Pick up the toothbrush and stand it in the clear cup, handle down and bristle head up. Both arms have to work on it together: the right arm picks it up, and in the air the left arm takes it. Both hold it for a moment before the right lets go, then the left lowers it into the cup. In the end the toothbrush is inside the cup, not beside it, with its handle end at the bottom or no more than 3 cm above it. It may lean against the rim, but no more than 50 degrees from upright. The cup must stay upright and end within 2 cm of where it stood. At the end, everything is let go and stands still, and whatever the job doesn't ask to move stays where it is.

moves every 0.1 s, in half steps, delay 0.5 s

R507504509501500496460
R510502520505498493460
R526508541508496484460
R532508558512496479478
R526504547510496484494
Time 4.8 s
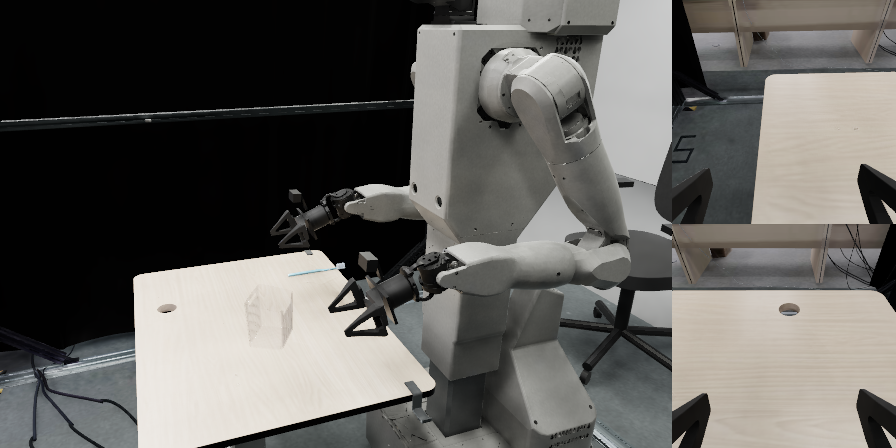C521 R457639593413537468466500594089e609628642 L498636479411534469468501595089e647628536

R529506544508494484500
R534510553509494480500
R534508559513494481500
R536510560514494479500
R537510556513494477500
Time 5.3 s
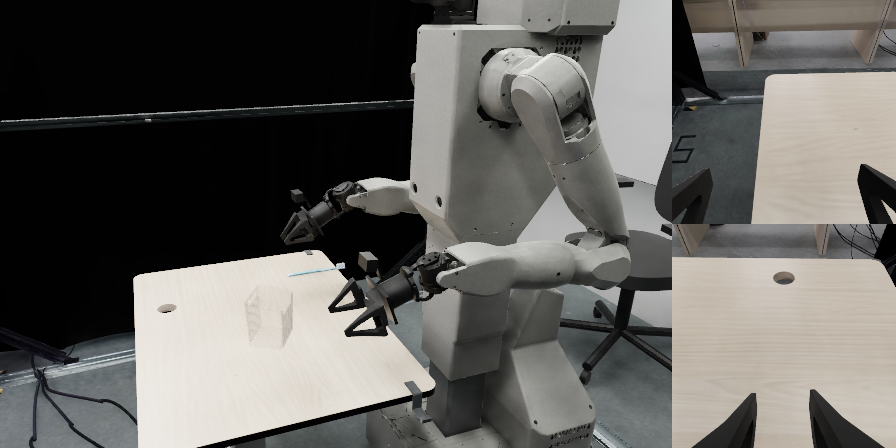C521 R463643602420552469463499593032e611626648 L498636479411534469468501595089e647628536

R533508556512494479500e495472573
R529508549510494483500e493470572
R525506543509494486500
R520502533508496488500
R516502527508496490500e463440621
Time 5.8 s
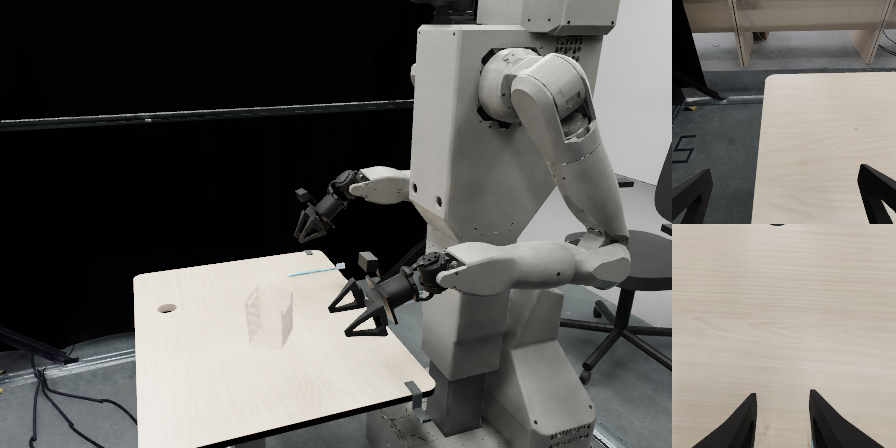C521 R472647614433568469459500591032e613622659 L498636479411534469468501595089e647628536

R513500528510494491500e461440616
R513500524507494492500e468448590
R510500519506496494500e475460563
R506498513505496498500
R505498510503496497500
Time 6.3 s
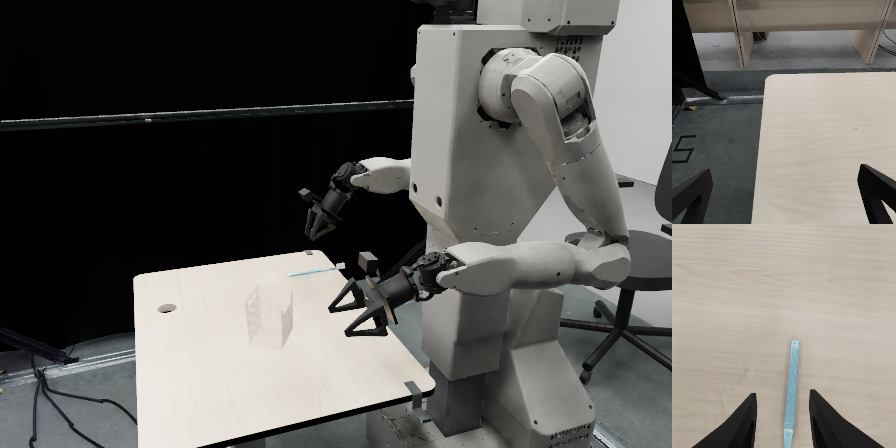C521 R479650625445579472457502590032e611614677 L498636479411534469468501595089e647628536

R504498512
R502498513503498497500
R501496509e483480530
R497494503e486486521
R496494501
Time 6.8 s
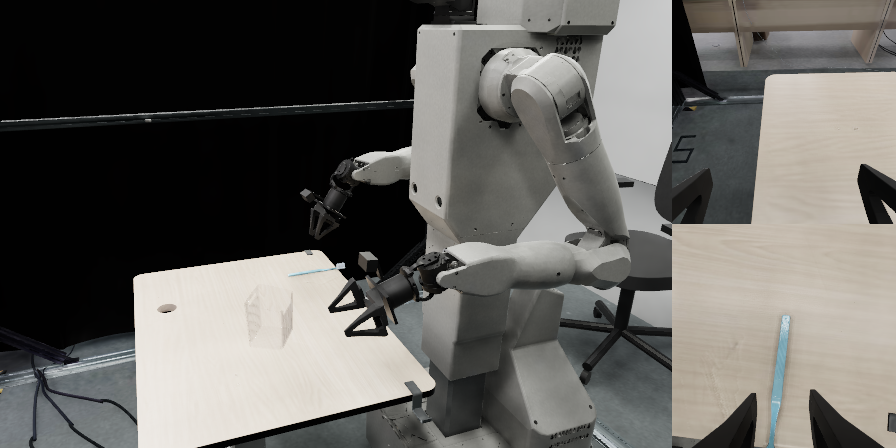C521 R482651628451583473454502589032e606605693 L498636479411534469468501595089e647628536

R494494500
R494494500
R494494498
R496496499
hold
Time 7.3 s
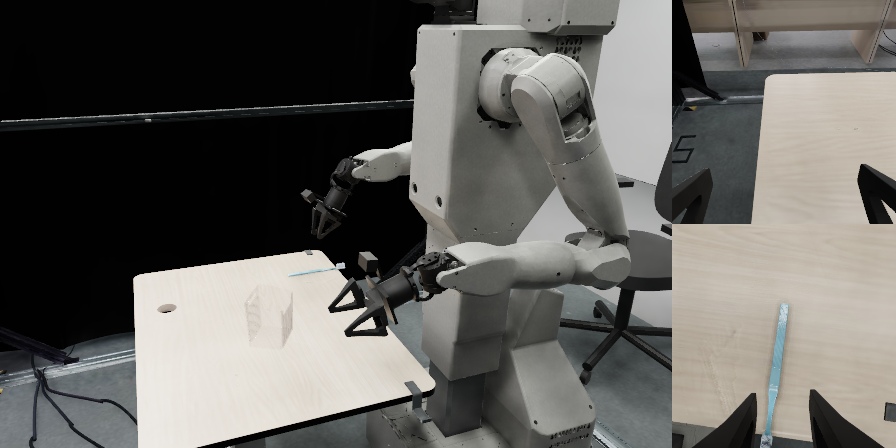C521 R483652630454585474453502588032e604601697 L498636479411534469468501595089e647628536

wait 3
R487516493503502497500
R474532484504506495500
R460546475503506491500
R454552479507510487500e391512525
R452552481509508486500e387512519
R457526491506504494500
R467530492504506495500
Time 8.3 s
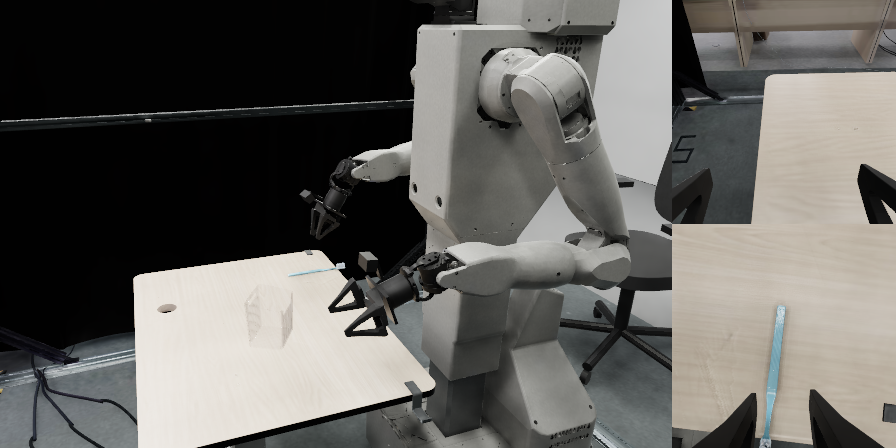C521 R481654628454586476455501590032e598602698 L498636479411534469468501595089e647628536

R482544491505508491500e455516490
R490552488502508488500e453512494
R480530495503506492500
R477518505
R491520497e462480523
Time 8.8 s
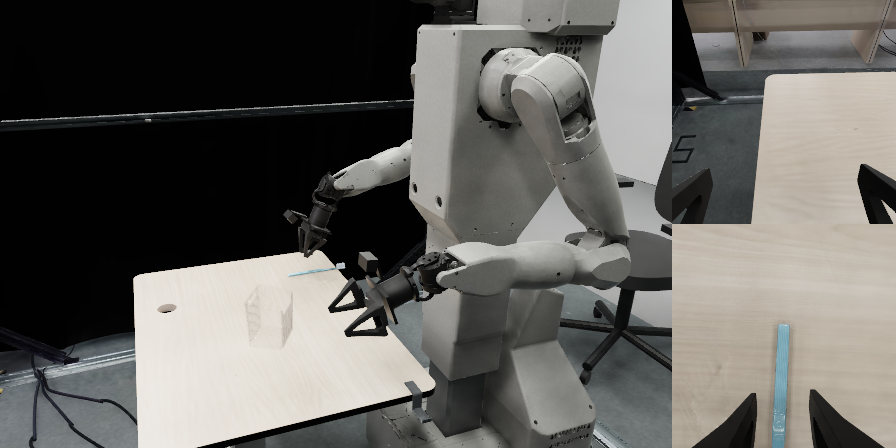C521 R472665625460590484462500593032e579607700 L498636479411534469468501595089e647628536

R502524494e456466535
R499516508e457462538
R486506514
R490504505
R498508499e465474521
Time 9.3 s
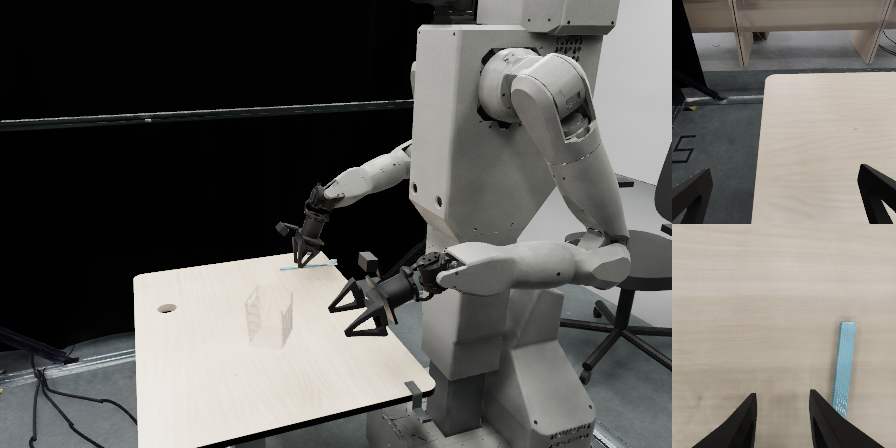C521 R470674622466593486467502594032e571609699 L498636479411534469468501595089e647628536

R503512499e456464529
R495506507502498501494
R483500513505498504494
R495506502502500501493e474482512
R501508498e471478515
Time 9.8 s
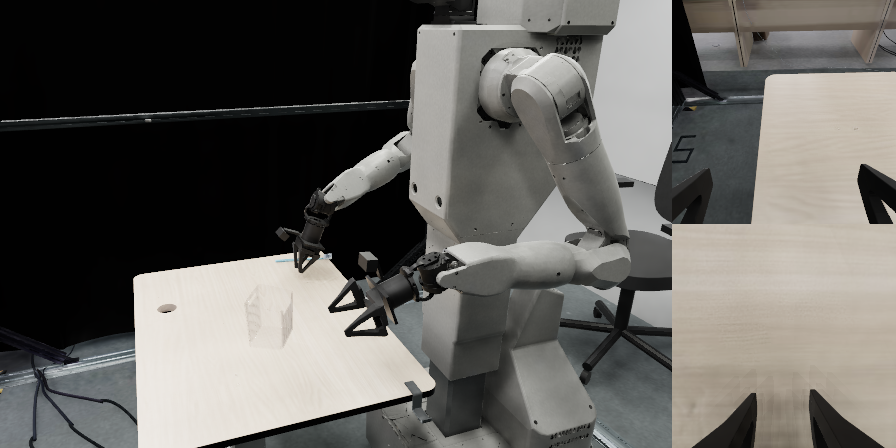C521 R471677622466593487467501594032e565604704 L498636479411534469468501595089e647628536

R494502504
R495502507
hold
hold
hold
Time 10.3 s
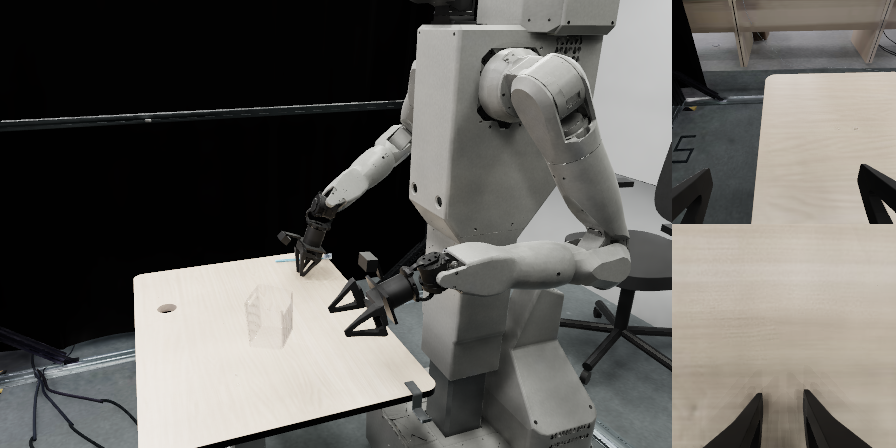C521 R471679622466593487466501594024e559599707 L498636479411534469468501595089e647628536

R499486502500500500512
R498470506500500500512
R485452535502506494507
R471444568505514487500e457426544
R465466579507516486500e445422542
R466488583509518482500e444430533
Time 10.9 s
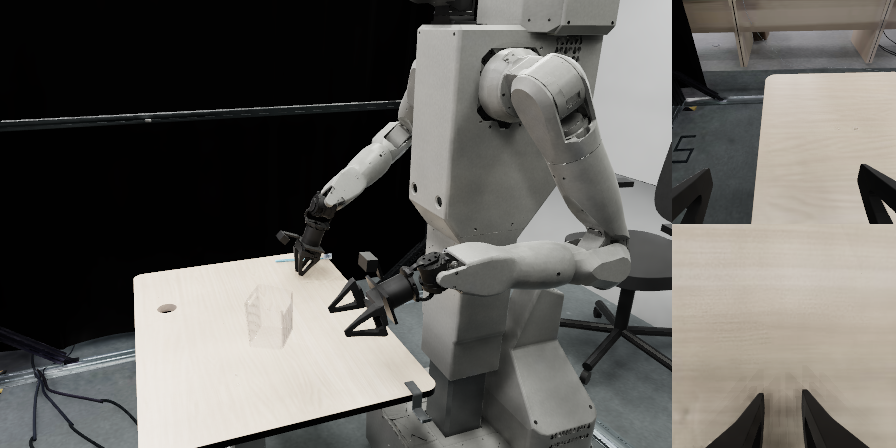C521 R471679623466593487466501594027e555595710 L498636479411534469468501595089e647628536

R461496580507518486500
R471496545505510493500
R485512531503504497500e469466510
R494526523499502496500e467464509
R481520536
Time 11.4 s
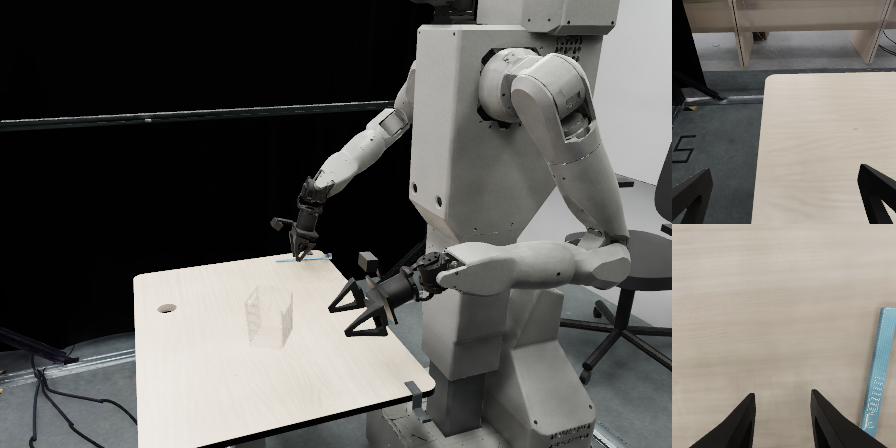C521 R467671636477597493477502597033e549585715 L498636479411534469468501595089e647628536

R468506531503502503500
R486512514
R494516504e483490500
R500516500e481488500
R492506504
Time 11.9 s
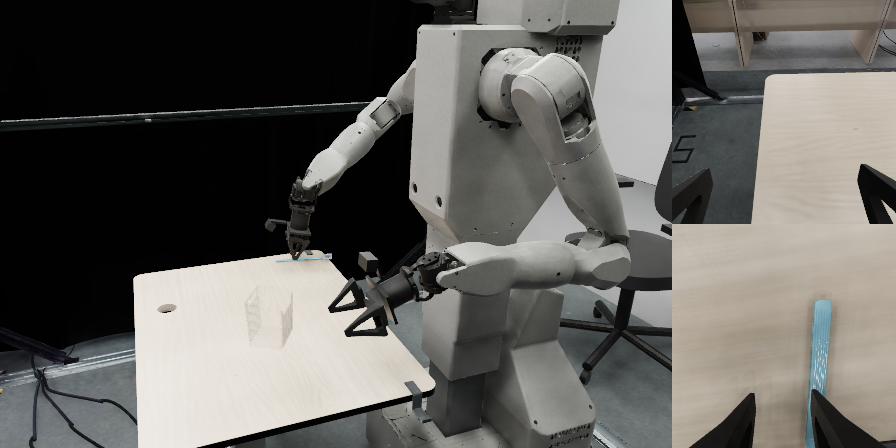C521 R463675646481598496483501599033e543578718 L498636479411534469468501595089e647628536

R482498504
R491504501
R496506499
R499506497500500500492e487494500
R501508498500500500492e485490501
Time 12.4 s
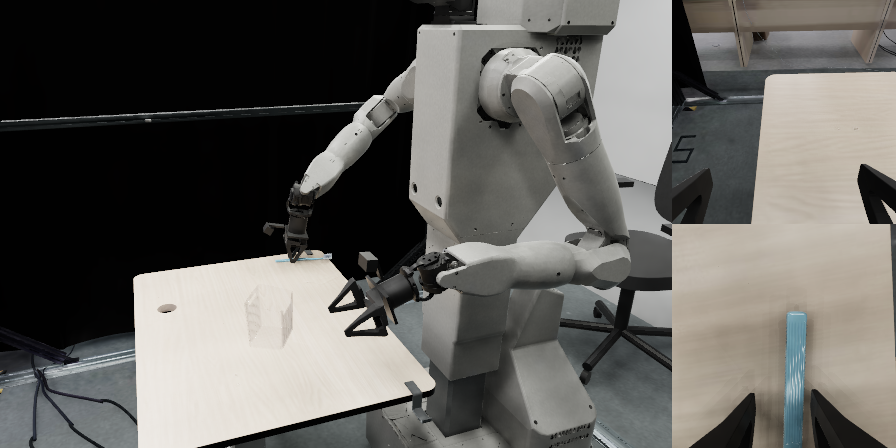C521 R462679647482598496484501599033e540576718 L498636479411534469468501595089e647628536

R493502502500500500492
R492502506
hold
R502504501
hold
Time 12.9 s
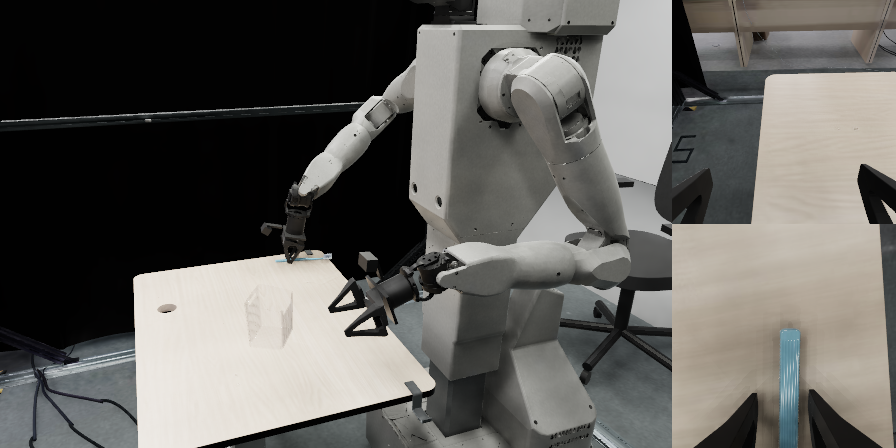C521 R461680646481598496483501599026e539577718 L498636479411534469468501595089e647628536

hold
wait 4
R500504500
R500504500500500500477
R500504500500502500477
R498502506504502501489
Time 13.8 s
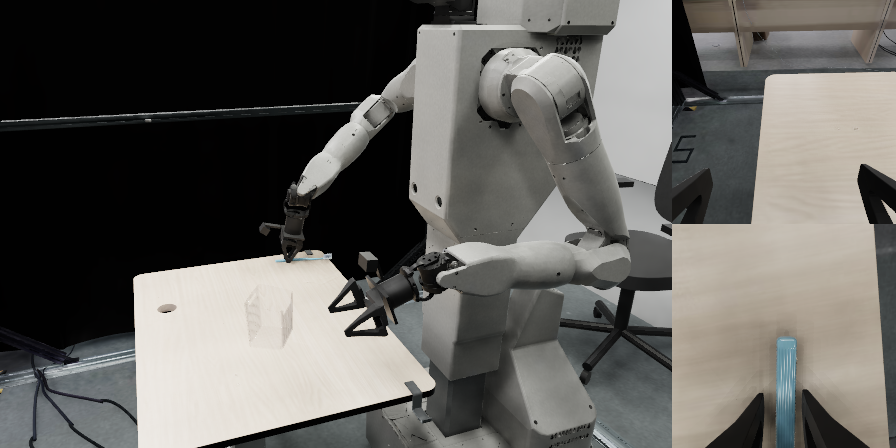C521 R460680647481598496484500599023e538576718 L498636479411534469468501595089e647628536

R497502508502500501489
R500502506502500501489
R498484506
R499468504
R498446495502484501490
R493430483501468503490e466428518
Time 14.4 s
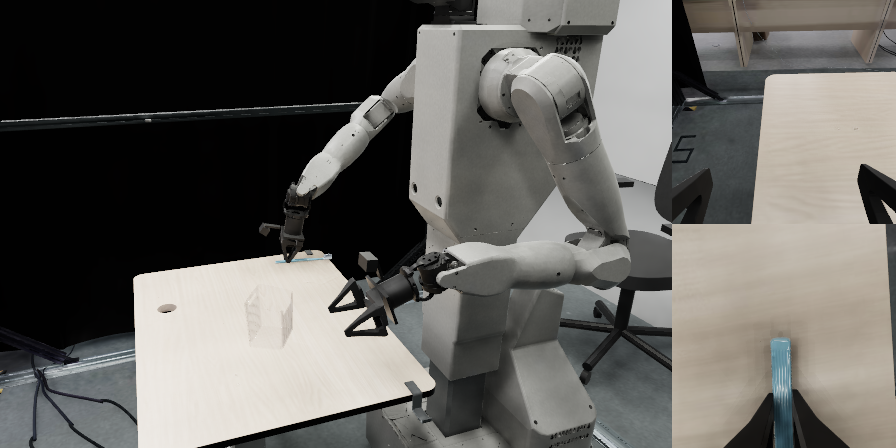C521 R460680646481598495484502599011e538576717 L498636479411534469468501595089e647628536

R492438482501462503490e466432513
R486448486501460504490
R488462485501460504490
R497470486501460503490
R500474483502460501490 Le504500489
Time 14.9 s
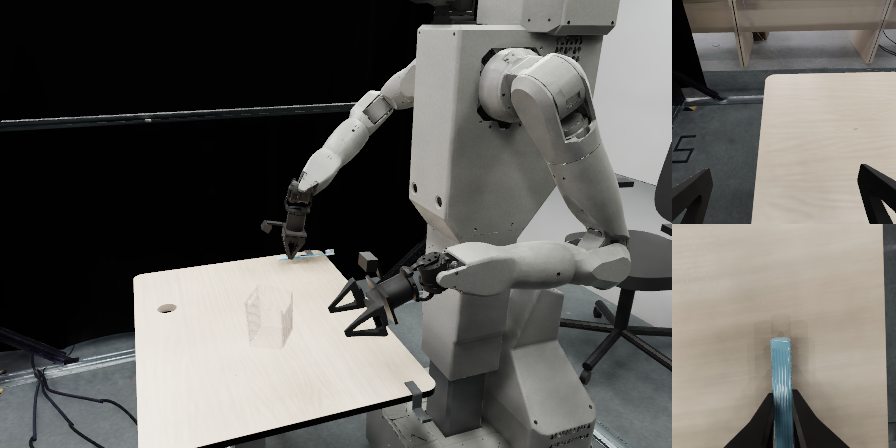C521 R462675646483598495478501597011e536572719 L498636479411534469468501595089e647628536

R493472485502460501490 Le504500489
R489470483501460503490
R491472484501462504490
R492472482501462503490
R492472480499460502490
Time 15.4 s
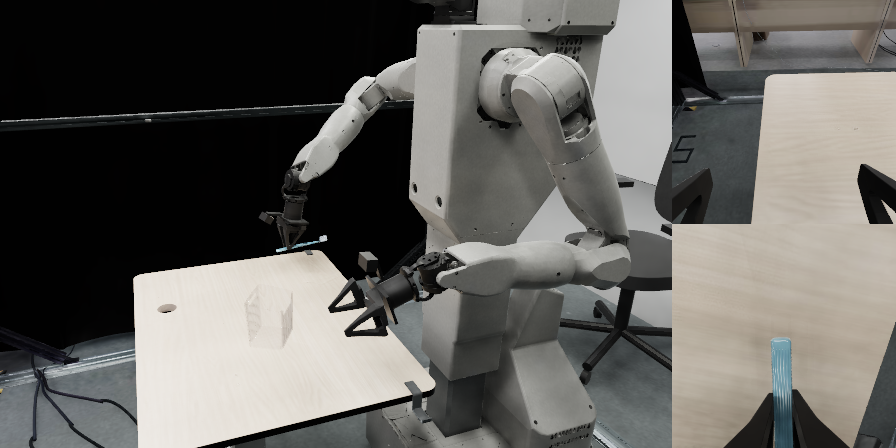C521 R461666641485598488445502583011e531561721 L498636479411534469467501595089e647628536

R489470477499462504490e482486496
R488472479501462504490
R486468474501458504490
R481466470498460506490
R486470467497460503490
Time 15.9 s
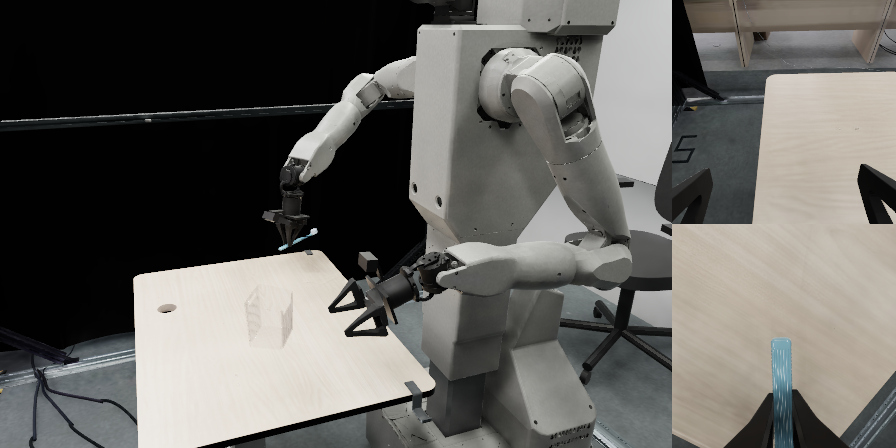C521 R461662637491598483419502558011e529559721 L498636478411534469467501595089e648628535

R494476470499460502490
R492476468499462504490
R489474466496462505490
R489474466497462503490
R491476467499462502490
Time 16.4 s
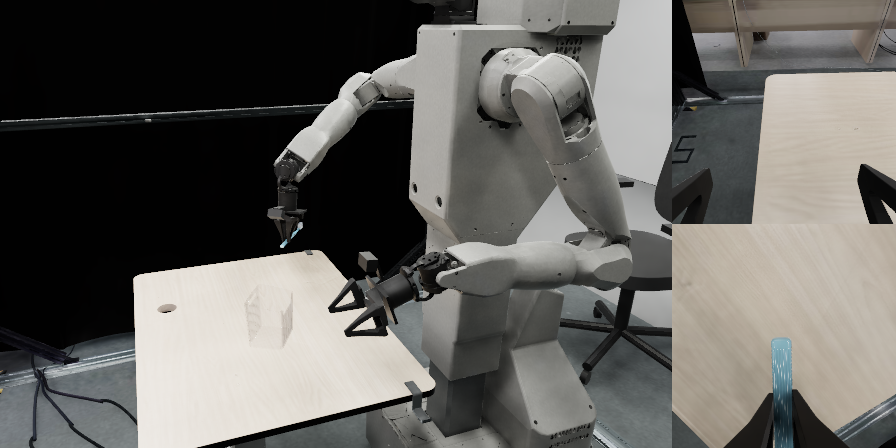C521 R461657632498598481402502522011e525559719 L498636479411534469468501595089e648628534

R490476462499462504490
R491476461497460503490
R493478461497460503490
R492478463497462503490
R493478461497462503490
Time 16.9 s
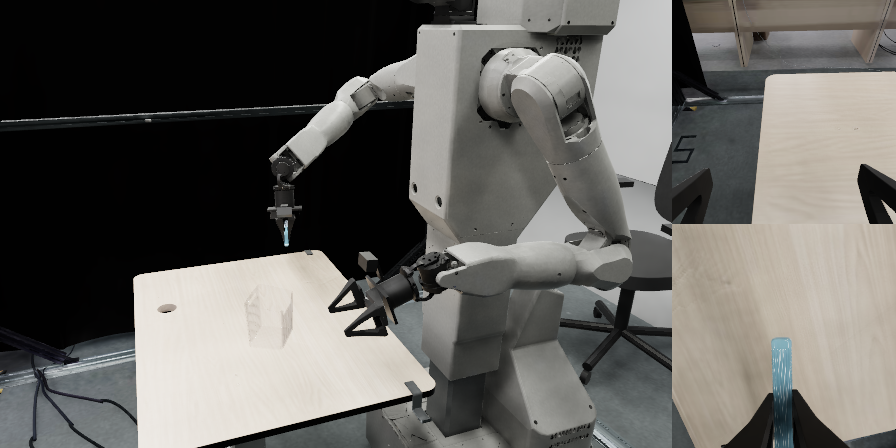C521 R461653625505598481401503486011e522563716 L498636479411534469468501595089e648628534

R493478461499460504490
R493478459502460505490
R492478457502462505490
R493478455503462510490
R492480457506462513490
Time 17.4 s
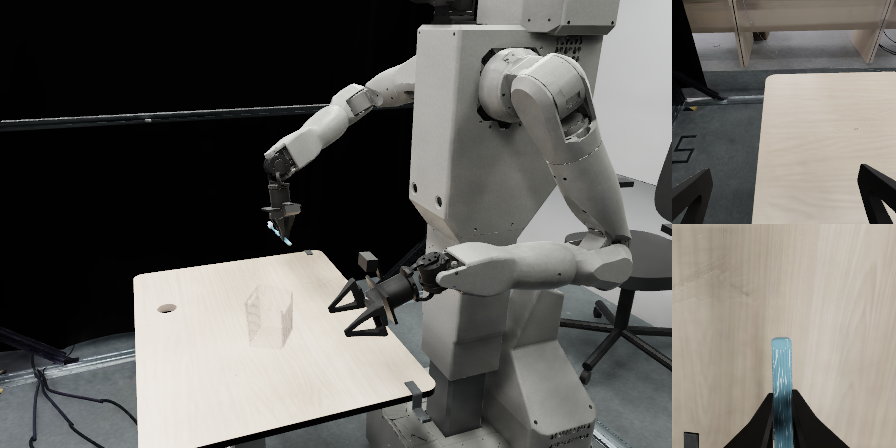C521 R461650618511598483411502455011e518568712 L498636479411534469468501595089e648628534

R496480458508464513490
R495478454507464515490
R495480456507464517490
R496480456506466519490
R498480457506466519490 L499498504500500500460
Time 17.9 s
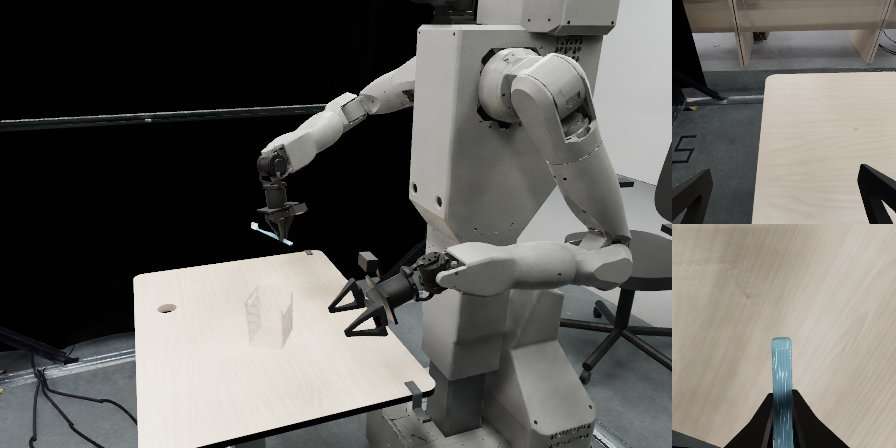C521 R461647610511599493434502425011e511575705 L498636479411534469468501595089e648628534

R498480457505464521490 L496496505500502500460
R496482456503466520490 L492490512502504501460
R498482457503466520490 L488484517504506501476
R496482456503466522490e480496484 L480474527505508504492
R499482455501464522490e481494487 L477470530505510504500
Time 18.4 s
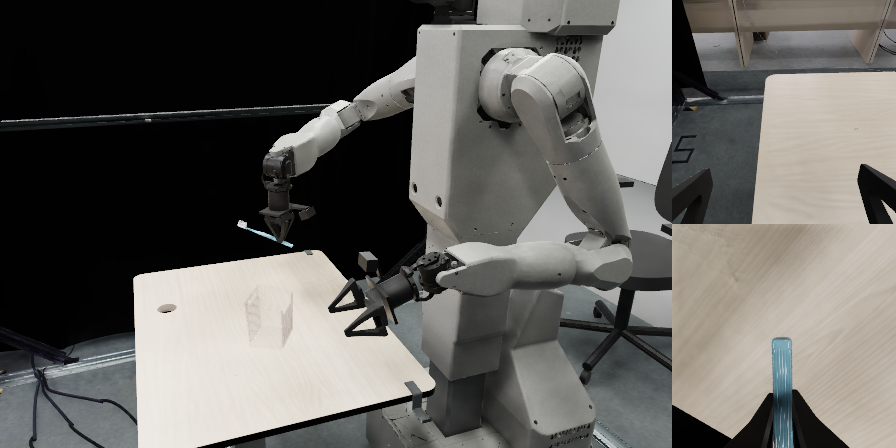C521 R460645600498600503460502408011e506580698 L498636479411534469467501595074e647628534

R493476455498466523490 L476470532505512504500
R491474454496466522490 L474470531504512506500
R499482455497466520490 L473470533504510506500
R502486454497466520490 L475470534505510504500
R500484453494466521490 L475468534505512504500
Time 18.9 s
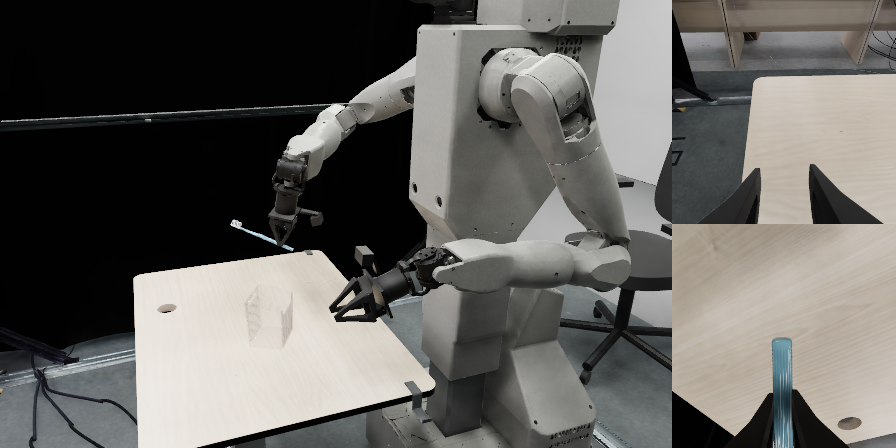C521 R461644591479598504491502400011e502582693 L495633484409534475473497596029e646629534

R500482453493466521490 L473468533505512504500
R499484455493466519490 L473470533505510504500
R501486456493466519490 L473470533505510504500
R500484453491466520490 L475470534507512505500
R500484453490466517490 L473470533507512505500
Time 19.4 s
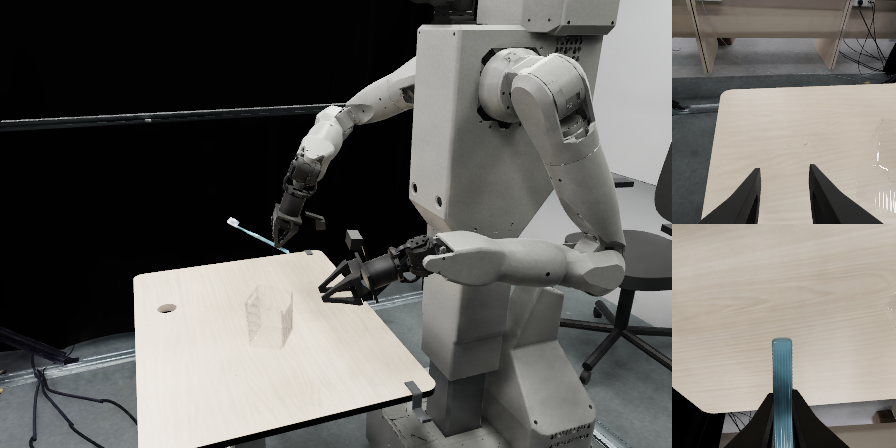C521 R459640580461592492521501402011e501583691 L489626493406532486483492598029e642631532

R500484453488466517490 L473472533505510504500
R497484454487468519490 L473472535505510504500
R498486457488468517490 L475472536507512505500
R498486459488468515490 L473472533507512505500
R494486457486468516490 L473476535505510504500
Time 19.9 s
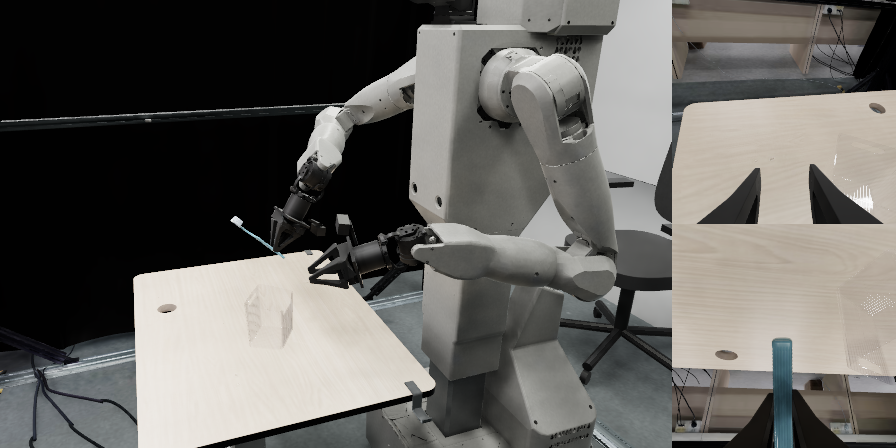C521 R459638568452583472550500414011e501583691 L483620502405530497493486599029e636633530

R492484457484468515490 L472476537505510504500
R493486455485468514490 L472478537507512505500e471508487
R491486454483468513490e496504492 L473476535507512505500e469508485
R492484450481470512490e495508490 L473478535505512504500
R498488453482472508490 L475480529505510504500
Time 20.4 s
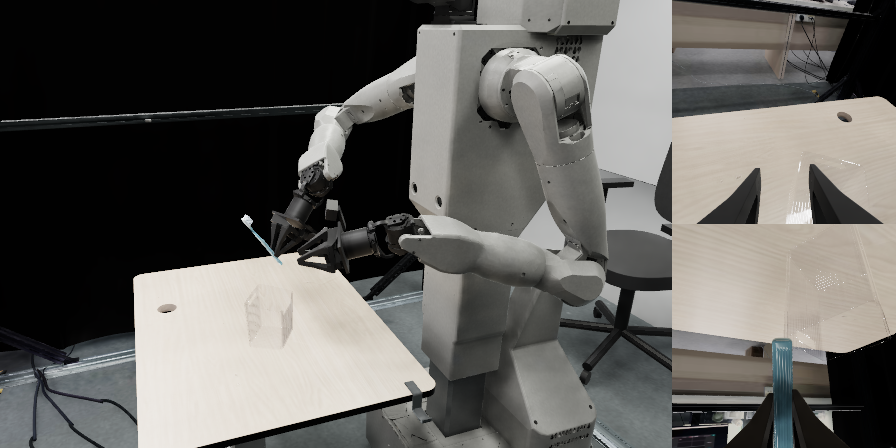C521 R460636556453572449573499431011e500582691 L478614510404527507502482598029e630635528

R499490468489482507490 L483488519503506503500
R497490473492486506490 L487492512502504501500
R497486473490484505490 L489492513502504501500
R497484473488484504490 L489492513504504501500
R497490478490488503490 L490492511504504501500e490502486
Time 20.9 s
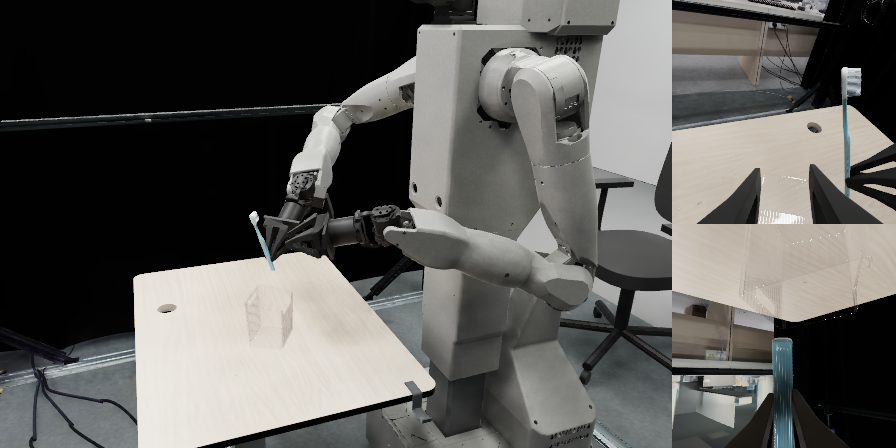C521 R460635543466557425591499458011e499582689 L471609520405522520514476596029e623636526

R498492482492490504490 L492494510e492502482
R500490483494490504490 L494496506499502502500
R500488483493490502490 L495498502
R498488482493492502490 L494498504500502500500
R497490486495494502490 L494496504
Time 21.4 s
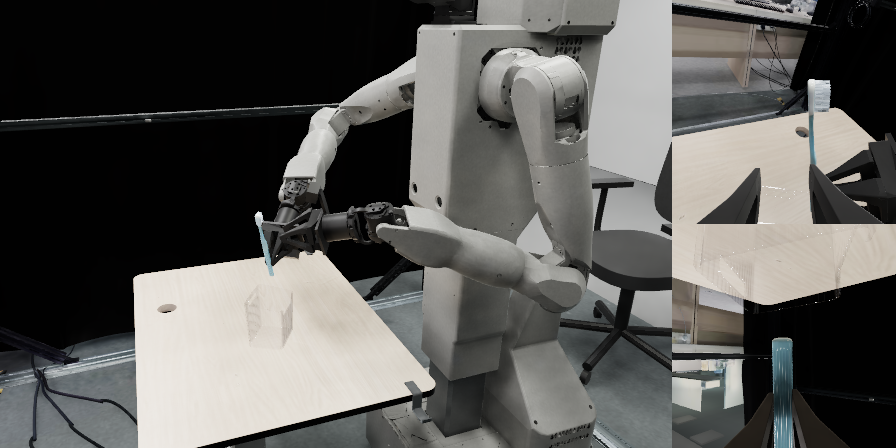C521 R459634538474551418595499469011e497583687 L469607523405521523517475595029e620637526

R501492492e487488495 L496498501
R501492496e490486499
R494486498
R492482497
R496488499
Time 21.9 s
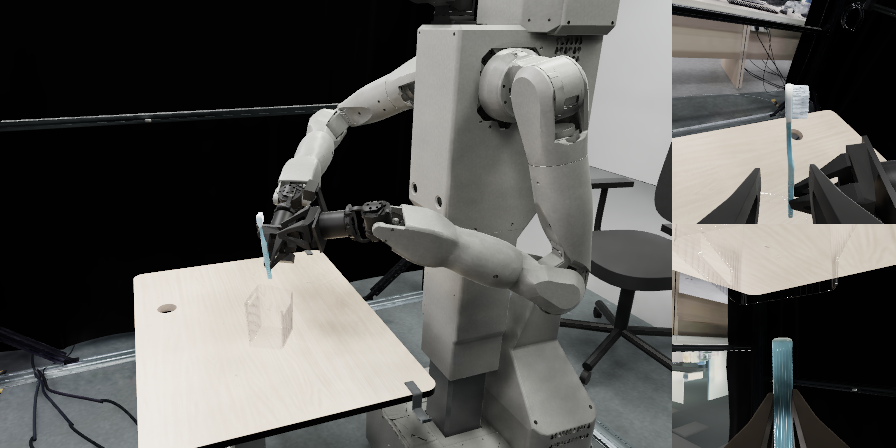C521 R459633534480546414597499477011e496584685 L468606525405520525519474595029e619637524

R500496500
hold
hold
L483504505498504493500
L471508509498504487500
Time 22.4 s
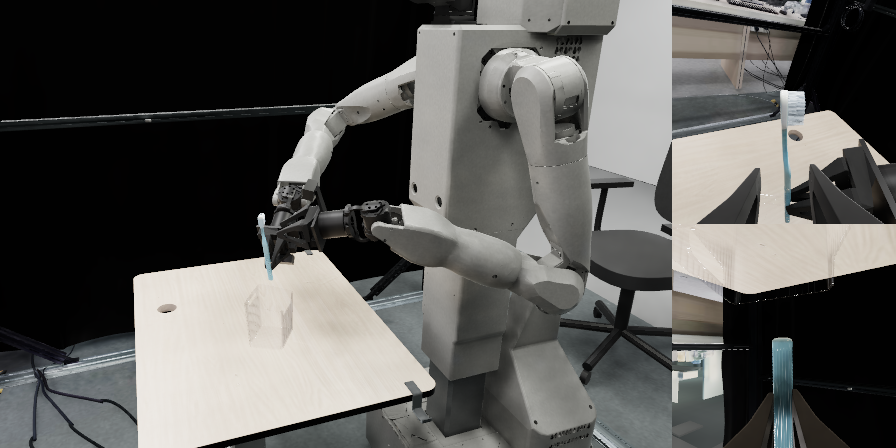C521 R460634533481546413598499478011e494582684 L467606525405520525519474595029e618637523

L472500507499502491500
L475496504
L478502507499502497500e477502481
L481508506e481500476
L484502503
L485502499499500497500
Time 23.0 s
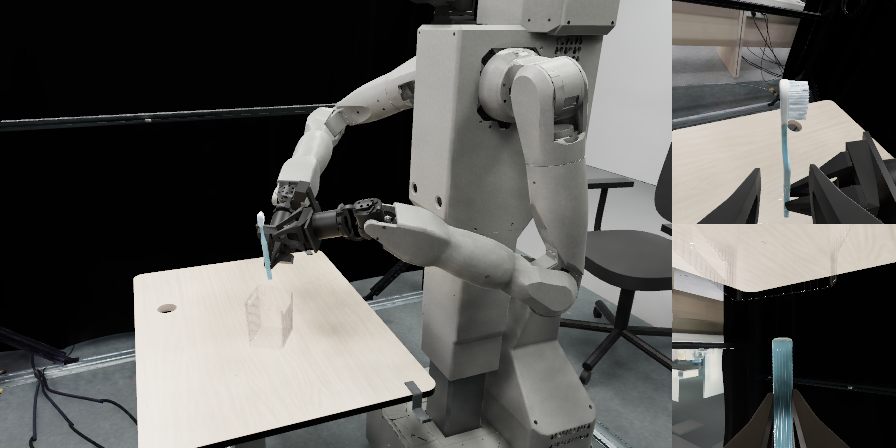C521 R459633533481546413598500478011e494582684 L463607526407527527520474594029e613638522

L485504499
L485504501e485500482
L488502504e489500477
L495500502498500499470
L498500495498500499470
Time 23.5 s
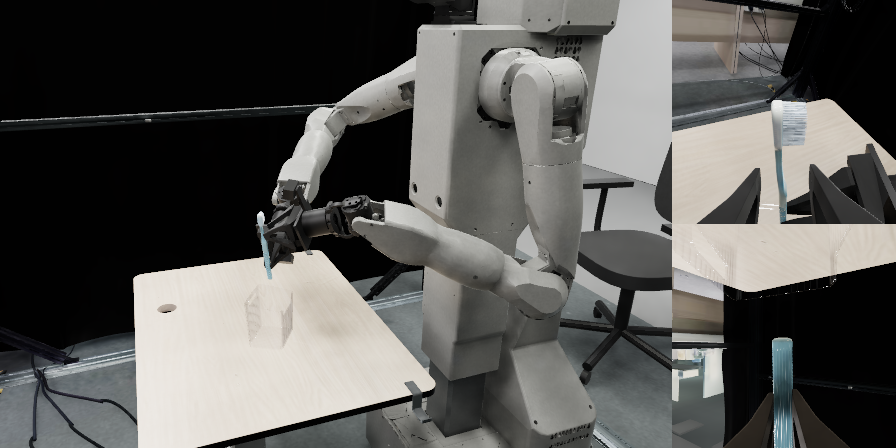C521 R459633533481546413598500478011e494582684 L459609528408529528520473594029e608638520

L499500497500500500485
hold
hold
hold
hold
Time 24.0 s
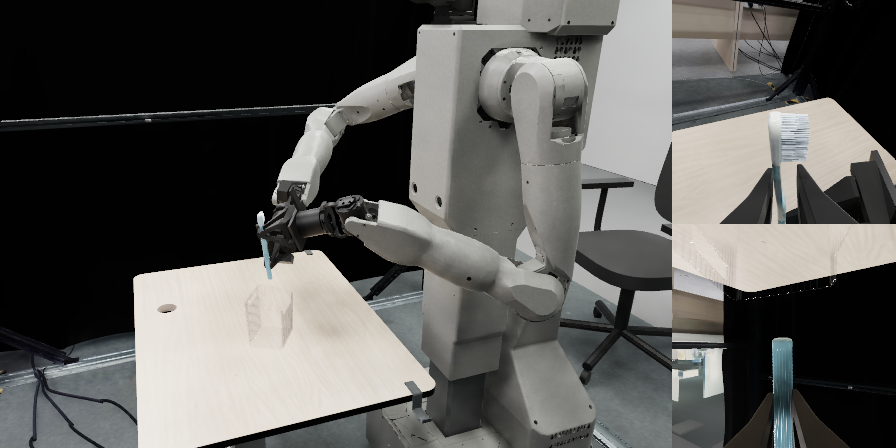C521 R459633533481545413598500478011e494582684 L457609529409530527520474594004e605638517

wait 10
R500500500500500500516
R500500500500500500516
R500500500500500500513
hold
hold
hold
hold
R503494510500500500531
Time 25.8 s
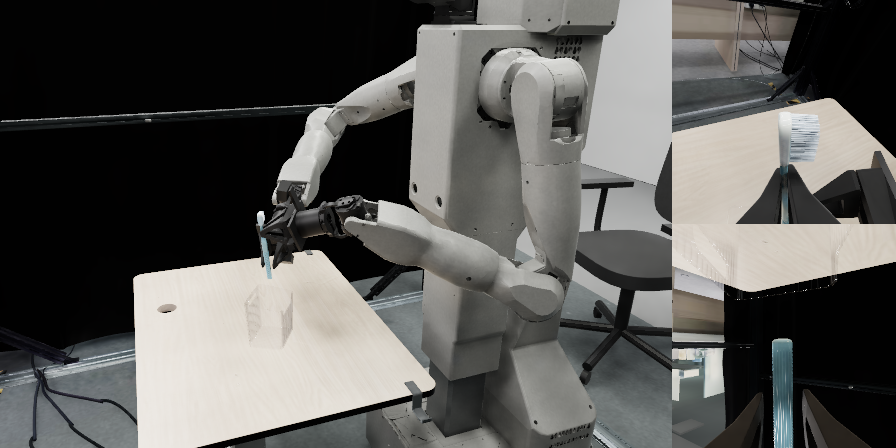C521 R459633533481545413598500478024e494582684 L457609529409530528520473594004e605638517

R505488521500500500531
R505480534501506492517
R506478543504510482500
R505478540507514475500
R504482536507518469500
R506480532508520467500
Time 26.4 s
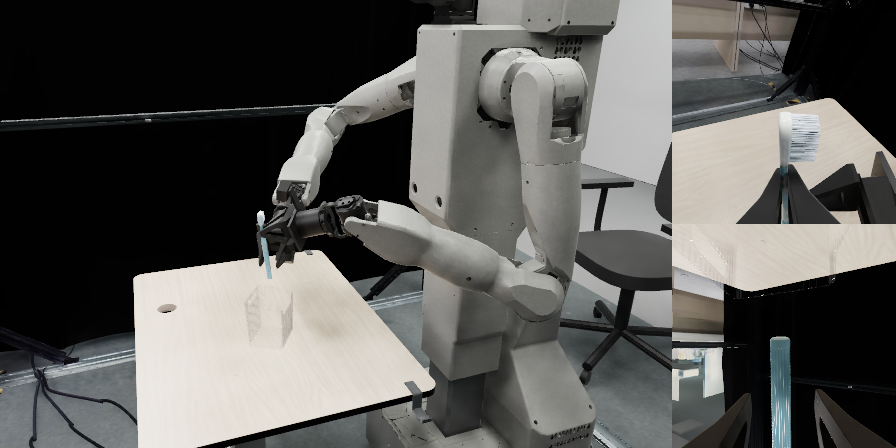C521 R460632535481545413598500478053e495581685 L457609529409530528520473594004e605638517

R509480533508518467500
R511480534508518467500
R508478537507518469500
R510476538507518469500
R509476539510518467500
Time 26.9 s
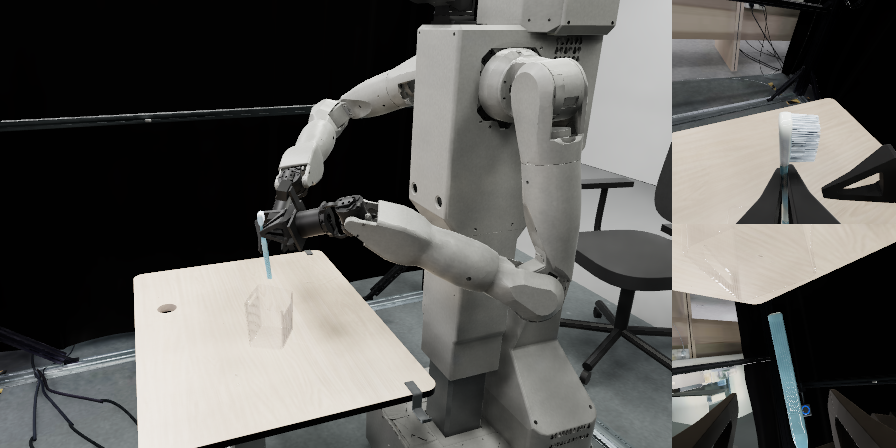C521 R461626542481553417592480466055e497577691 L457609529409530528520473594004e605638517

R507472539508518467500
R507470541507518469500
R505466540508518471500
R505468540508516473500
R505474527505510480500
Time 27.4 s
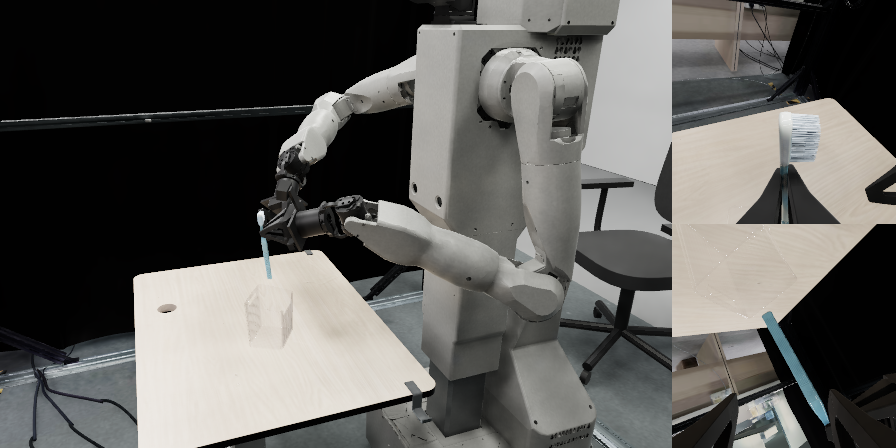C521 R464620552487565425572455448055e499571697 L457609529409530528520473594004e605638517

R501484520502508488500
R499494508502504494500
hold
hold
hold
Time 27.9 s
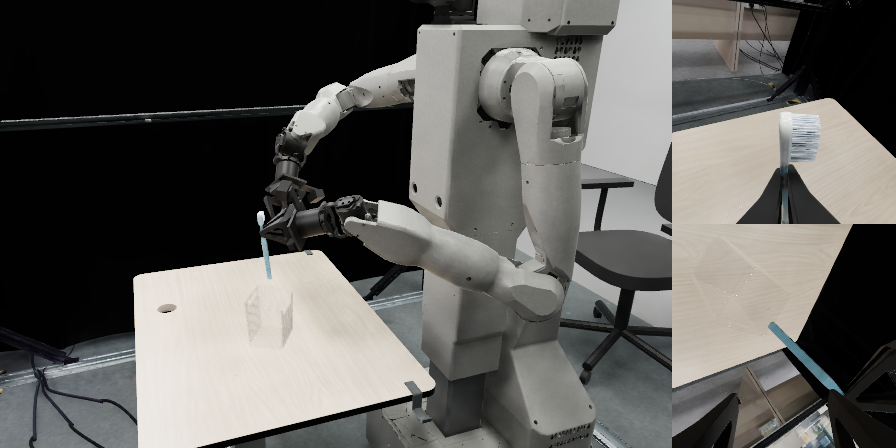C521 R466613561494572431550442436055e501565702 L457609529409530528520473594004e605638517

hold
L494508504494500498497
L488516509489502496496
L481538519479504493496
L474554520473504492496
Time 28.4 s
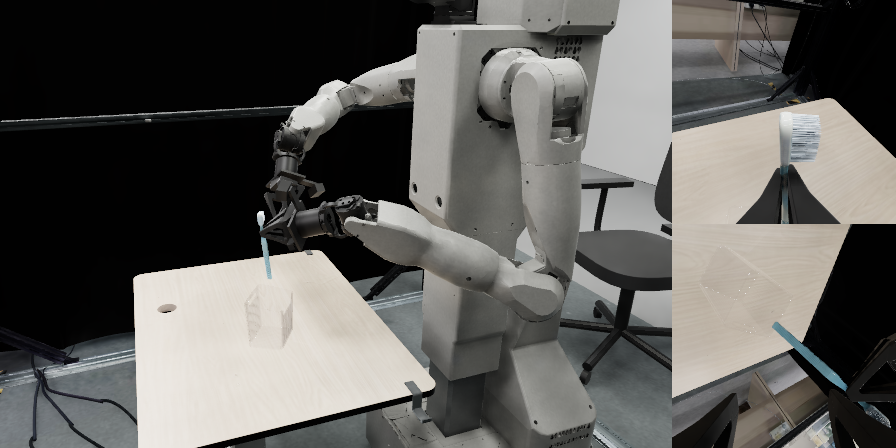C521 R466612562495573431547441434055e502564703 L457609529409530528520473594004e605638516

L478548515477502494496e480494455
L481550510480502495496e486494457
L483558511480504495496
L484568515479502494496
L488568510487500495496
L492556504
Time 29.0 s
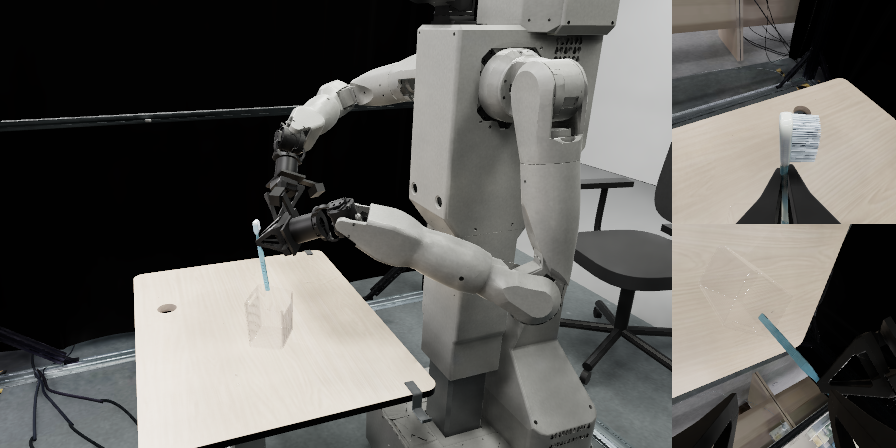C521 R466612562495573431547441434055e502564703 L453620534411540524521488597004e602638512

L497548497e505498485
L499542497498500499496e506498483
L501536498
L499520497
L499516502
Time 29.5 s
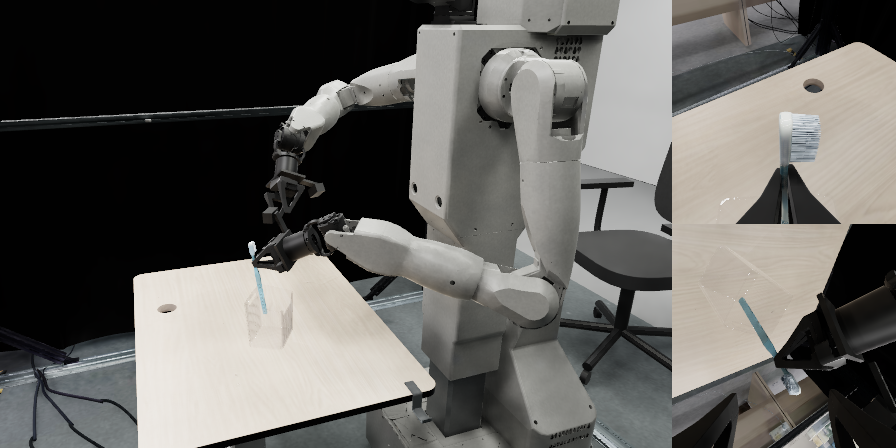C521 R466612562495573431547441434055e502564703 L450633538413545521523499597004e600637507

L499516502
L499520502
L500516500
L501516503
L501516503
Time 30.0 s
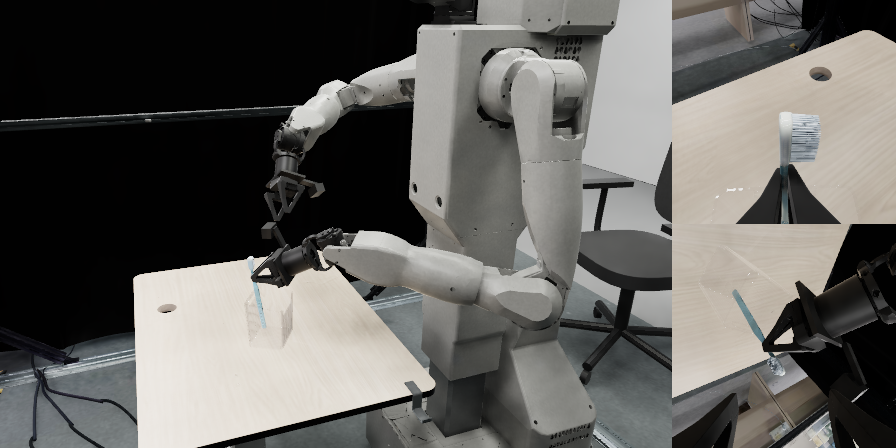C521 R466612562495573431547441434055e502564703 L449641536413545520522499598004e601637505

L501514503
L502510501
L502506501
hold
L502504501
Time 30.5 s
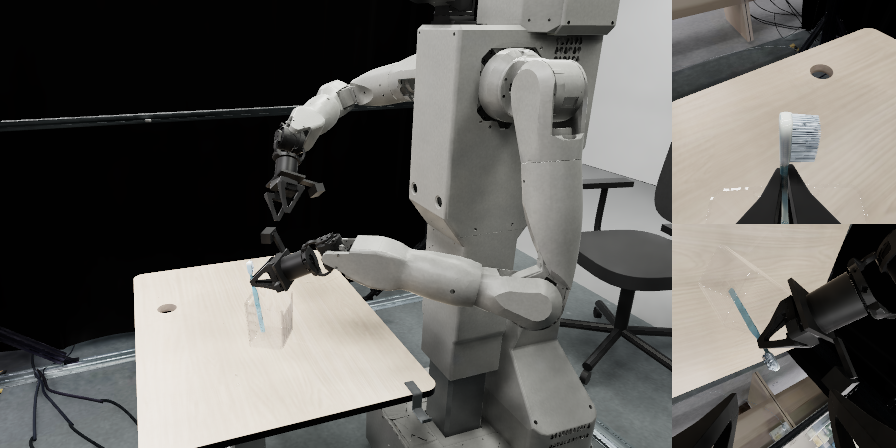C521 R466612562495573431547441434055e502564703 L448644536413545520522500598004e601637505

hold
hold
hold
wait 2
L500504500
L500508500
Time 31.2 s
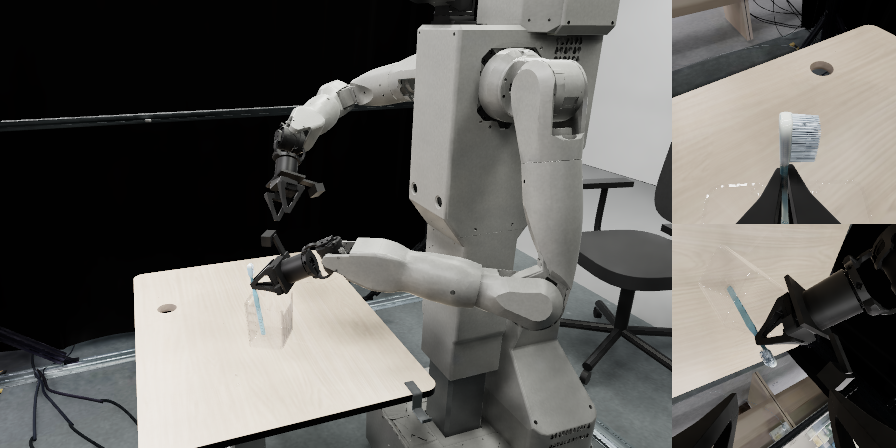C521 R466612562495573431547441434055e502564703 L449645536413545520522500598004e602637505

L500508500
L500506500
L500502500500500500514
L502502501500500500511
L502502501498500499508
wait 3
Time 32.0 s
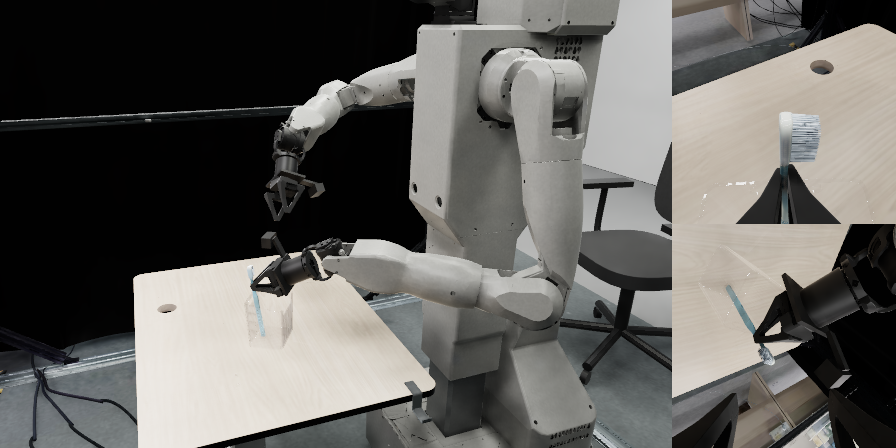C521 R466612562495573431547441434055e502564703 L449646536413545520522500598006e602637505

L510492497500500500522
L519486494500500500522
L542466490500500500512
L559446485
L566426483
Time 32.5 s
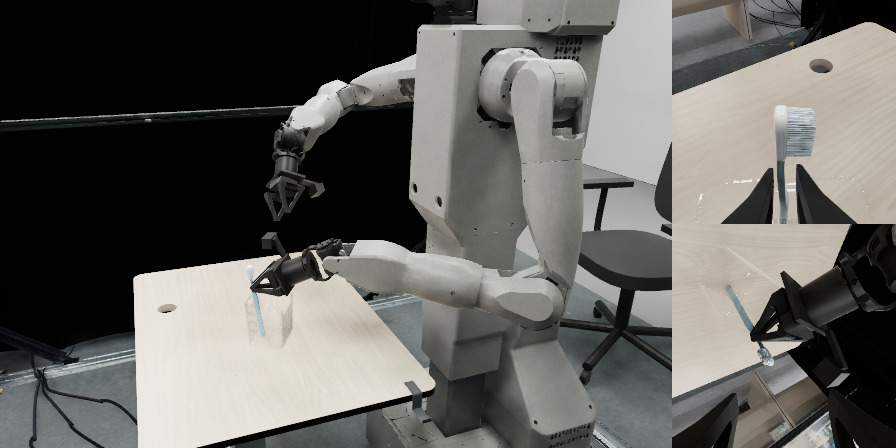C521 R466612562495573431547441434055e502564703 L449647537413545520522500597014e603637504

L565418485
L546434491
L528456493e514494478
L512484496e504496482
L504496495
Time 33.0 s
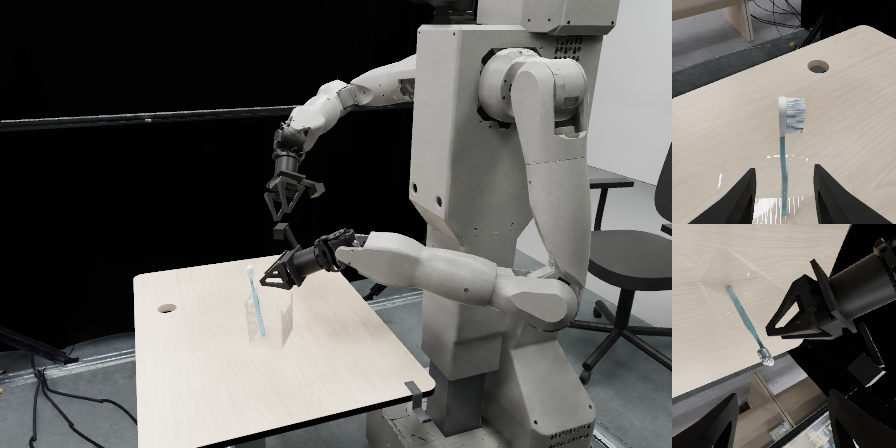C521 R466612562495573431547441434055e502564703 L457639535413545520523501597035e609636502

hold
hold
hold
hold
hold
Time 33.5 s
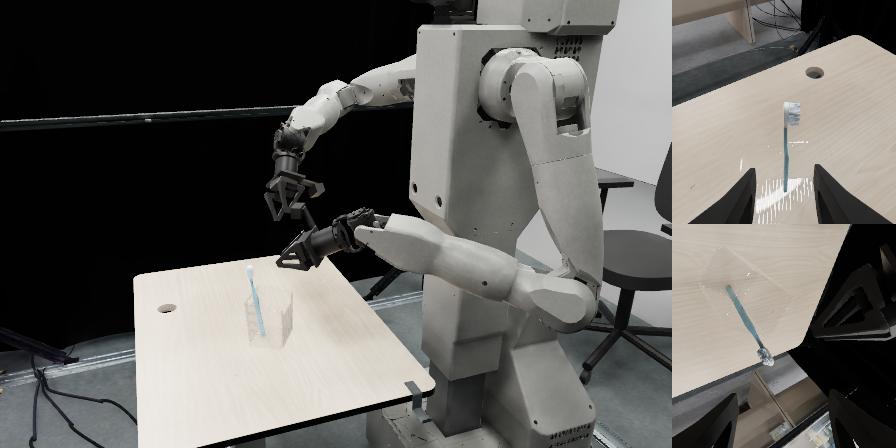C521 R466612562495573431547441434055e502564703 L466627532413545520522500598035e615635498

hold
hold
hold
hold
hold
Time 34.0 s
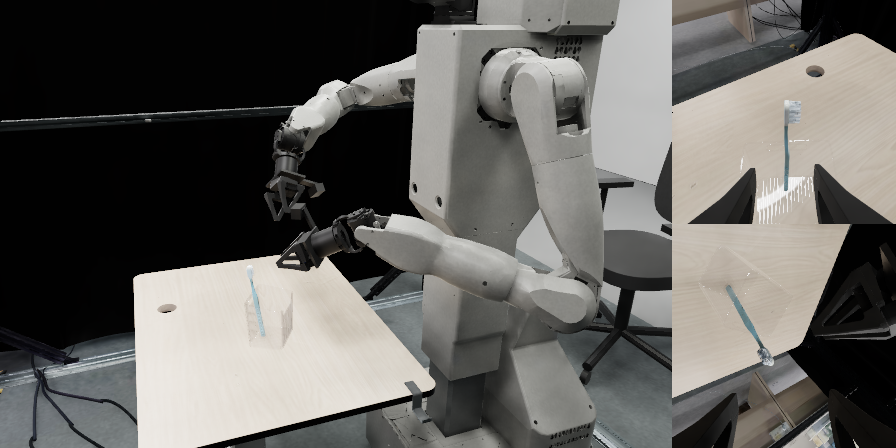C521 R466612562495573431547441434055e502564703 L466628532413546520522500597035e615635498

hold
hold
hold
hold
hold
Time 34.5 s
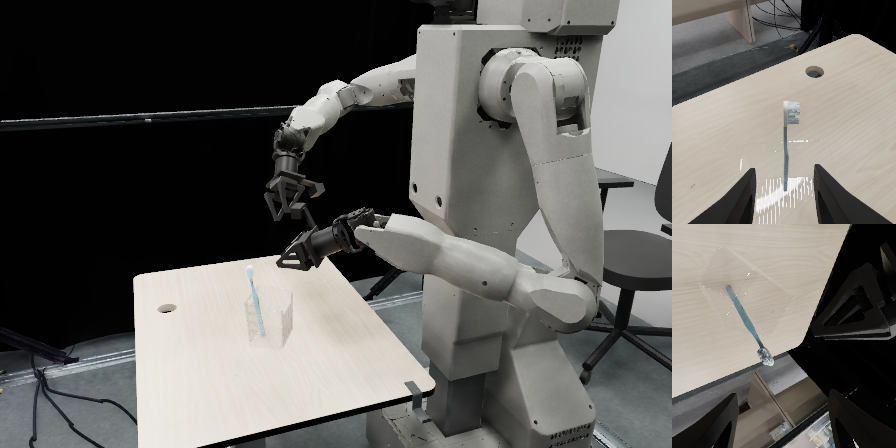C521 R466612562495573431547441434055e502564703 L466627532413545520522500597035e615635498

hold
hold
hold
hold
hold
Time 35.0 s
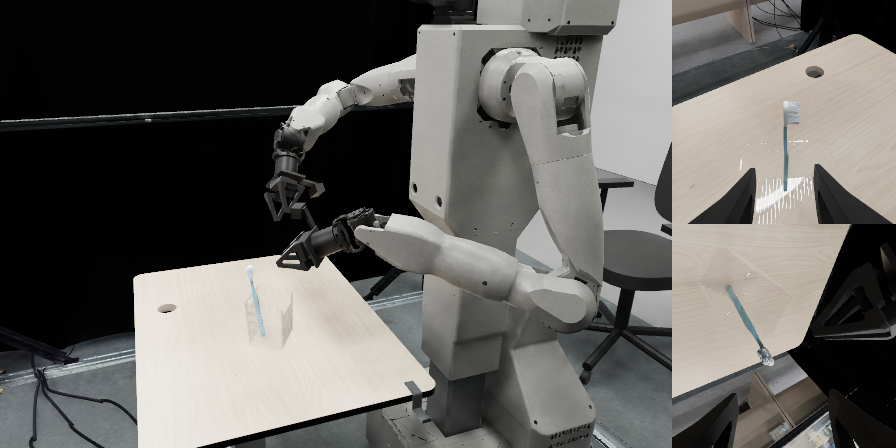C521 R466612562495573431547441434055e502564703 L466627532413545520522500597035e615635498

done
